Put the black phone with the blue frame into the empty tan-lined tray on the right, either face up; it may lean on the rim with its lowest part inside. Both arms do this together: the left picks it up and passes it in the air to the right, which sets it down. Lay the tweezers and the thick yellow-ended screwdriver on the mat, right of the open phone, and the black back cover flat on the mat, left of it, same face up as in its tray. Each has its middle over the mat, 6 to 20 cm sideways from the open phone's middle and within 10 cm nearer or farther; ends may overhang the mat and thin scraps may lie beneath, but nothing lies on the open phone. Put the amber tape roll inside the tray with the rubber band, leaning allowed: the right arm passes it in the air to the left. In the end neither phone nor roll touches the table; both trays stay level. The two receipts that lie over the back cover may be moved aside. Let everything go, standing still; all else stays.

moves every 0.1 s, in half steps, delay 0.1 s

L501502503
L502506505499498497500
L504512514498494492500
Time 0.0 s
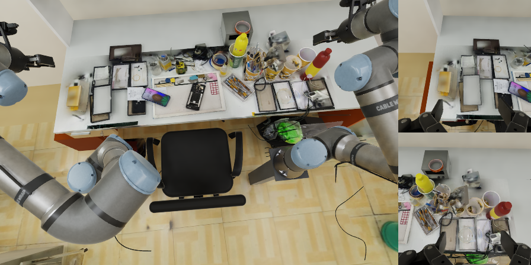C571 R607654392495588547599499512087 L352652365494587548599500512088

L508522523496490486500
L514532533494486481500
L520542543492482477500
L527554551490478472500
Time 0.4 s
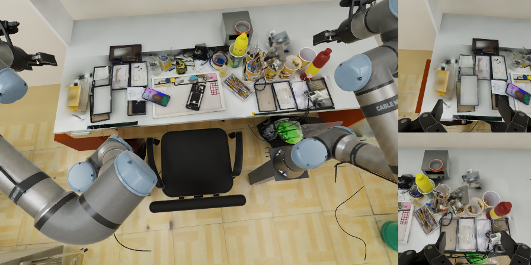C571 R607654392495588547599499512087 L353654367497588547599495516088

L535564560487474470500
L544574565484472466500
L555584571482468465500
L566594575479466463500
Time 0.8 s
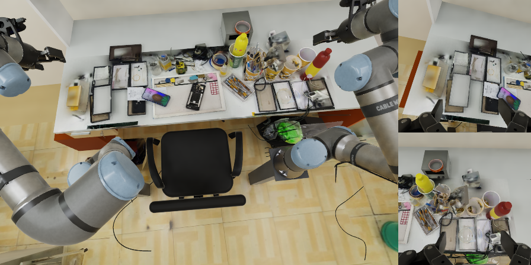C571 R607654392495588547599499512087 L357661374503590543595484526088

L577604576476462464500
L590614577472460464500
L600622575468458467500
L612628570466456470500
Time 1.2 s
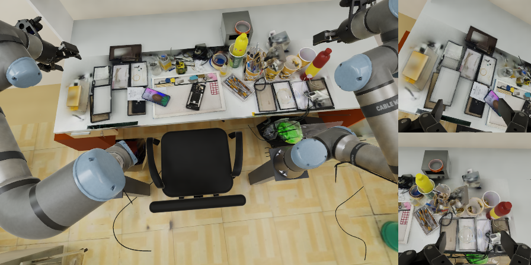C571 R607654392495588547599499512087 L366673383512593535587473542088

L622634564464454474500
L631638556463454475500
L639642546461454479500
L643644535461454483500
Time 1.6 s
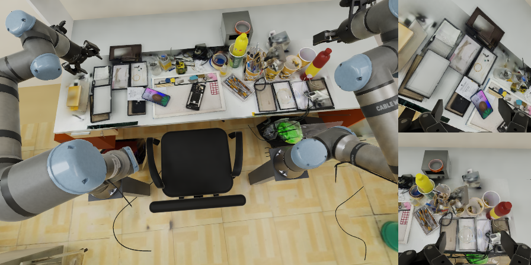C571 R607654392495588547599499512087 L380689391518595524573471561088

L646644525462456486500
L644642515462456491500
L643638505463458493500
L637632495465460497500
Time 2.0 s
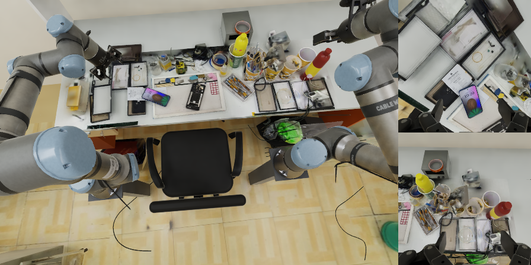C571 R607654392495588547599499512087 L397706395521597512558478578088

L630626487468462501500
L620616481471466503500
L608606477473470503500
L596594475477474504500
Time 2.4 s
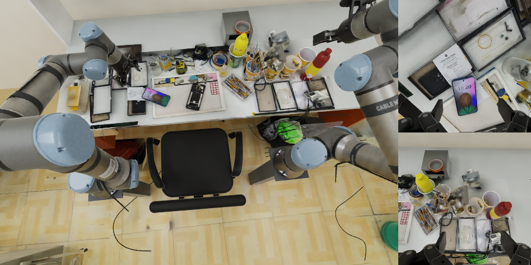C571 R607654392495588547599499512087 L413721394520598502545489589088

L580580475481478506500
L564564478484482505500
L545546484489486503500
L529530489492492502500
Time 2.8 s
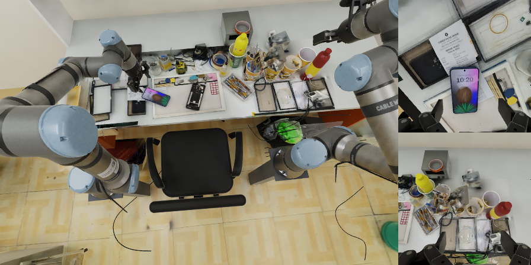C571 R607654392495588547599499512087 L423731392519598496536497593088

L517518493497496501500
L509510496
L504506497
hold
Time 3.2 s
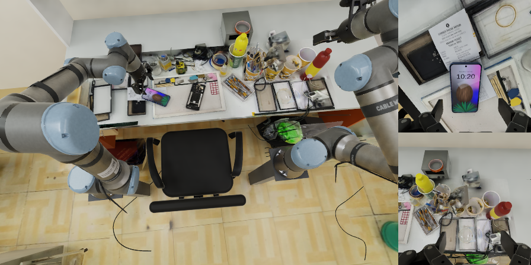C571 R607654392495588547599499512087 L426733391518598494534499594088

hold
hold
hold
hold
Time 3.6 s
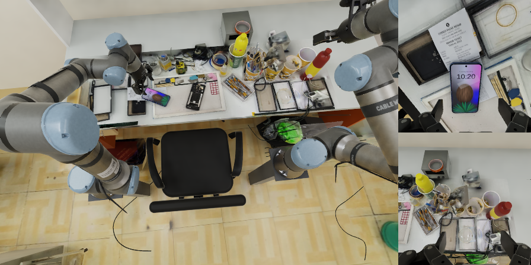C571 R607654392495588547599499512087 L426734390518598494534499594088

hold
L499536502496500503500
L496604495493504505500
L494638490491506504500
L494622490493504505500
L496586491495504502500
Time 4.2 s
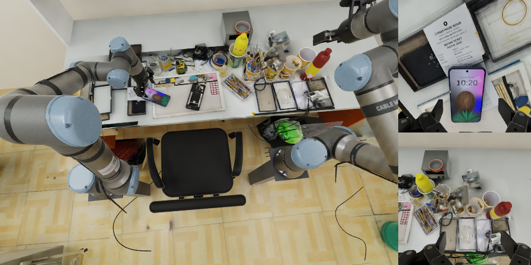C571 R607654392495588547599499512087 L426743390517598492534502594088

L497550494
L499524497
L498512499
L500504500
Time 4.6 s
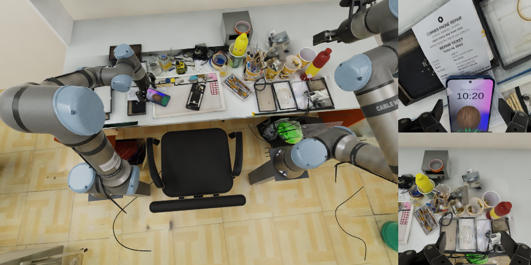C571 R607654392495588547599499512087 L425751389516598490536504593088

hold
hold
hold
L500500500500500500460
L500500500500500500460
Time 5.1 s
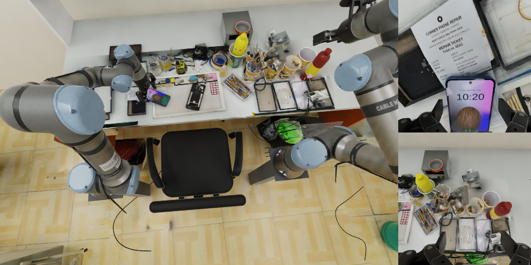C571 R607654392495588547599499512087 L425751389516598490536504593088

L500500500500500500460
hold
L499500502500500500460
L498500499500500500460
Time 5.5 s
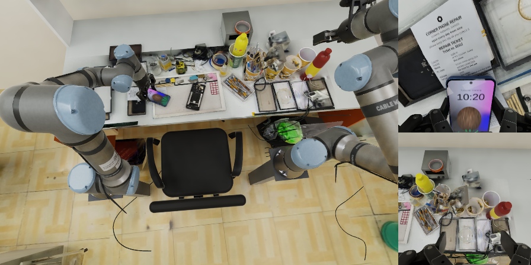C571 R607654392495588547599499512087 L425751389516598490536504593071

L503474499500500500460
L507448499500500500460
L541418493500502500490
L572396489502506501490
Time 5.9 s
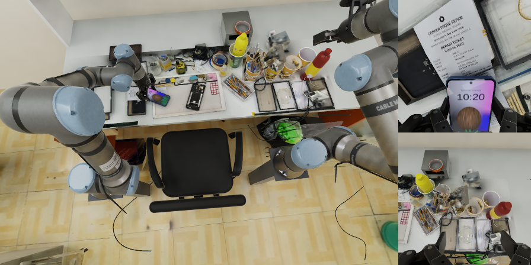C571 R607654392495588547599499512087 L426749389516598489536504593071

L603386483501508498490
L621382479501510498490
L626386478501510498490
L626390478501508498490
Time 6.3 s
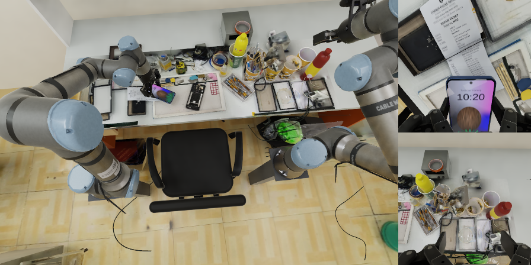C571 R607654392495588547599499512087 L436737387516598489539504592071

L599414481501506498490
L574436486
L546458491
L525476496
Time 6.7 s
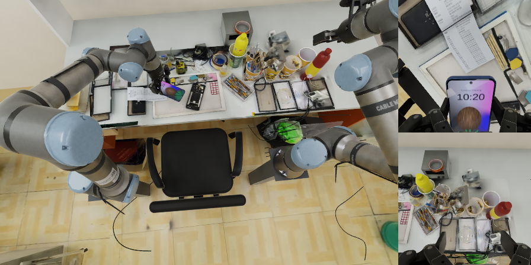C571 R607654392495588547599499512087 L449726385516598489541504591071

L513486498
L506490501
L504494502
L502494501
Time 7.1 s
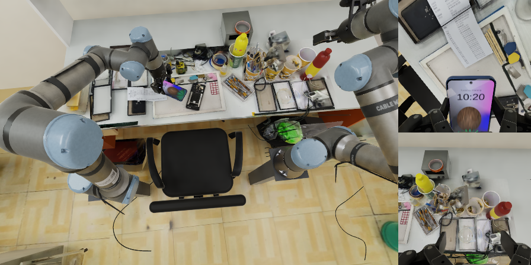C571 R607654392495588547599499512087 L451724384516598489541504591071

L502494501
L502496501
L502496501
L502496501
L500496500
L500496500
L499496502
L499496502
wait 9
L549488497501510498490
L655456484502528496490
L760428458504548493490
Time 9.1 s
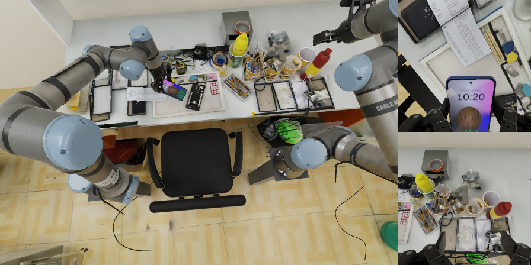C571 R607654392495588547599499512087 L453723385517598489543503590071

L737436459503544495490
L733440445503542495490
L659460455502528496490
L602476467501518498490
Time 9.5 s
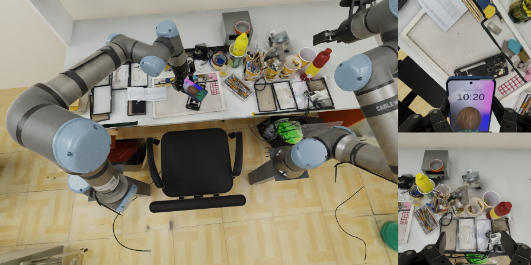C571 R607654392495588547599499512087 L480715381517598488558500582071

L556488481500510500490
L528496490
L513500493
L506502497
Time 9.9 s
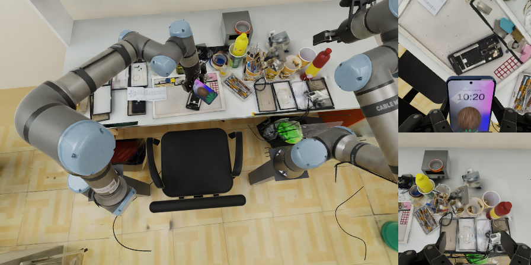C571 R607654392495588547599499512087 L490713378517598487563500578071

L504502497
L501504498
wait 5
R489504503500498500500
R459516512497492501500
R414536524496482500500
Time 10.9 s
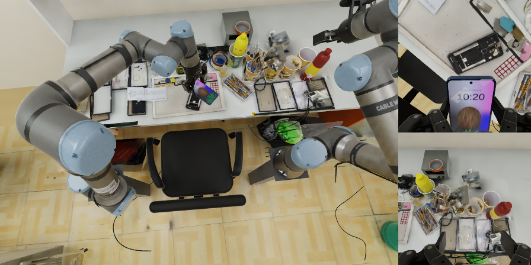C571 R606654392495588547599499512087 L490713377516598487563500578071

R356562533491470500500
R299586534488458498500
R248610519485448499500
R290590508488456498500
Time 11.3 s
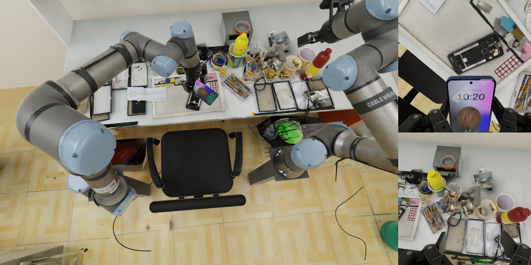C571 R591660395490590543597499523087 L490713377516598487563500578071

R264604485486452497500
R244618456485446494500
R293596457487458495500
R271610427488452493500
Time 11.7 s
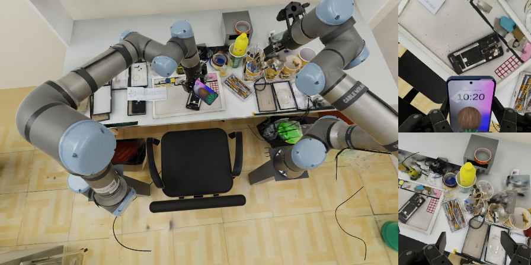C571 R562673395483592535590500543087 L490713377516598487563500578071

R264620398486448492500
R314598412489458494500
R309606386489454492500
R320608370490456492500
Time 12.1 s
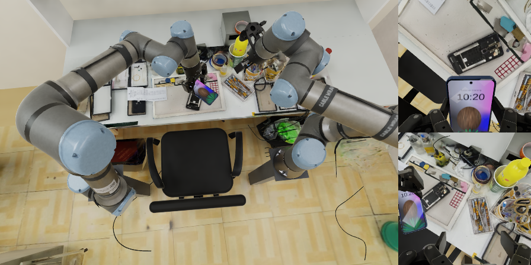C571 R536686385480594527580500560087 L490713377516598487563500578071

R329608358491456491500
R352598362491460491500
R390576388493468492500
R429552422496478495500
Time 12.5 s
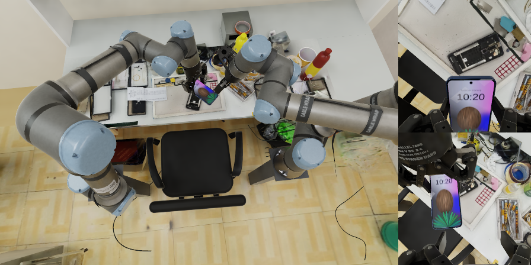C571 R515698370479596519568500573087 L490713377516598487563500578071

R460530453497488496500
R479516475498494499500
R491508488
R496504495
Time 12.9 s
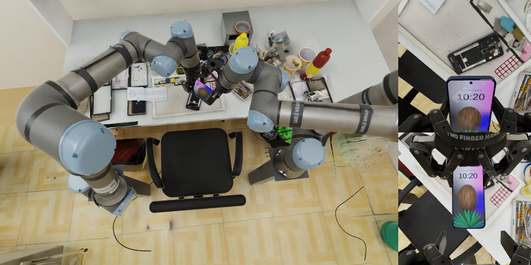C571 R509703363480596516563500578087 L490713377516598487563500578071

R499504497
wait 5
R485522507
R464566524
R455588532
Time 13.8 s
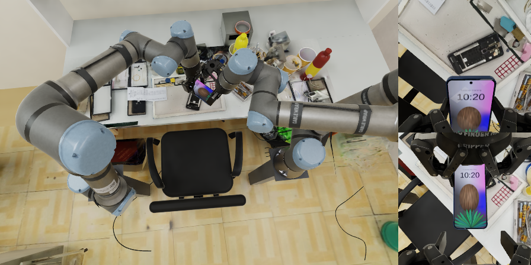C571 R508704362479597516563500578087 L490713377516598487563500578071

R461578529
R475556521
R486534513
R494516506
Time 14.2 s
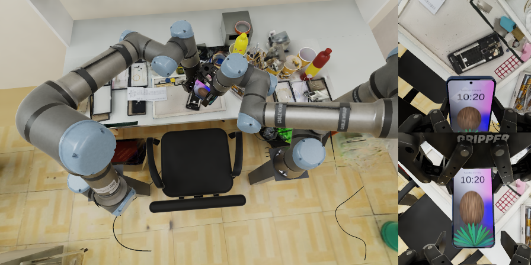C571 R503713366479597516563500578087 L490713377516598487563500578071

R498508504
R499504502
hold
R499500502500500500460
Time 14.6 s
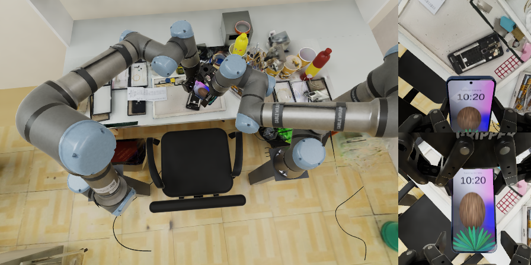C571 R503714366479597516563500578087 L490713377516598487563500578071

R499500502500500500460
R499500502500500500460
hold
R499500502500500500460
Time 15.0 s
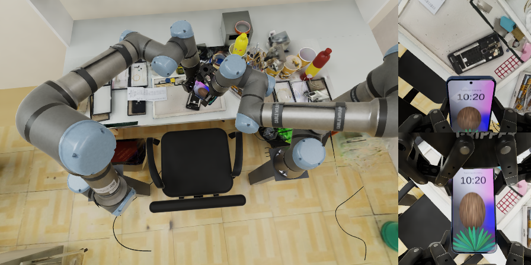C571 R503715366479597516563500578074 L490713377516598487563500578071

R500500500500500500460
R500500500500500500460
R500498500500500500460
hold
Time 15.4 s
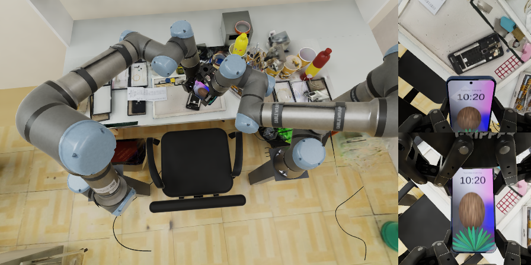C571 R503715366479597516562500578070 L490713377516598487563500578071

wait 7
L500498500501500498514
L500498500501500498513
L499490502500500500513
L496480503500500500513
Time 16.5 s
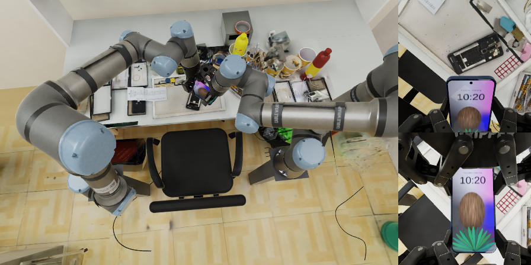C571 R503715366480597516562500578070 L490713377517598487563500578072

L484456509498504499510
L470434513496506498500
L443418526490518492500
L418408533483530489500
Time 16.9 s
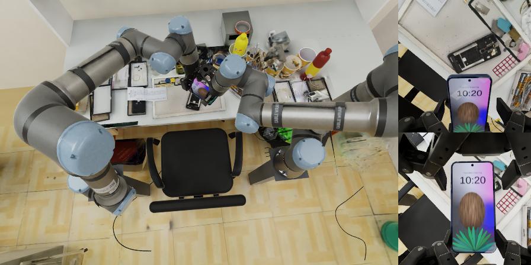C571 R503715366479597516562500578070 L489708378517597486564499577083

L397404542478540486500
L384402546477546483500
L378400547476548482500
L376402548474550481500
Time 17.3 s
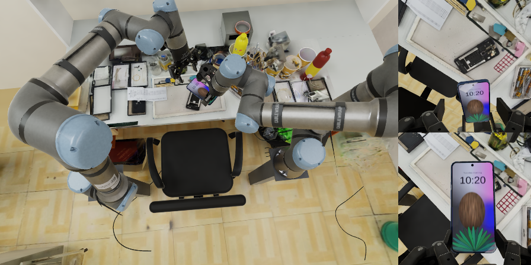C571 R503714366479597516562500578070 L478697383520595476574501567083

L379408546476548482500
L386414542476544482500
L412434532483532486500
L435454524489520492500
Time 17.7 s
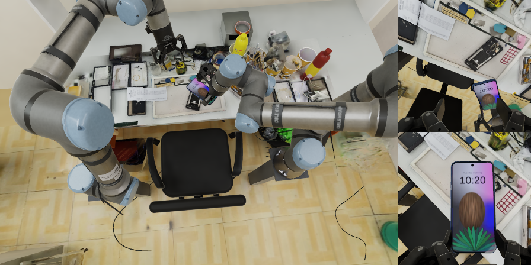C571 R503714366479597516562500578070 L464685389521591463586501551083

L458474514493512496500
L476486507496506498500
L486496501
L491500500
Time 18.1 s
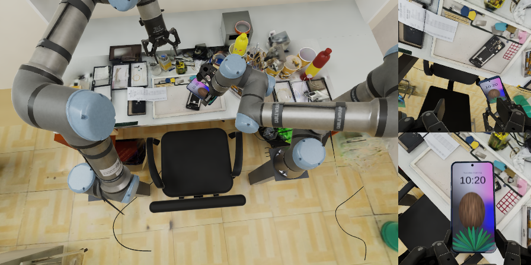C571 R503714366479597516562500578070 L458681391521589459589499545083

L494502499
L496502500
L496502498
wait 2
R517502502500504500490
R561502509500520500490
R624504515498540499490
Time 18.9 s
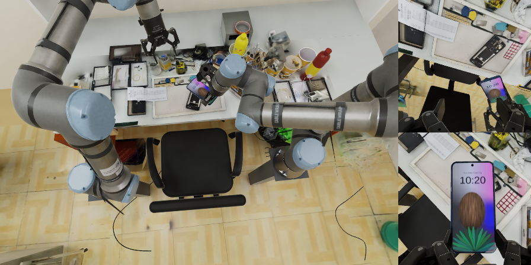C571 R503714366479597516563500578070 L458680391521588459590499544083

R694512520498564499490
R754526518496584498490
R712526513499570497490
R734540505499580497490
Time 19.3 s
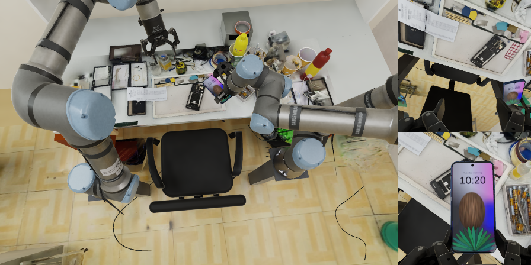C571 R523715368484597520579501562070 L457681391521588458590500544083

R741554497501584498490
R749568490500588500490
R695558490502570501490
R670558486502562501490
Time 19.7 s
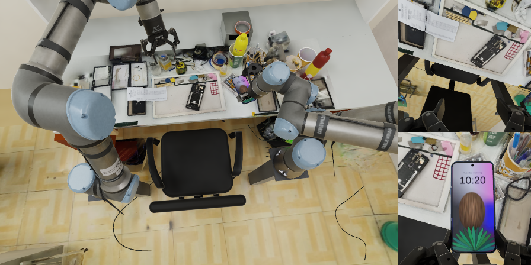C571 R552721369492597524595500532070 L457681391521588458590500544083

R626546487502546501490
R585534490500532500490
R554522493500520500490
R530512496500510500490
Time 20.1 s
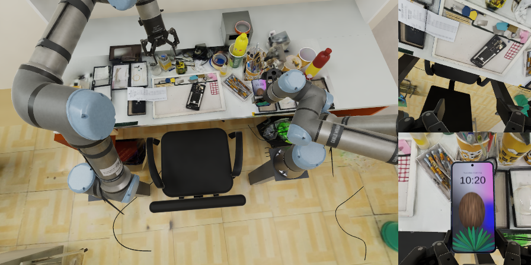C571 R568727367497597525599501511070 L457681391521588458590500544083

R515506497
R507504499
R503502499
hold
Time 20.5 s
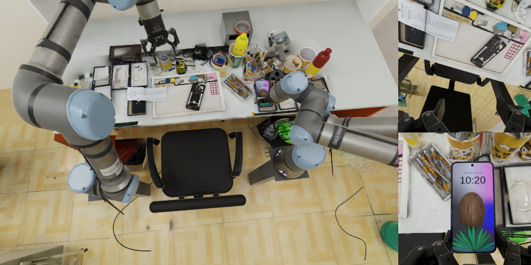C571 R571728367497597526600501508070 L457681391521588458590500544083

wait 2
R501506503
R504522509
R507542520
R515566531
R525586537
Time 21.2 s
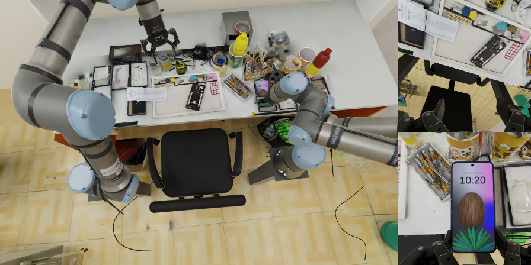C571 R571730368497597526600501508070 L457681391521588458590500544083

R538598539
R551602537
R558598532
R557586525
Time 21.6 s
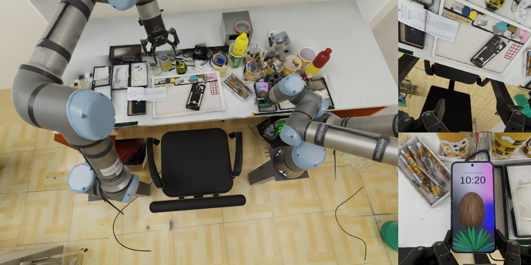C571 R575741373498597526600501508070 L457681391521588458590500544083

R547566514
R532542508
R520524504
R511512501
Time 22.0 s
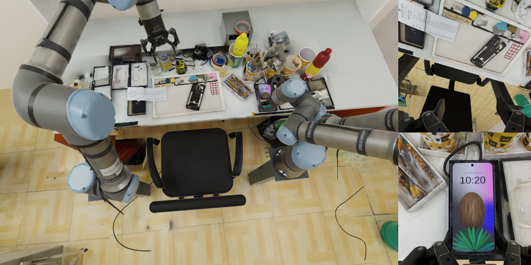C571 R580749375498597526600500508070 L457681391521588458590500544083

R504506500
R503504499
hold
R500500500500498500514
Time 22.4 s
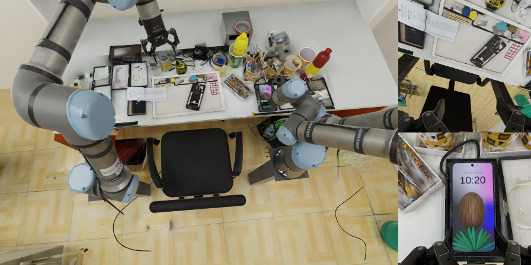C571 R581750375498597526600500508070 L457681391521588458590500544083

R500500500500498500507
R500484500500500500507
R500470500500500500507
R482434504500500500507
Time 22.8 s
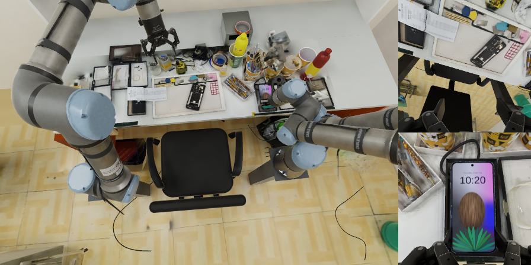C571 R582750375498597526600500508076 L457681391521588458590500544083

R463402509
R444382515
R431368517
R442392514
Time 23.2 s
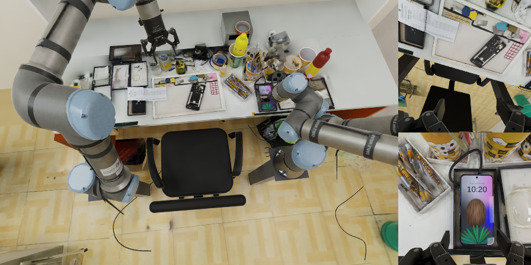C571 R578740376498597526600500508077 L457681391521588458590500544083

R456418510
R472448505
R485470503
R492484502
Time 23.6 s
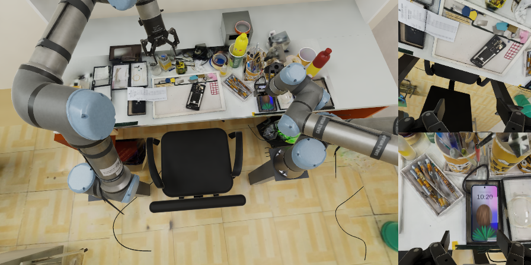C571 R572730378498597526600500508077 L457681391521588458590500544083

R497492501
R497496501
hold
hold
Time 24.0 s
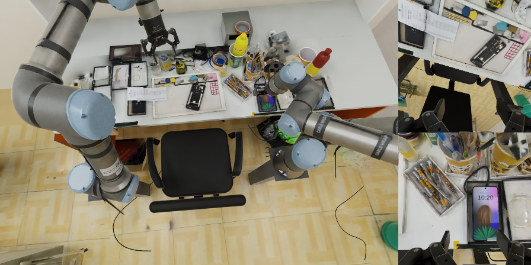C571 R571728378498597526600500508077 L457681391521588458590500544083

hold
R496500503
R489504508501492503500
R476512514502484505500
R462520523502472508500
R453528531505462512500
R445534538507452513500
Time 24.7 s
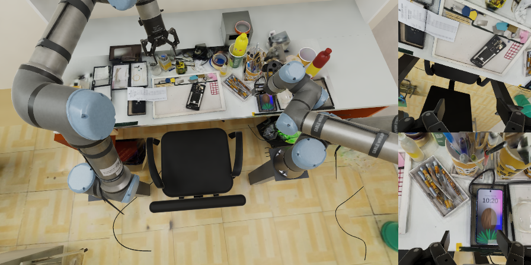C571 R568729380494596526599502514077 L457681391521588458590500544083

R439538544512444516500
R437540548516438516500
R439540549521434516500
R445538547525434516500
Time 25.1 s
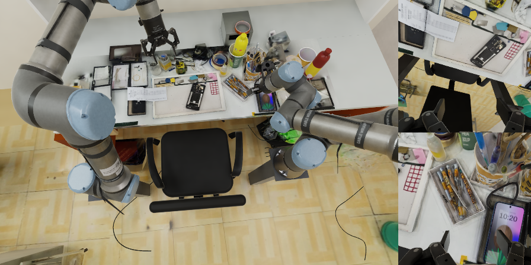C571 R561733385482594528593507536077 L457681391521588458590500544083

R452534547529434514500
R461530542530436512500
R469524536531442510500
R477520529529448509500
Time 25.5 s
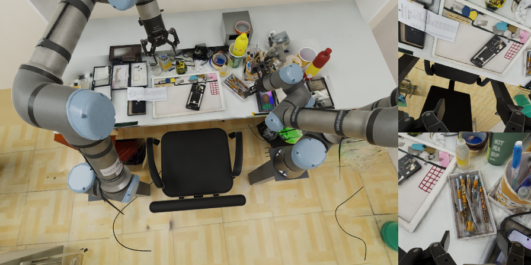C571 R555738390469590531579507560077 L457681391521588458590500544083

R483514523526458507500
R490510515520470504500
R495506509514480503500
R497504505508488502500
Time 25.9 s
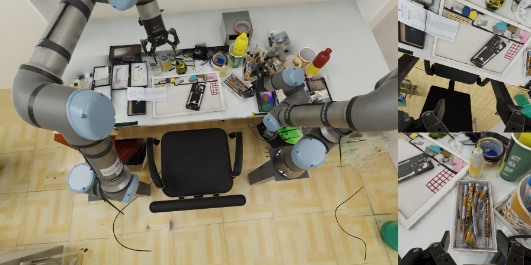C571 R552740394460585534567502575077 L457681391521588458590500544083

R499502502504494502500
hold
hold
hold
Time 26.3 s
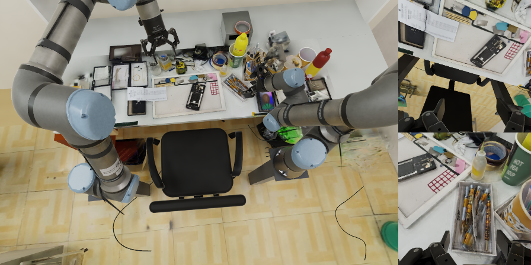C571 R552740394458584535564500577077 L457681391521588458590500544083

hold
R500508504500500500460 L500500500500500500460
R497516510500500500460 L500500500500500500460
R494520515500500500460 L500500500500500500460
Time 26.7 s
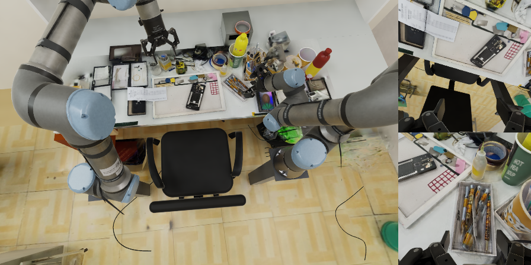C571 R552740394458584534564500577077 L457681391521588458590500544083

R494518515
R491518516500500500460 L500500500500500500460
R492518514500500500464 L500500500500500500471
R492518514500500500478 L500500500500500500483
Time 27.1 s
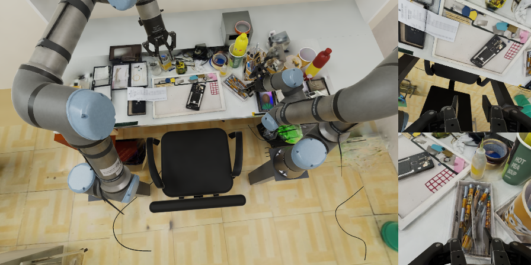C571 R551743396458584534564501577037 L457681391521588458590500544043

R492516514500500500478 L500500500500500500483
R493516512500500500485 L500500500500500500495
R494512511
R495510509
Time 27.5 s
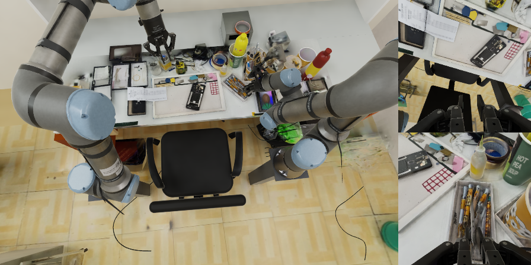C571 R551745397458584534564501577015 L457681391521588458590500544026

R493510508
R493510508
R493510508
R494510506
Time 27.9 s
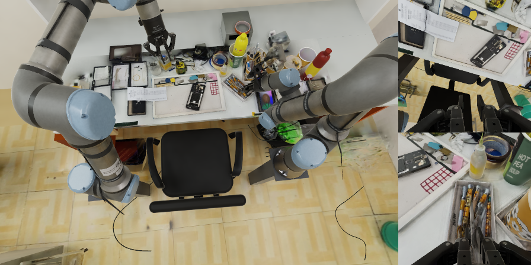C571 R550746398458584534564501577015 L457681391521588458590500544026

R494508506
R495506504
R495506504
R495506504
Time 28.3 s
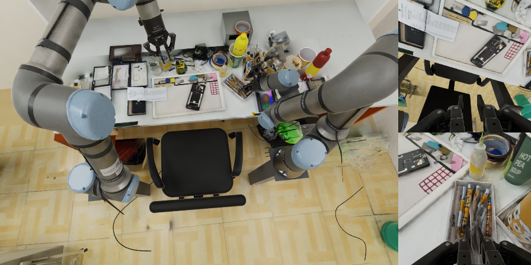C571 R550747399458584534564501577015 L457681391521588458590500544026

R495506504
R495506504
R495506504
R495506504
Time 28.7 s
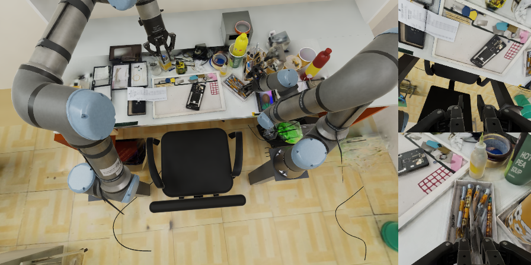C571 R549748399458584534564501577015 L457681391521588458590500544026

R495506504
R495506504
R494506503
R494506503
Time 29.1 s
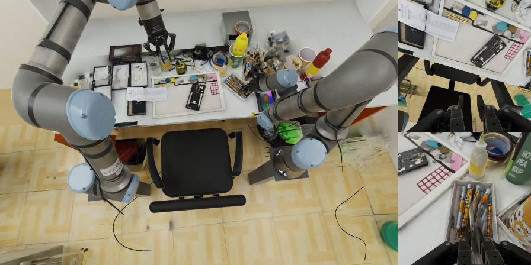C571 R549749399458584534564501577015 L457681391521588458590500544026

R495504504
R496502503
hold
hold
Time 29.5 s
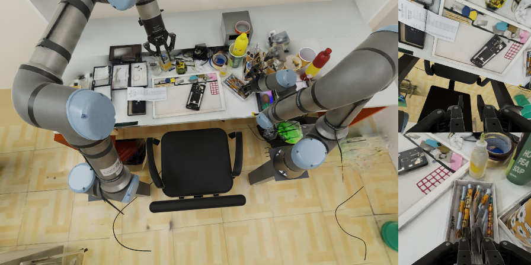C571 R549750400458584534564501577015 L457681391521588458590500544026

hold
hold
R499500502501500498484
R499500502501500498484
R499500502500500500484
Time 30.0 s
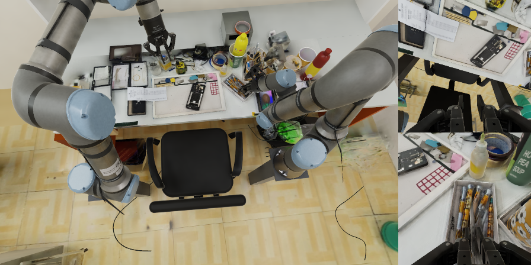C571 R548750400458584534564500577015 L457681391521588458590500544026

hold
R500500500500500500493
R501500498500500500495
R501500498500500500495
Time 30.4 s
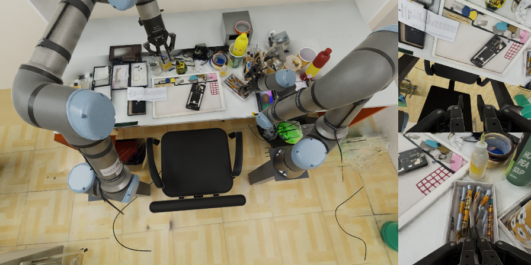C571 R548749400458584535564500577005 L457681391521588458590500544026

R501500498500500500495
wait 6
R508480490
R515462481
R497434471500506500495
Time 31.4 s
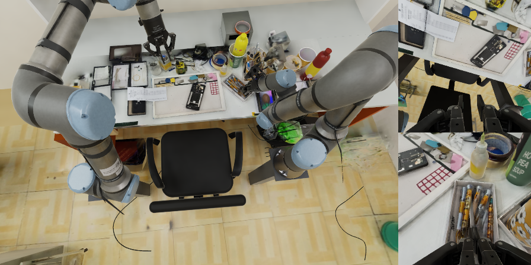C571 R549749399458584535564500577005 L457681391521588458590500544026

R479414463502512501495
R443400462502518501495
R415394463504524502495
R403396465504526502495
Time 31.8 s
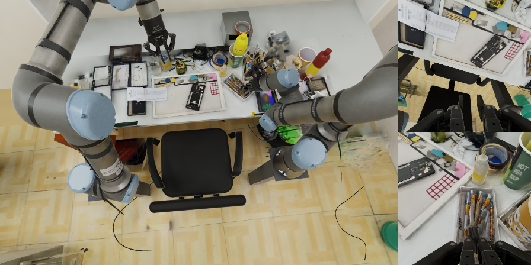C571 R546740396459584537567500574005 L457681391521588458590500544026

R395400470504526502495
R417420477504520502495
R439442483502514501495
R463464489502508501495
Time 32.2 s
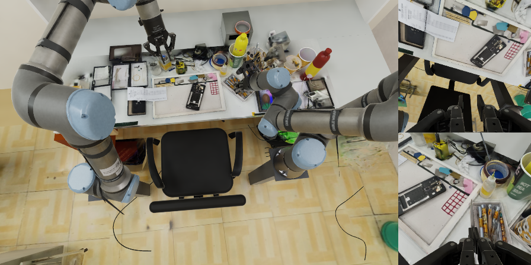C571 R535728392463583542574500567005 L457681391521588458590500544026

R478480495
R488488498
R494494499
R497496501
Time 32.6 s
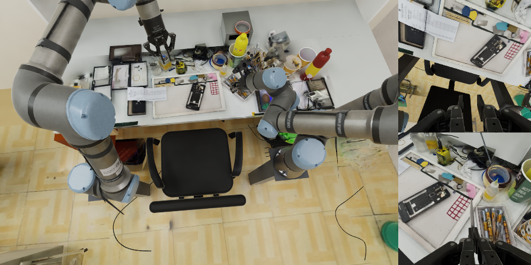C571 R532725391464583543576499565005 L457681391521588458590500544026

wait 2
R497502501498502499495
R490510501496508498495
R480522503495516497495
R469536503493526496495
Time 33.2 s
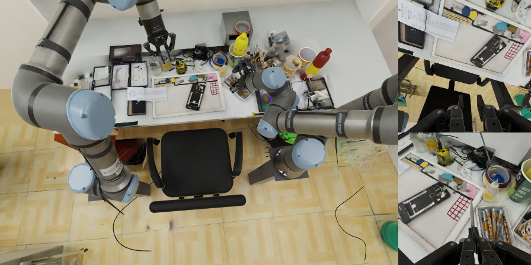C571 R531725391464583543577500564005 L457681391521588458590500544026

R457550504491536495495
R446560502494544494495
R436570499496552495495
R429576496498556495495
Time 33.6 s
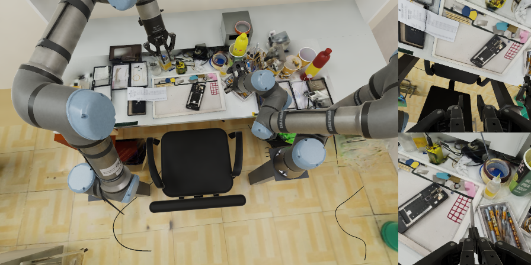C571 R526730391472585545585500553005 L457681391521588458590500544026

R424578493504558497495
R422578489508558498495
R422574485513556500495
R425568482517552502495
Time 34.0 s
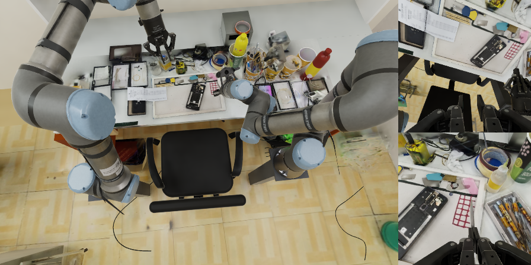C571 R518740391485585550595498531005 L457681391521588458590500544026

R429562479519548503495
R435552481519540506495
R446542482517532507495
R459532487513522505495
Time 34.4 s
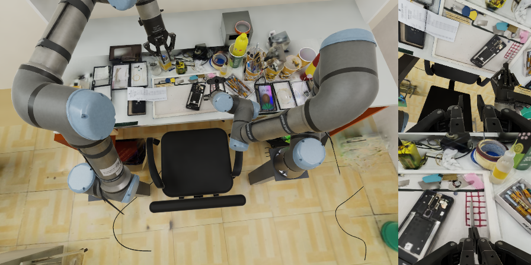C571 R509747388495581558599498511005 L457681391521588458590500544026

R474520490510514503495
R485512494506508501495
R493506496
R496504498
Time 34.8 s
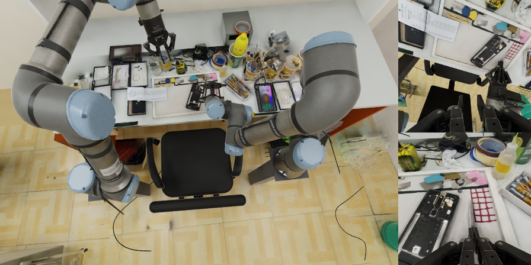C571 R505750387498578562600500504005 L457681391521588458590500544026

hold
R498502499500500500527
R498502499500500500527
R500490500500500500527
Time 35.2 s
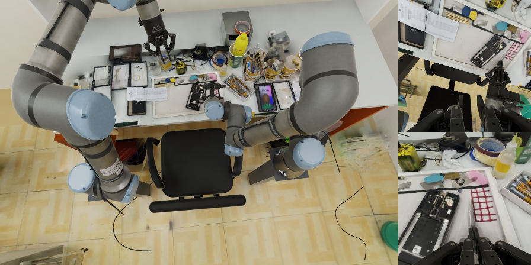C571 R505750387498578563600500503005 L457681391521588458590500544026

R500478500500500500527
R527454497494492499519
R552434492488482498500
R586418485480472496500
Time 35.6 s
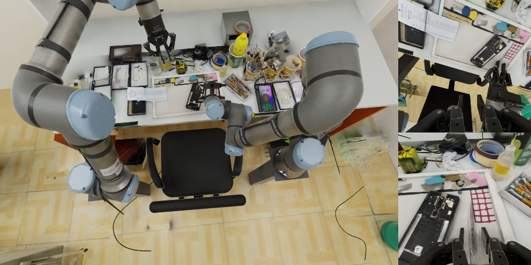C571 R506748387498578562600499504031 L457681391521588458590500544026

R611410481473464495500
R626404478470460493500
R636402476468456492500
R639402476468456492500
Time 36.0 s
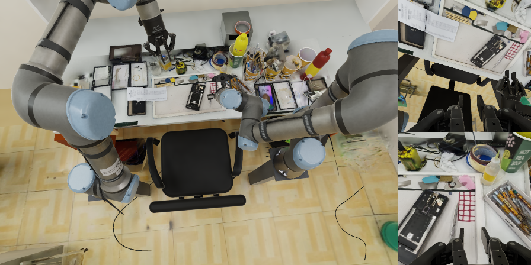C571 R518737385492584553598498518031 L457681391521588458590500544026

R641400475468454492500
R635406474470458493500
R630410475472460494500
R599430481480470496500
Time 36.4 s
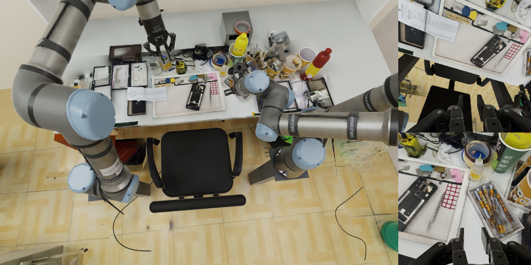C571 R534725382487591539593498536031 L457681391521588458590500544026

R571448487485480499500
R543468492491490500500
R523482495496494500500
R511490497
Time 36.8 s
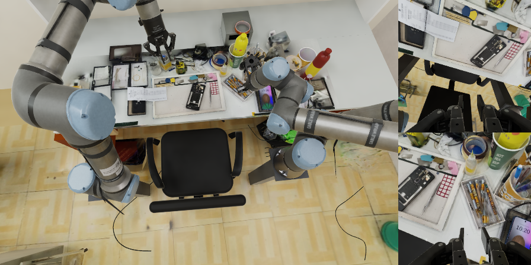C571 R544718381485594531589500545031 L457681391521588458590500544026

R505496498
hold
hold
hold
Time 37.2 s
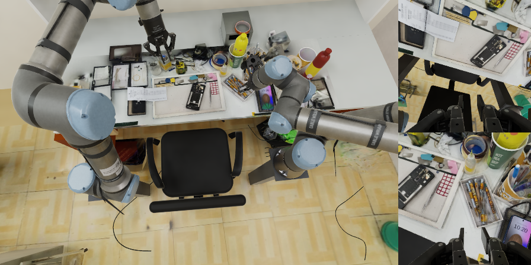C571 R545717380484594531589500546031 L457681391521588458590500544026

hold
R498508504
R497528514
R496560528
R501596539
R510628549
R524648552
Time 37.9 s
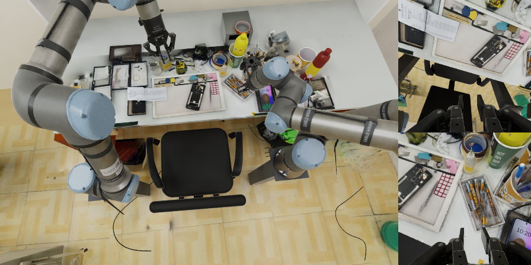C571 R545723383484594531589500546031 L457681391521588458590500544026

R538656548500498500500
R549648540
R552630531
R544598520
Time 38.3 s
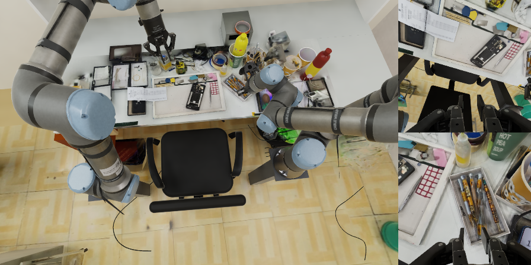C571 R548741389484594530589500546031 L457681391521588458590500544026

R533564511
R519538506
R511520501
R504510500
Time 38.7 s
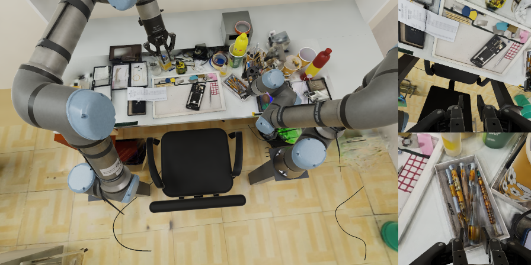C571 R553750391484594530589500546031 L457681391521588458590500544026

R503506499
hold
hold
hold
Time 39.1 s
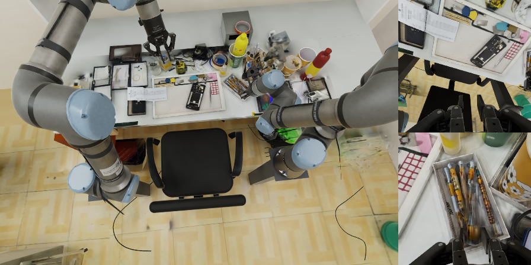C571 R553751391484594530589500546031 L457681391521588458590500544026

hold
R500500500500500500468
R500500500500500500468
R500500500500500500468
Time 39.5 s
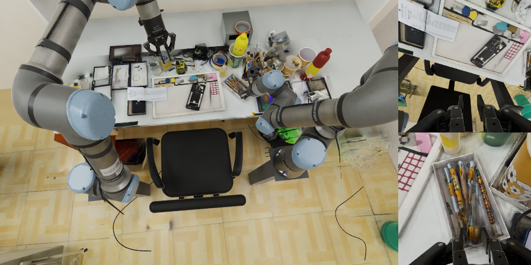C571 R553751391484594530589500546031 L457681391521588458590500544026

hold
R500488500500500500479
R500474500500500500484
R476448494500506500484
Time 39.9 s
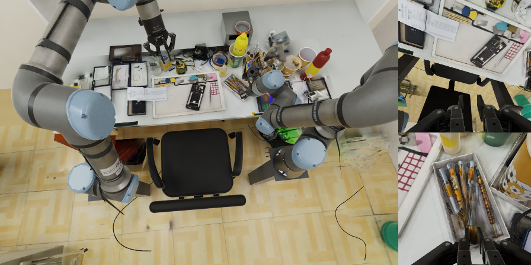C571 R553751391484594530589500546016 L457681391521588458590500544026

R449422488500514500484
R416406479500524500490
R390396472500532500490
R380396469500534500490
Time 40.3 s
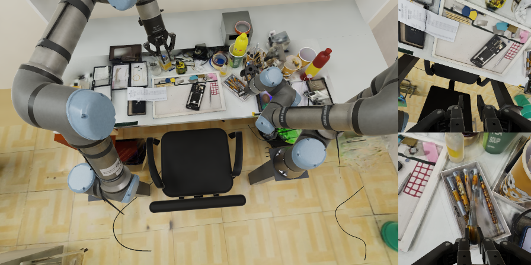C571 R548744390486594531591500542016 L457681391521588458590500544026

R377398467500536500490
R403418474502526501490
R426440480502518501490
R455462487502510501490
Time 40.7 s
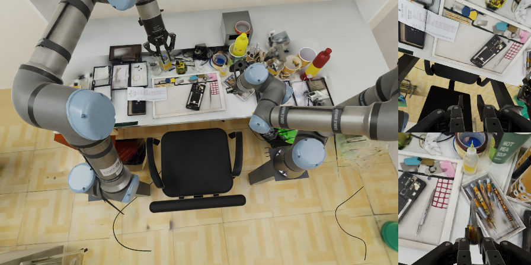C571 R535732386490594532596500529016 L457681391521588458590500544026

R474478493
R486486497
R494492499
R496494500
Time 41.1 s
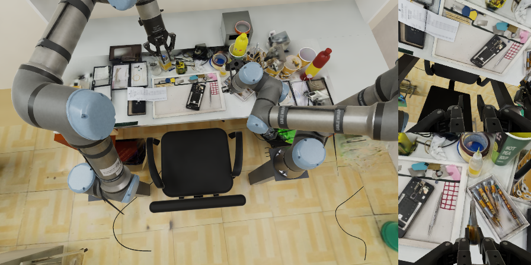C571 R531729385491594533597500526016 L457681391521588458590500544026

R497496501
R497496501
R497496501
R497496501
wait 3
R489510499500502500490
R464542494500510500490
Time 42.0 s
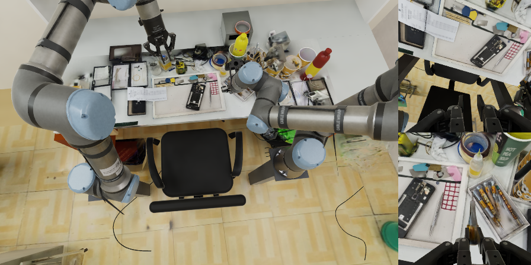C571 R530729385491594533597500526016 L457681391521588458590500544026

R434584487498518499490
R410624481500524500490
R405642473500528500490
R419630474500524500490
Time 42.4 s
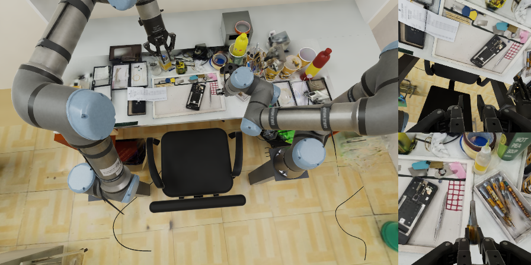C571 R523737384493594533598500520016 L457681391521588458590500544026

R444594478500518500490
R466560486500510500490
R483532493
R493516496
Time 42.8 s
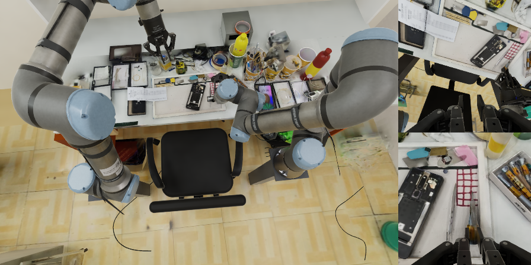C571 R515749381496594534599500512016 L457681391521588458590500544026

R496508498
R498504499
hold
R500502500500500500514
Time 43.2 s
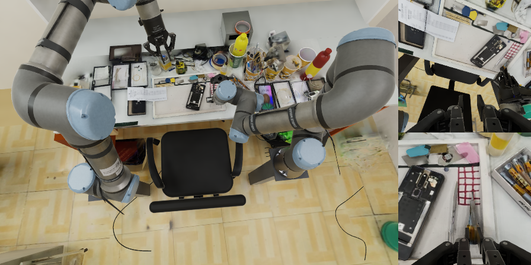C571 R515750381496594534599500511016 L457681391521588458590500544026

R500502500500500500514
R502488501500500500514
R502474501500500500514
R504442523502494501512
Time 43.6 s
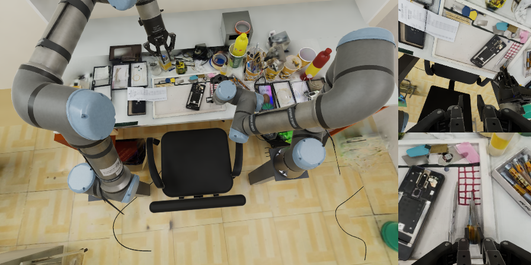C571 R515750381496594534599500511023 L457681391521588458590500544026

R505414546506490501500
R507390575508482502500
R508376598511476504500
R509368612513472505500
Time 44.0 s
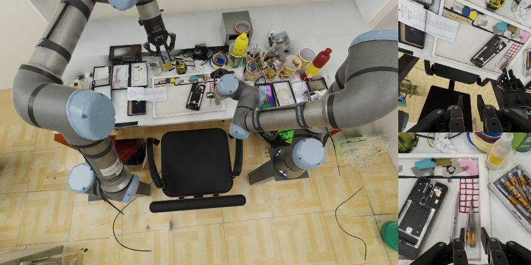C571 R515741385494593535599500515029 L457681391521588458590500544026

R509364621513470505500
R510364624513470505500
R509396596511476504500
R509394596511476504500
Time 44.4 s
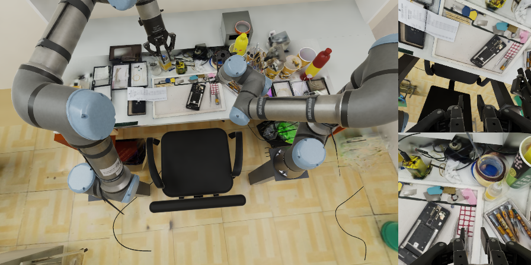C571 R515726399488591539596501527029 L457681391521588458590500544026

R510392599511476504500
R509382608511474504500
R511372618514472503500
R511366622514470503500
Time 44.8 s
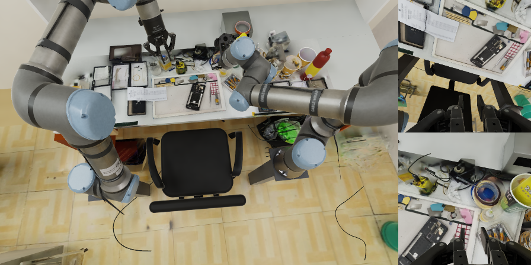C571 R516713412482589542593501537029 L457681391521588458590500544026

R512370620514470503500
R512376616513472505500
R510404590510478503500
R507430566506486501500
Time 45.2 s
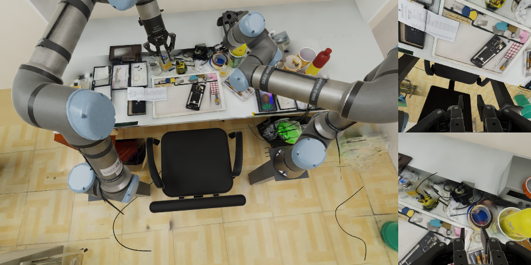C571 R517697426475586545588501548029 L457681391521588458590500544026

R506456540504492502500
R505476521
R503488511
R503494504
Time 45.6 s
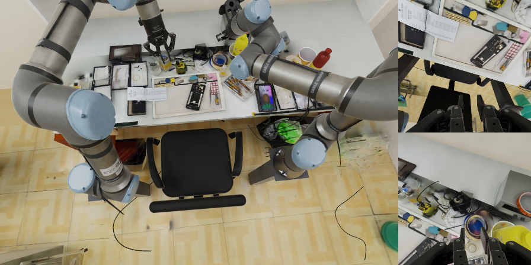C571 R517691432472585546586500552029 L457681391521588458590500544026

hold
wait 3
R508504514
R526512553498494499500
R557524609499490502500
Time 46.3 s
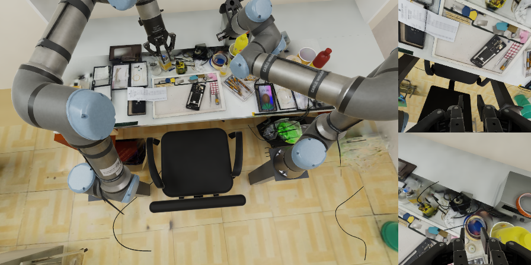C571 R518690433472585545585500552029 L457681391521588458590500544026

R598538670500484504500
R645550718505478507500
R627542681505482507500
R660548695510480508500
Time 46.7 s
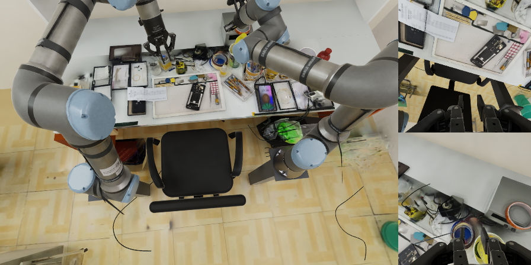C571 R528694450468584543582502557029 L457681391521588458590500544026

R683552691514482508500
R651542649512486507500
R656540636512486507500
R629532602511490504500
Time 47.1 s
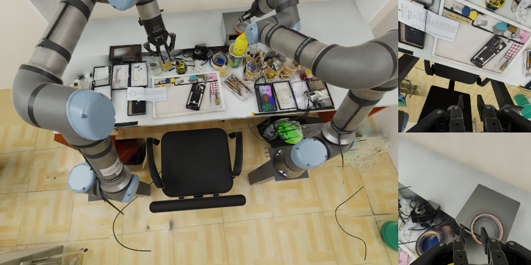C571 R547700472462581544578502563029 L457681391521588458590500544026

R593524571510492503500
R560516544506496501500
R532508524
R516504513
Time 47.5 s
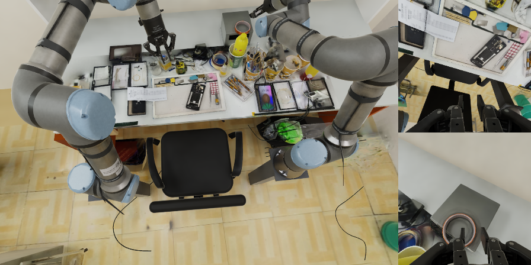C571 R559703482460579546575500566029 L457681391521588458590500544026

R506502506
R503502504
hold
hold
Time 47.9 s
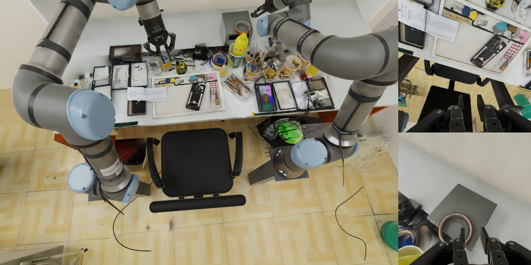C571 R561703483460579546575500566029 L457681391521588458590500544026

hold
R490542515
R472620535
R465660543
R467642535
R479602522
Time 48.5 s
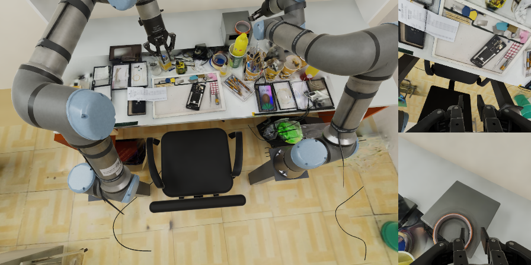C571 R558713486460579546575500566029 L457681391521588458590500544026

R487560511
R494532503
R497516501
R498508499
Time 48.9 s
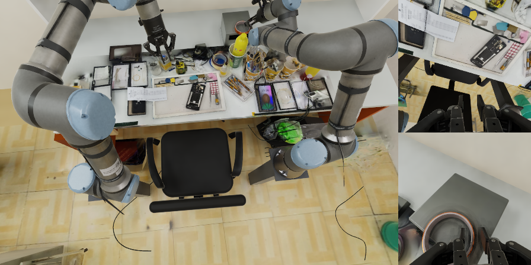C571 R556723489459579546575500566029 L457681391521588458590500544026

R498506499
R498504499
hold
hold
R500502500500500500470
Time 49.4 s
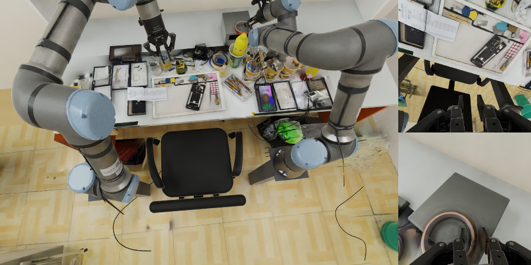C571 R556723489460579546575500566029 L457681391521588458590500544026

R500500500500500500470
R501500498500500500470
hold
R501500498500500500481
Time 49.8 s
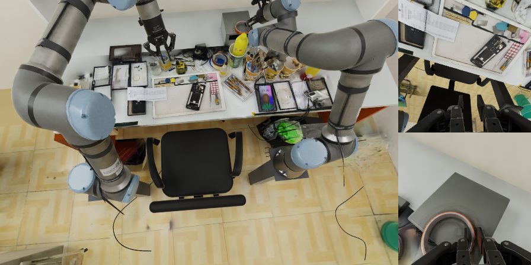C571 R556723489460579546575500566012 L457681391521588458590500544026

R500500500500500500493
R500478500500500500493
R500456500500500500493
R500430500
R500406500
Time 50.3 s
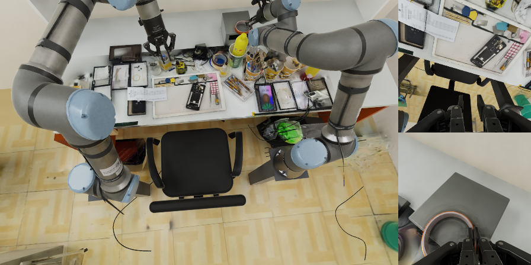C571 R556722488460579546575500566006 L457681391521588458590500544026

R486392488
R474384477500504500493
R450384454500506500493
R428384436500510500493
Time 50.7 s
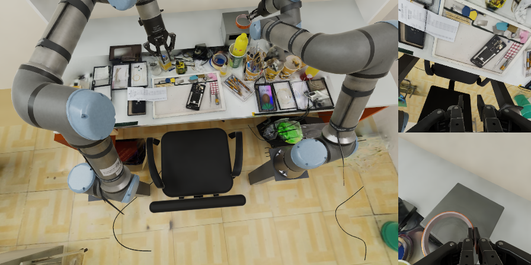C571 R555710487460579546575500566006 L457681391521588458590500544026

R413388421500512500493
R406392410500514500493
R408400411500514500493
R410406414500514500493
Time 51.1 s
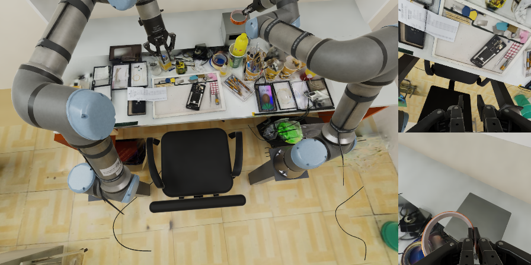C571 R545697479462579548578500562006 L457681391521588458590500544026

R432428433500510500493
R450446450500506500493
R471466470
R485480482
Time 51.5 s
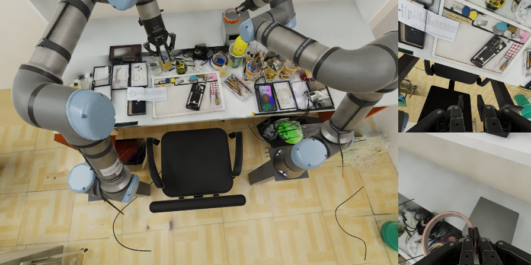C571 R536688470464579550581500558006 L457681391521588458590500544026

R491490491
R496494495
R499496497
hold
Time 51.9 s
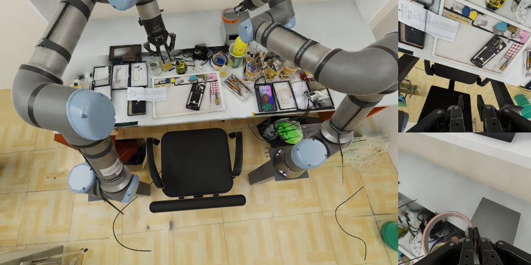C571 R535686469464579550581500558006 L457681391521588458590500544026

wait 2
R489500492
R456508467497504501493
R408520431494506499493
R357530386492510498493
R314540339490512497493
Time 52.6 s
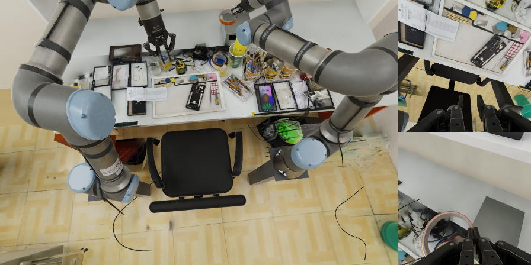C571 R530687465465580549582500557006 L457681391521588458590500544026

R348534362493510496493
R333536331493512496493
R328538301496514495493
R364530337497512496493
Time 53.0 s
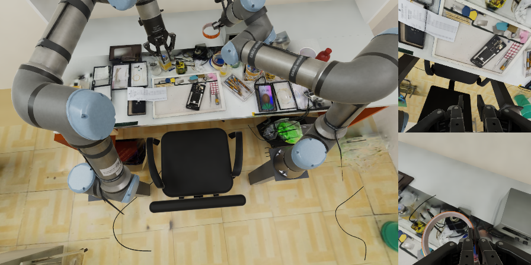C571 R509691447469582548585501553006 L457681391521588458590500544026

R360530310501512498493
R366526295504512500493
R369524278508512502493
R400518324508508502493
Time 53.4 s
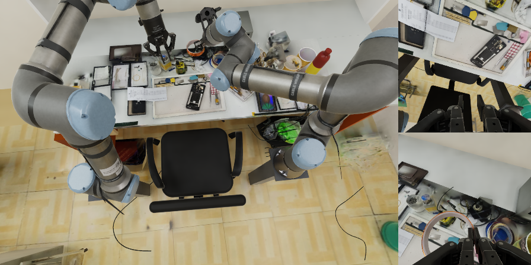C571 R492695424472582549587500549006 L457681391521588458590500544026

R416514333510508503493
R435510357509506505493
R449508385507504504493
R466504420505504503493
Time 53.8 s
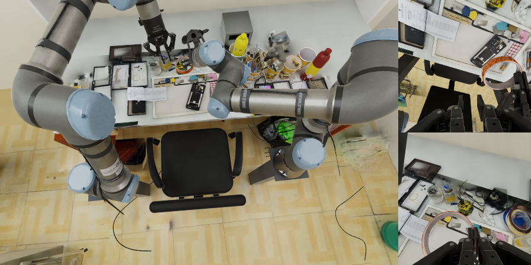C571 R480697403473580553589500545006 L457681391521588458590500544026

R480502453
R489502474
R495500488
R497500494
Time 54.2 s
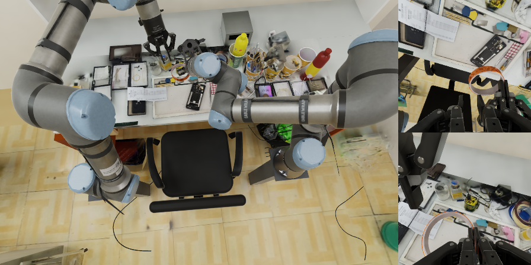C571 R477697395473579555590500544006 L457681391521588458590500544026

hold
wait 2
L506520494
L517566477
L528610456
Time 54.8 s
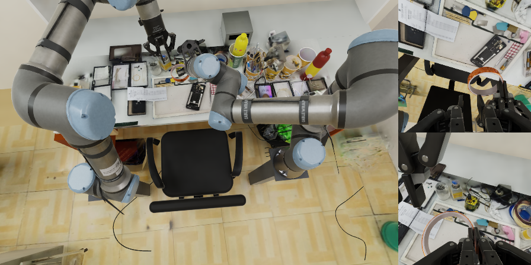C571 R477697395473579555590500544006 L457681391521588458590500544026

L531620448
L524598456
L517564468
L510536482
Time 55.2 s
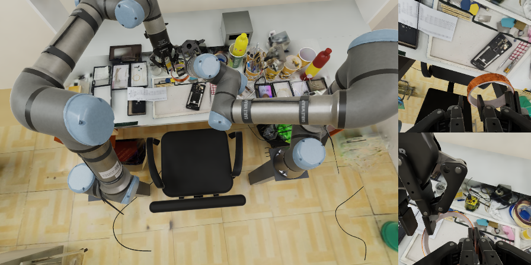C571 R477697395473579555590500544006 L461694386521588458590500544026

L505518491
L503508495
L502504496
hold
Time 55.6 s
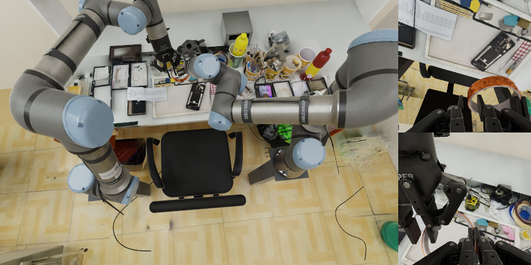C571 R477697395473579555590500544006 L461697385521588458590500544026

hold
L500498500500500500474
L500498500500500500474
L500498500500500500474
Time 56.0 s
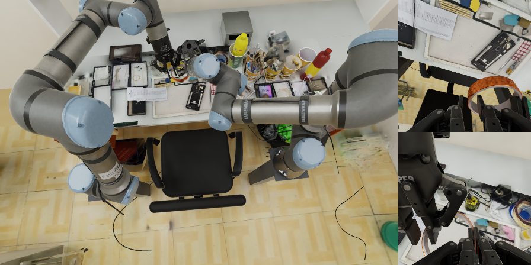C571 R477697395473579555590500544006 L461697384521588458590500544026

hold
L500498500500500500487
L502498501500500500494
L502498501500500500494
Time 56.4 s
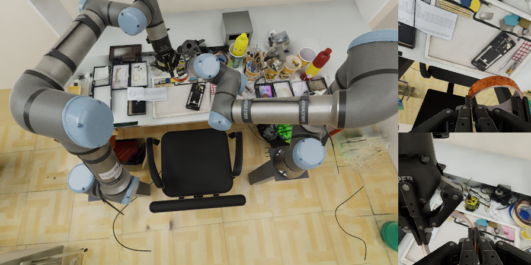C571 R477697395473579555590500544006 L461697384521588458590500544006

L502498501500500500495
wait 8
R500500500499498502540
R500500500499498502540
R504486489499498502540
R510470478500500500540
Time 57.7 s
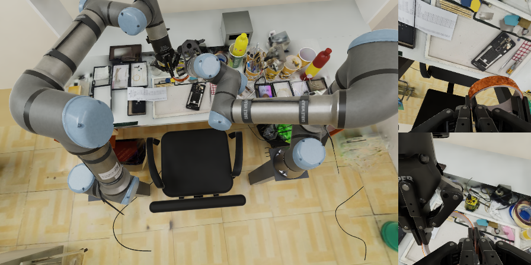C571 R477697395473579555590500544010 L461697384521588458590500544006

R521446461500500500540
R527428446500500500540
R530418441500500500539
R530416441500500500538
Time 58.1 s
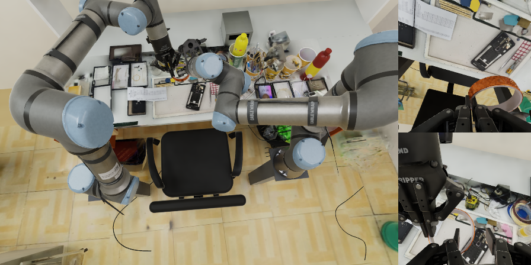C571 R479692391473579555590500545048 L462697384521588458590500544006

R524430452500500500532
R519448465500500500520
R512466477500500500505
R507480488
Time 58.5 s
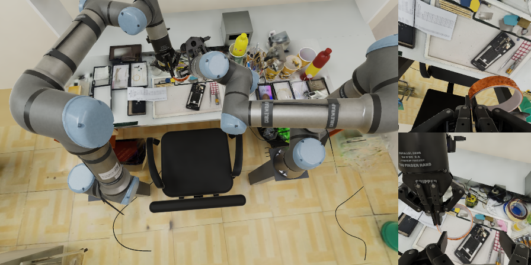C571 R482684385473579555590500545083 L462697384521588458590500544006

R504490493
R502494496
R501496498
hold
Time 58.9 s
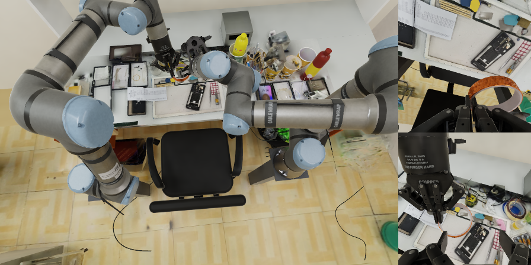C571 R482682384473579555590500545083 L461697385521588458590500544006

hold
L476514519500492500495
L412552566500472500495
L321602619500446500495
L333594609500448500495
L261630629500430500495
L311600591500446500495
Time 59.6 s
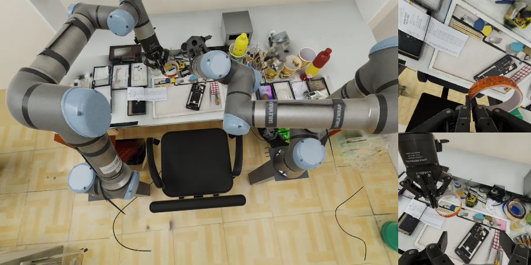C571 R482682384473579555590500545083 L446706395527588462581500558006

L259622591500432500495
L315592563500448500495
L288602555500442500495
L315588538500450500495
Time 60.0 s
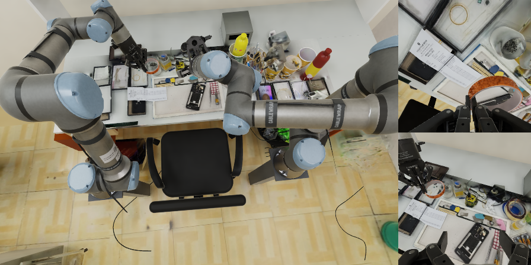C571 R482682384473579555590500545083 L421719407536589470564500577006

L360566526500462500495
L408544514500474500495
L451524507500486500495
L476512503500492500495
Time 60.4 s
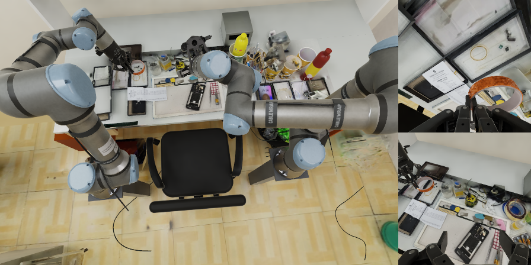C571 R482682384473579555590500545083 L403727410540589477550500587006

L488506500
L496504500
hold
hold
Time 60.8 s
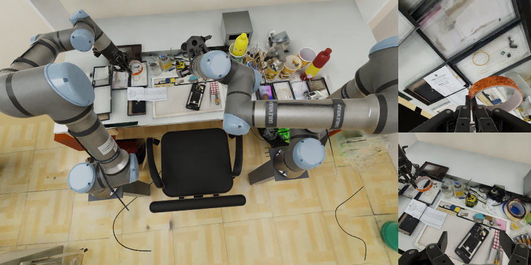C571 R482682384473579555590500545083 L401729411541589478548500588006

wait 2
L494542503
L488616505
L485654503
L487636502
L491598500
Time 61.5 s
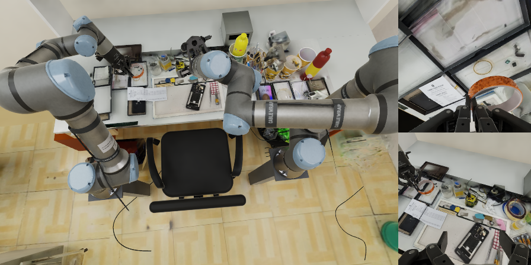C571 R482682384473579555590500545083 L400739411541589478548500588006

L495556497
L498528499
L498512499
L498506499
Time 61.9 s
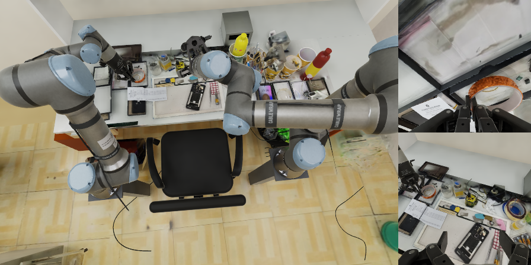C571 R482682384473579555590500545083 L399748411541589478548500588006

hold
hold
L500500500500502500514
L500500500500502500509
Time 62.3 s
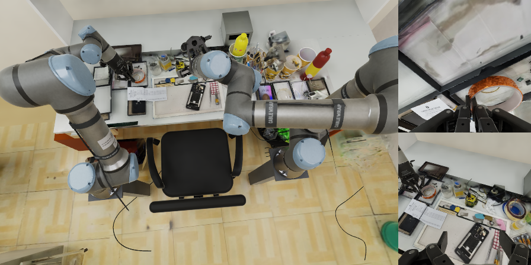C571 R482682384473579555590500545083 L399748411541589478548500588006

L499476497500502500509
L499452497500500500509
L489416483502504496500
L479388468507510492500
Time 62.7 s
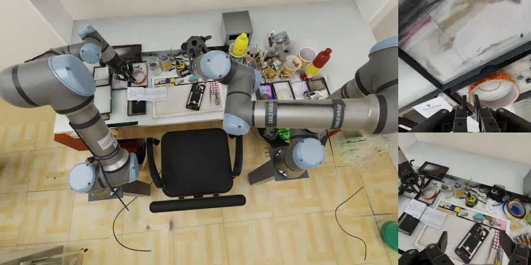C571 R482682384473579555590500545083 L399746410541588477548500588015

L471378457508512489500
L466378450511514488500
L473404458508510490500
L480430466506508494500
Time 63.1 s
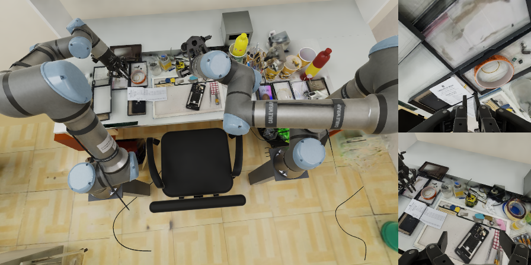C571 R482682384473579555590500545083 L395733406543587478552495585014

L488456480
L493474487
L497486494
L497492496
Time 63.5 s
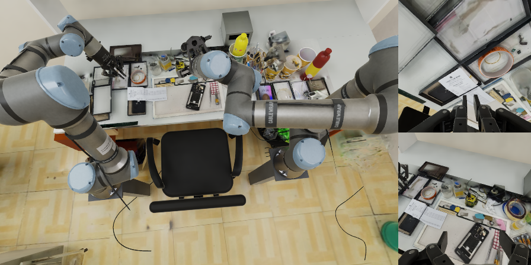C571 R482682384473579555590500545083 L394727403545587479554493584014

L499494497
L500496500
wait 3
L499502497
L498512487503506495500
L497526471507514488500
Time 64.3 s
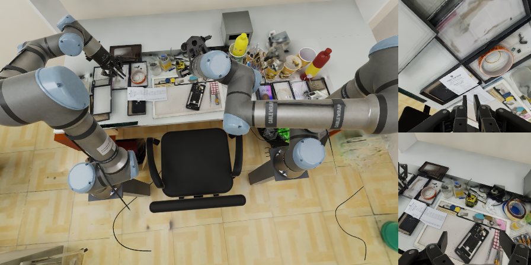C571 R482682384473579555590500545083 L393726403545587479554493584014

L496544452513524480500
L499558436517532473500
L499568422522538469500
L503574411526540464500
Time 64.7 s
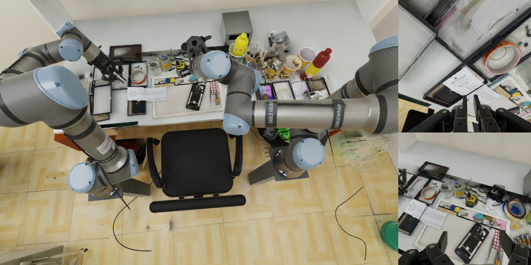C571 R482682384473579555590500545083 L393731398549584478560485578014

L508574406530540462500
L512570406532538463500
L515562415531536464500
L515550426527530471500
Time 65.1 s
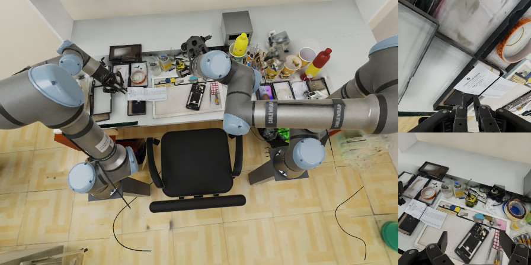C571 R482682384473579555590500545083 L394739387558579479569467565014

L513536443521522478500
L509524464515514485500
L505514478509508491500
L504506489505504496500
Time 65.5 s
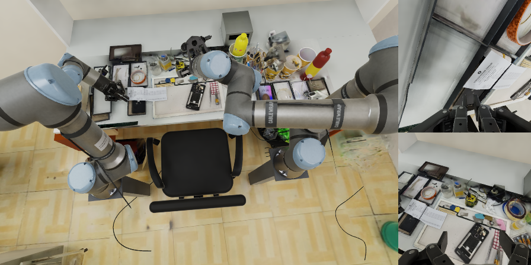C571 R482682384473579555590500545083 L395744380564574480571454554014

L503504495
hold
hold
hold
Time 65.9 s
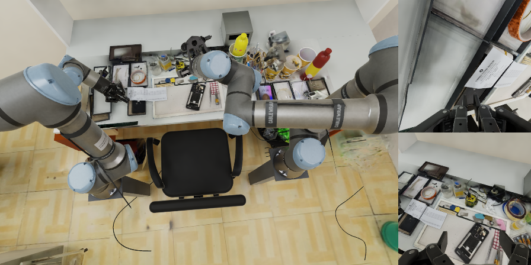C571 R482682384473579555590500545083 L395745379564574480571453552014

R493502501
R470508497496502500500
R433518493490506497500
R389534487482510495500
R347554480474514493500
R311578474468518492500
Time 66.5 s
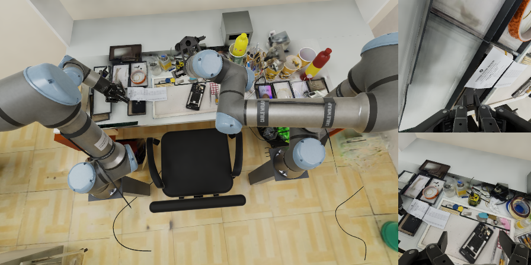C571 R476684383475581552590501543083 L395745379564574480571452552014

R285606469465522490500
R270636463462526486500
R321614468470522488500
R321636464468524487500
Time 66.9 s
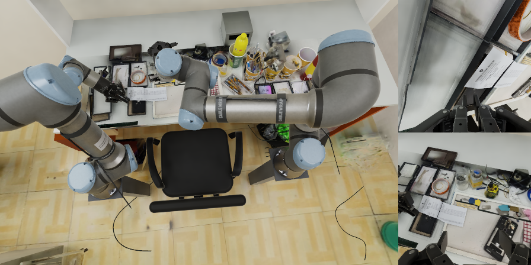C571 R451695380482589542594502535083 L395745379564574480571452552014

R328656460467526484500
R324682456466530484500
R364650465474524486500
R375660461474524486500
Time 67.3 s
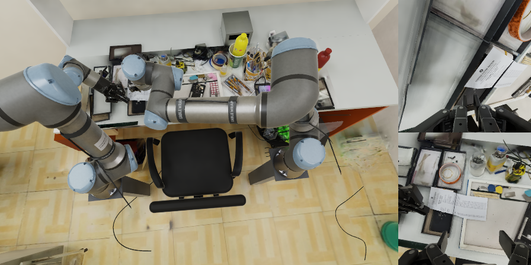C571 R430712375492595531597501524083 L395745379564574480571452552014

R391662461476524485500
R400662461478524486500
R417650464480522487500
R438620471485518490500
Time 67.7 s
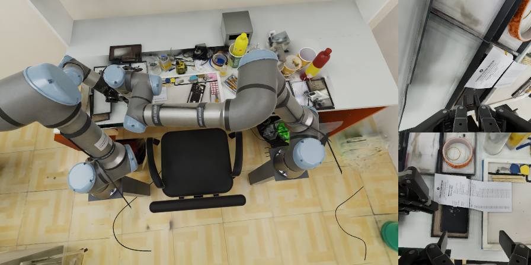C571 R416731371500598522599497515083 L395745379564574480571452552014

R460580481490512492500
R479548488494508494500
R489526494
R495514497
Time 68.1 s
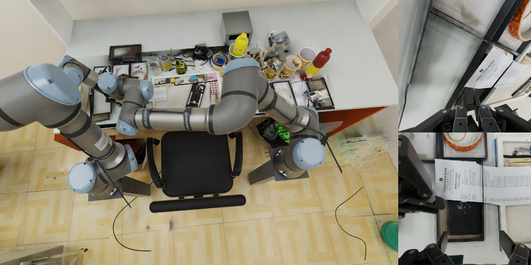C571 R410742368505598517599494509083 L395745379564574480571452552014

R496508498
R498504499
hold
hold
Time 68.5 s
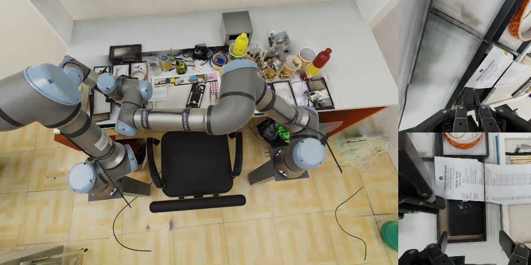C571 R410744368506599516599493508083 L395745379564574480571452552014

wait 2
R497522501
R491564504
R487584507
R490576506
R494556506
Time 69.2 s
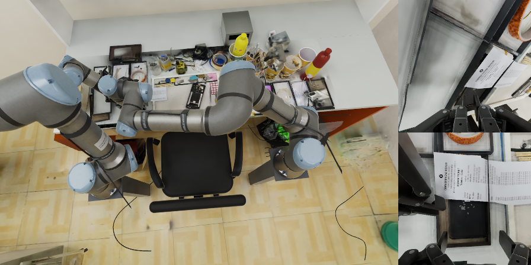C571 R409749368506599516599493508083 L395745379564574480571452552014

R498532504
R499518502
R501508503
R502504501
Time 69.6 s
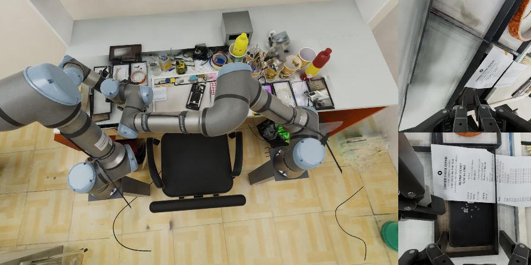C571 R408754369506599516599493508083 L395745379564574480571452552014

hold
hold
hold
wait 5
R499498502500498500476
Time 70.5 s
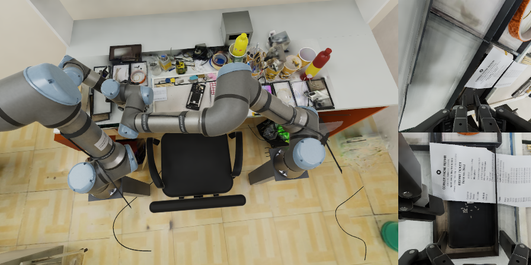C571 R408755369506599516599493508083 L395745379564574480571452552014

R499498502500498500476
R497498501500498500476
hold
R500498500499500511483
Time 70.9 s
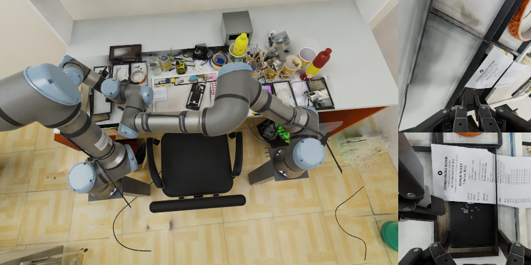C571 R408754369505599516599493509077 L395745379564574480571452552014

R498494499498500520483
R498490499497500535483
R498486499495500547490
R498484499494500556490
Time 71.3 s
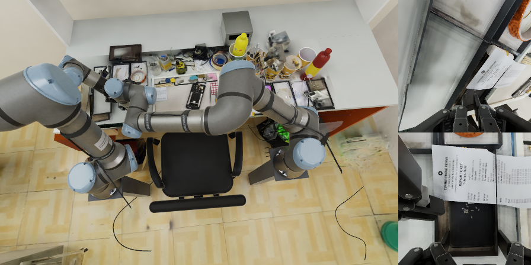C571 R408754369498599516600501509076 L395745379564574480571452552014

R501482498494500561490
R503482499495500563490
R504482497494500565490
R505482498494500561490
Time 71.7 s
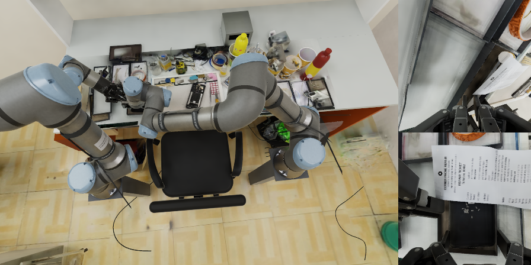C571 R407751369474596513596525509075 L395745379564574480571452552014

R506484497493500558490
R508488498496500545490
R506492497495500534490
R505496498496500523490
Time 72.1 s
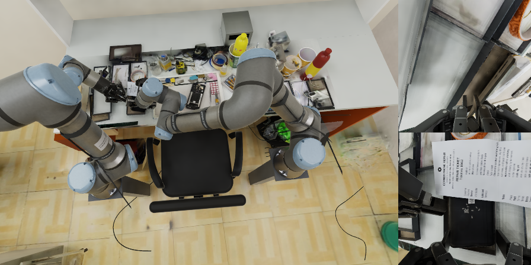C571 R408749369451587511587548508074 L395745379564574480571452552014

R504498497498500512490
R504500497499500506490
R501502498
hold
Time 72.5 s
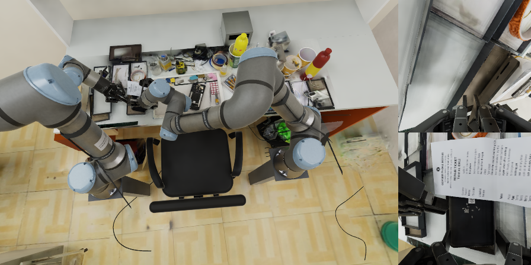C571 R408748369445583511584554507074 L395745379564574480571452552014

hold
hold
hold
L503494499510508494512
L505488498523516487512
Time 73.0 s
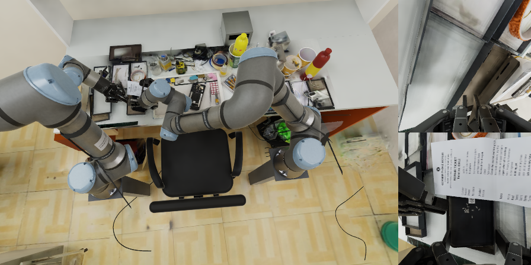C571 R408748369445583511583555507073 L395745379564574480571452552014

L508484498533522482512
L509480496539528478511
L511478497543530476500
L511478497544530474500
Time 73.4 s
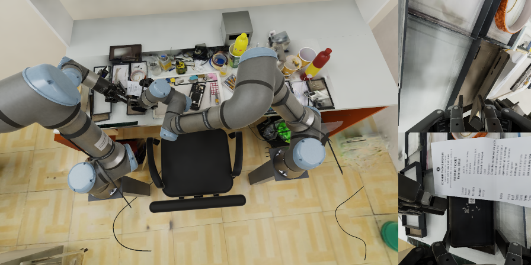C571 R408748369445583511583555507073 L396744379568572483571442540026

L512480495544532474500
L512482495545532472500
L514488496537524479500
L515494497527518483500
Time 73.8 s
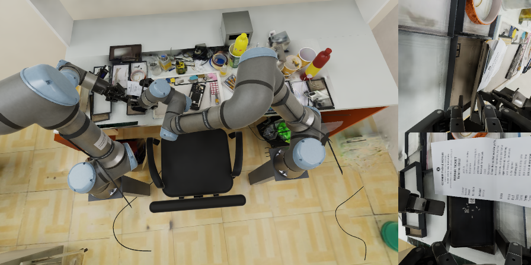C571 R408748369445583511583555507073 L398741378573567486568429519026

L517500498518510487500
L517502498512506491500
L517504498508504493500
L513506498505502496500
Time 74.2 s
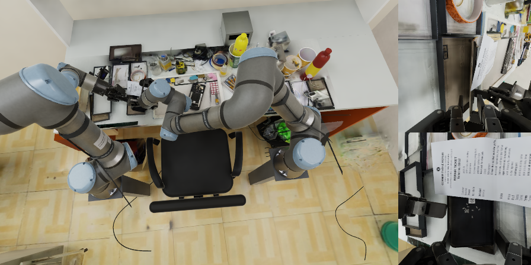C571 R408748369445583511583555507073 L400741378576564488565424508026

L512506500
L510506499
L510506499
L510506499501500498500
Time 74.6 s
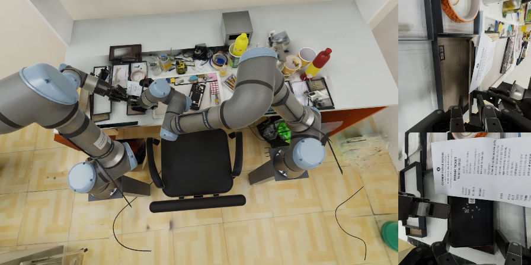C571 R408748369445583511583555507073 L401741378577563489564423506026

L510506499
L508506498
L508506498
L507506499
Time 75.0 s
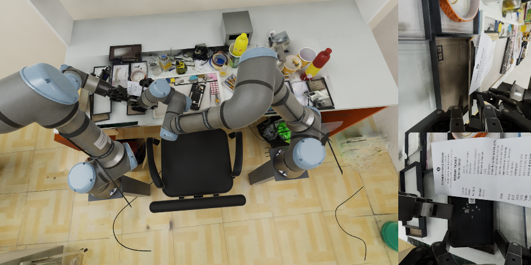C571 R408748369445583511583555507073 L402742378577562489563423506026

L507506499501500498500
L507506499
L507506499
L508506498
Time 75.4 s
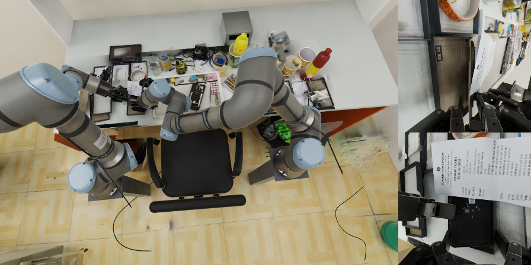C571 R408748369445583511583555507073 L403743378578562489563422506026

L508506498501498498500
L508506498
L505504498
L504502500
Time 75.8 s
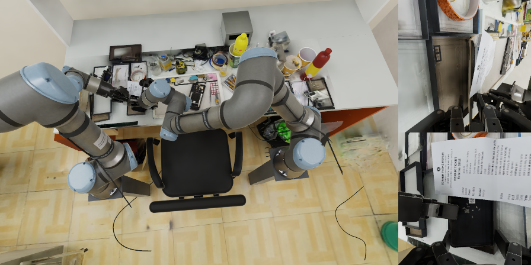C571 R408748369445583511583555507073 L404743378578562490562422505026

hold
hold
hold
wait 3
L501502498498500499474
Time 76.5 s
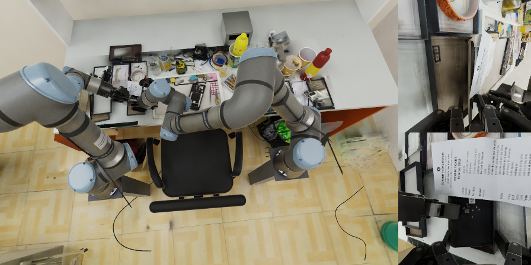C571 R408748369445583511583555507073 L404743378578562490562422506026

L501500498498500499474
L500500500500500500474
L498500499
L498500499500500500488
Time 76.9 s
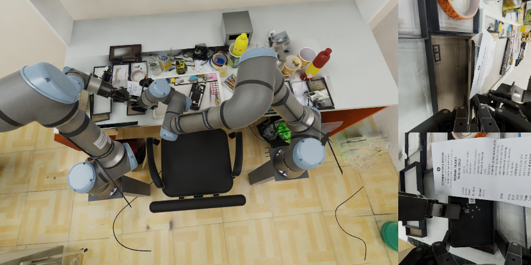C571 R408748369445583511583555507073 L404744378578561490562422506008

hold
hold
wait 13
R503502499500500500514
R503502499500500500513
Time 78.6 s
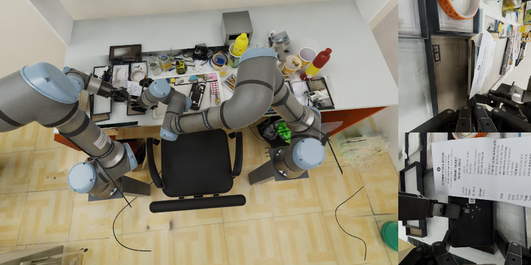C571 R408748369445583511583555507073 L404744378578561490562422506004

R517482498500500500513
R531460494500500500513
R546436491500500500510
R553416490
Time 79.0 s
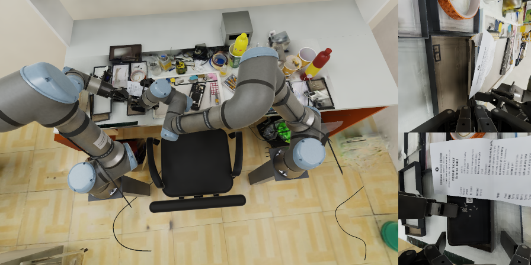C571 R410747369445583510584554507086 L404744378578561490562422506003

R576406491
R592400494
R613396498
R627394501
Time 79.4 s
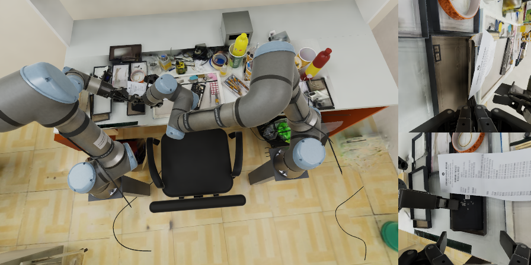C571 R418737367445583510583555507085 L404744378578561490562422506003

R636394501
R642394503
R644394504
R645394502
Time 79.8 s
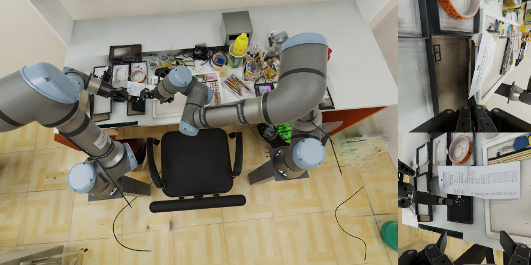C571 R434724368445583510583555507085 L404744378578561490562422506003

R645394502
R647394503
R638400502
R631406503
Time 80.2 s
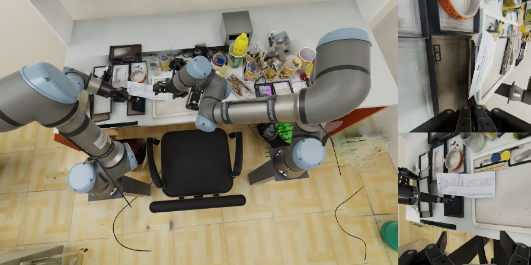C571 R451711368445583510583555507085 L404744378578561490562422506003

R601428503
R574448502
R546468500
R527482501
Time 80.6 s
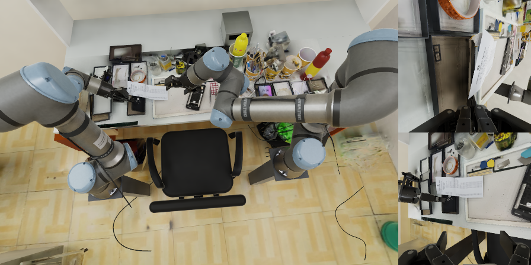C571 R464702368445583510583555507085 L404744378578561490562422506003

R513490500
R506494501
R504496500
R503496499
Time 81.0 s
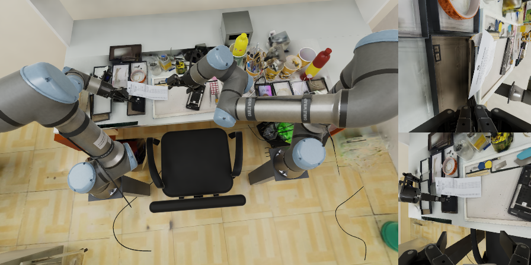C571 R466701368445583510583555507085 L404744378578561490562422506003

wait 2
L500490500489500499497
L500482500477500496497
L502480488476500498497
L504482477479502497497
L504484463485502499497
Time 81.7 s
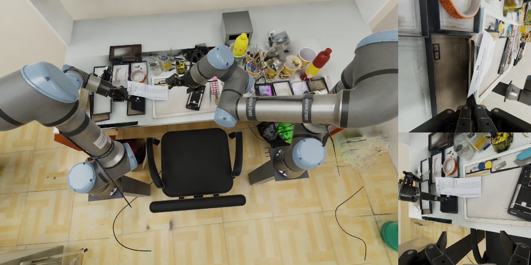C571 R466700368445583510583555507085 L404742378579560486561422511003

L504488463489500499497
L504490459494500499497
L504494455
L505494453
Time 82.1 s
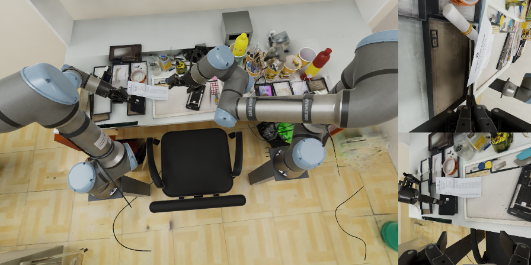C571 R466700368445583510583555507085 L404740374579559483561422515003

L505496450
L504498459
L504496459
L504496459
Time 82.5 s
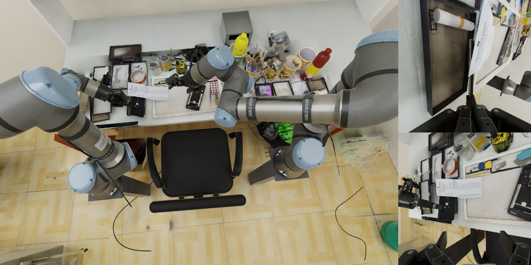C571 R466700368445583511583555507085 L405740368579558483561422515003

L504494455
L505494453
L505494462
L504476455
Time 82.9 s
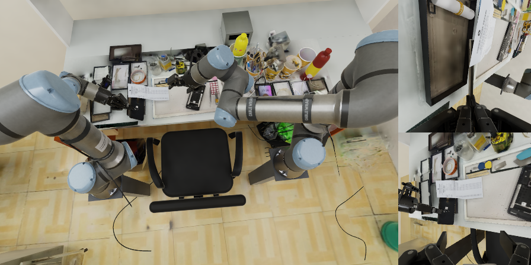C571 R466700368445583511583555507085 L405739363579558483561422515003

L505458448
L505434446
L506416447
L504432459
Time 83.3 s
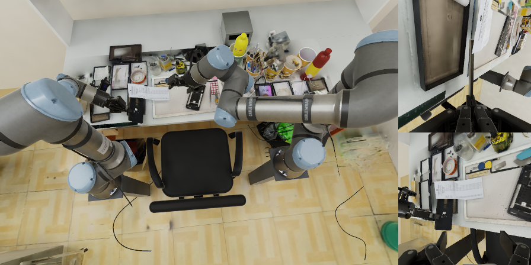C571 R466700368445583510583555507085 L406734358579558483561422515003

L504452472
L502472483
L500486491
L500494496
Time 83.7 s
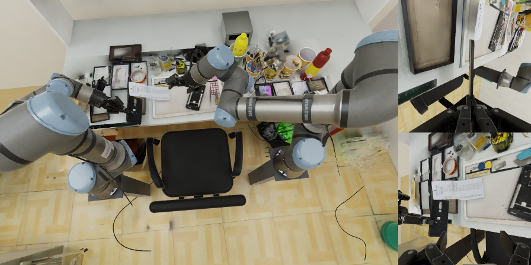C571 R466700368445583511583555507085 L406727354579558483561422516003

hold
hold
hold
hold
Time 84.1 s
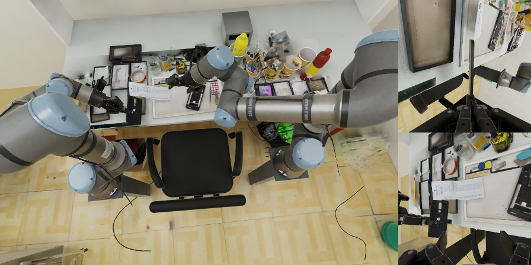C571 R466700368445583511583555507085 L406727354579558483561422516003

L502502492
L503504486
L505506482
L505508478
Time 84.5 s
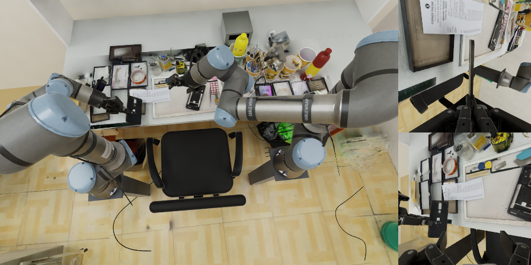C571 R466700368445583511583555507085 L406727353579558483561422515003

L505508478
L504508480
L505506482
L508506486
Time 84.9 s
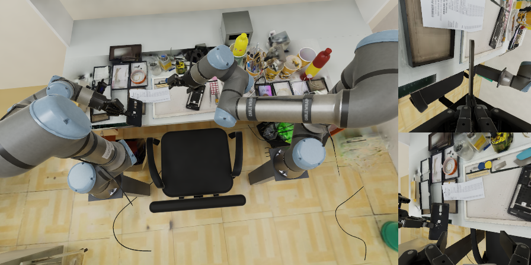C571 R466700368445583511583555507085 L407728350579558483561422515003

L508506489
L509508491
L510508494
L510506494
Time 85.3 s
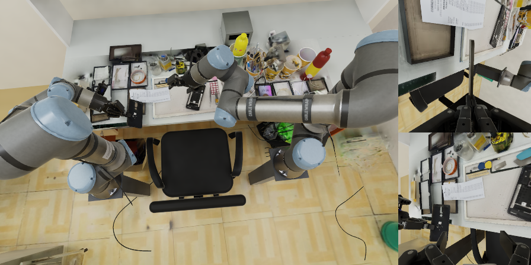C571 R466700368445583511583555507085 L408728349579558483561422515003

L510506494
L509506496
L509506496
L509506496
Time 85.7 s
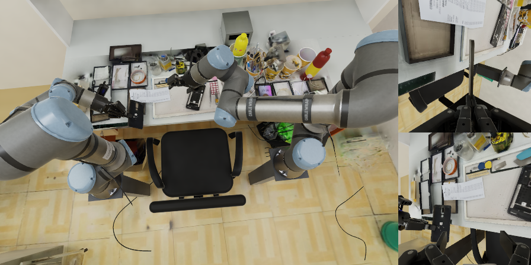C571 R466700368445583511583555507085 L409729349579558483561422515003

L509504496
L509504496
L509504496
L508504498
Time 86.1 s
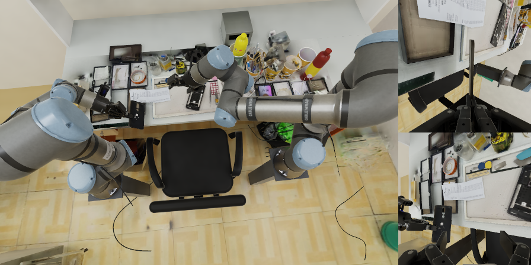C571 R466700368445583511583555507085 L409729348579558483561422515003

L508504498
L508506498
L506506497
L506504497
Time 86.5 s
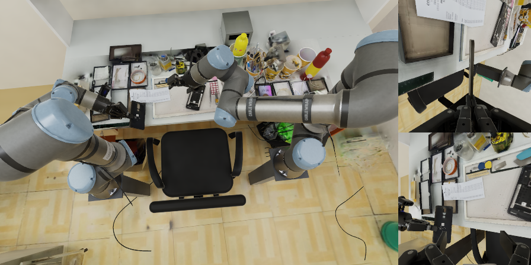C571 R466700368445583511583555507085 L410730348579558483561422515003

L504502497
L504502497
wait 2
L507504508
L521514537504500502497
L547526576506500501497
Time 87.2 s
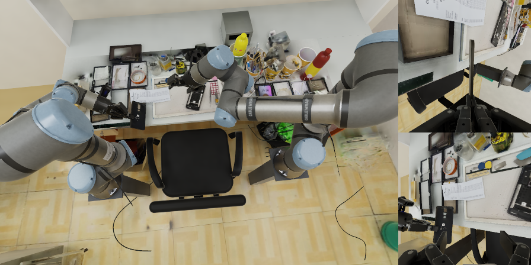C571 R466700368445583511583555507085 L411730348579558483561422515003

L582540618512500500497
L624552648516502495497
L666558659517504489497
L701558653519506483497
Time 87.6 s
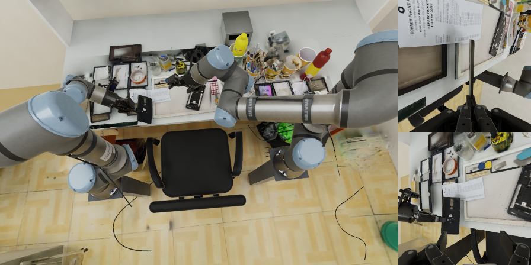C571 R466700368445583511583555507085 L419735360579559485561422512003

L667544612513506484497
L673540588511506483497
L661534563509508484497
L638526544506506485497
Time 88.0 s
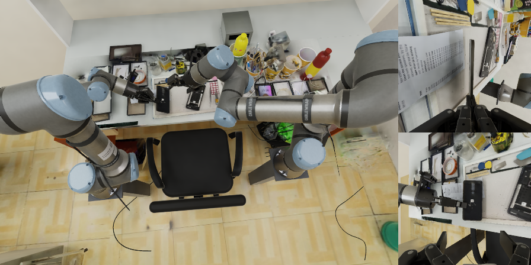C571 R466700368445583511583555507085 L440741376582555487556417505003

L599518527504506489497
L563512514502504492497
L533506507
L516504504
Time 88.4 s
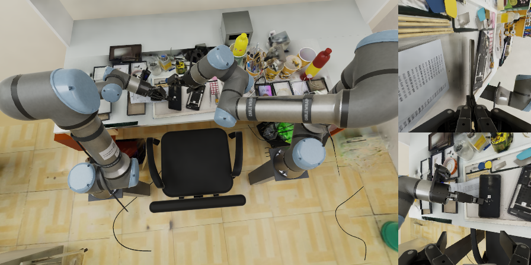C571 R466700368445583511583555507085 L454743380585551486552415502003

L508502502
L504502502
hold
L496506500500500513517
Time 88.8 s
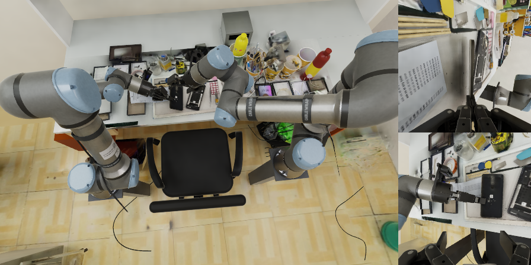C571 R466700368445583511583555507085 L455743380585551486551414502003

L488512500500500525517
L484518500499500536517
L482520499499500543517
L479522500498498545506
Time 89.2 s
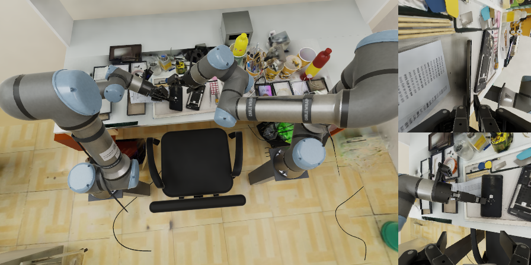C571 R466700368445583511583555507085 L454745380581557485558419502017

L477520501498498545500
L470512500499498538500
L465504501499500531500
L459478500499500522500
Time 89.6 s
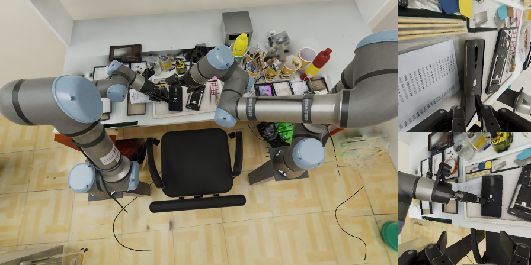C571 R466700368445583511583555507085 L451747380569571485572430503020

L455454498500500516500
L454434497500500512500
L451420498500500509500
L446404498501500507500
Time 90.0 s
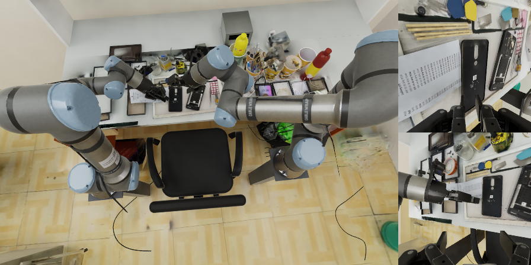C571 R466700368445583511583555507085 L446743380563576485577436503020

L444392499
L440382497
L438376496
L452404496
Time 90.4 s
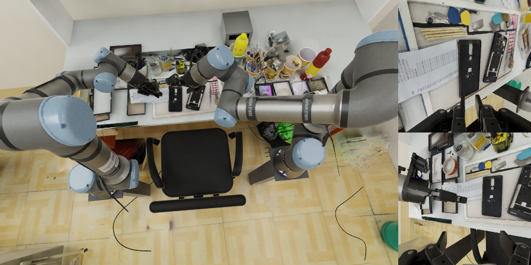C571 R466700368445583511583555507085 L440731380562577485578438503020

L465432497
L479460497
L489480499
L494490499
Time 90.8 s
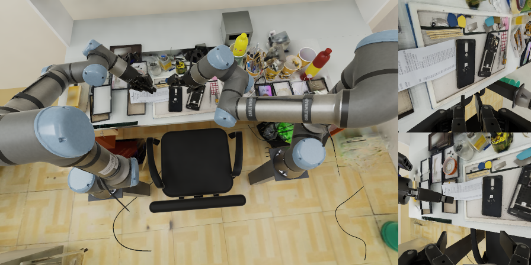C571 R466700368445583511583555507085 L435722379561577485579438503020

L496496498
hold
hold
hold
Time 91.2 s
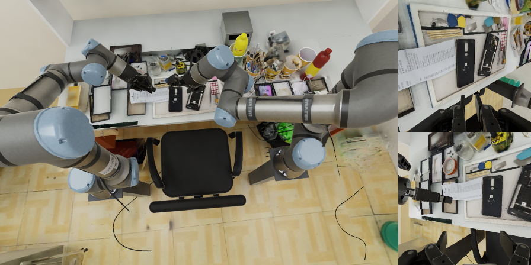C571 R466700368445583511583555507085 L435721379561578485579438503020

hold
hold
hold
hold
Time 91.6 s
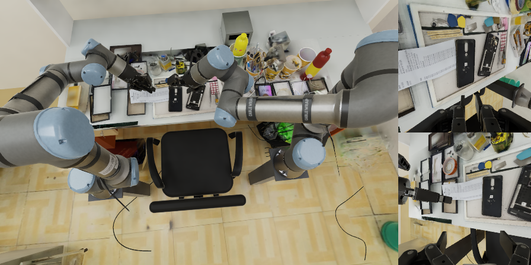C571 R466700368445583511583555507085 L435721379561578485579438503020

hold
hold
hold
hold
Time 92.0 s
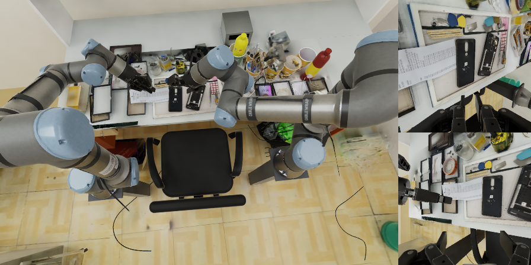C571 R466700368445583511583555507085 L435721379561578485579438503020

hold
hold
hold
hold
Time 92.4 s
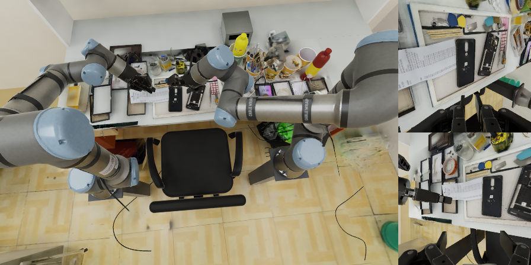C571 R466700368445583511583555507085 L435721379561578485579438503020

done
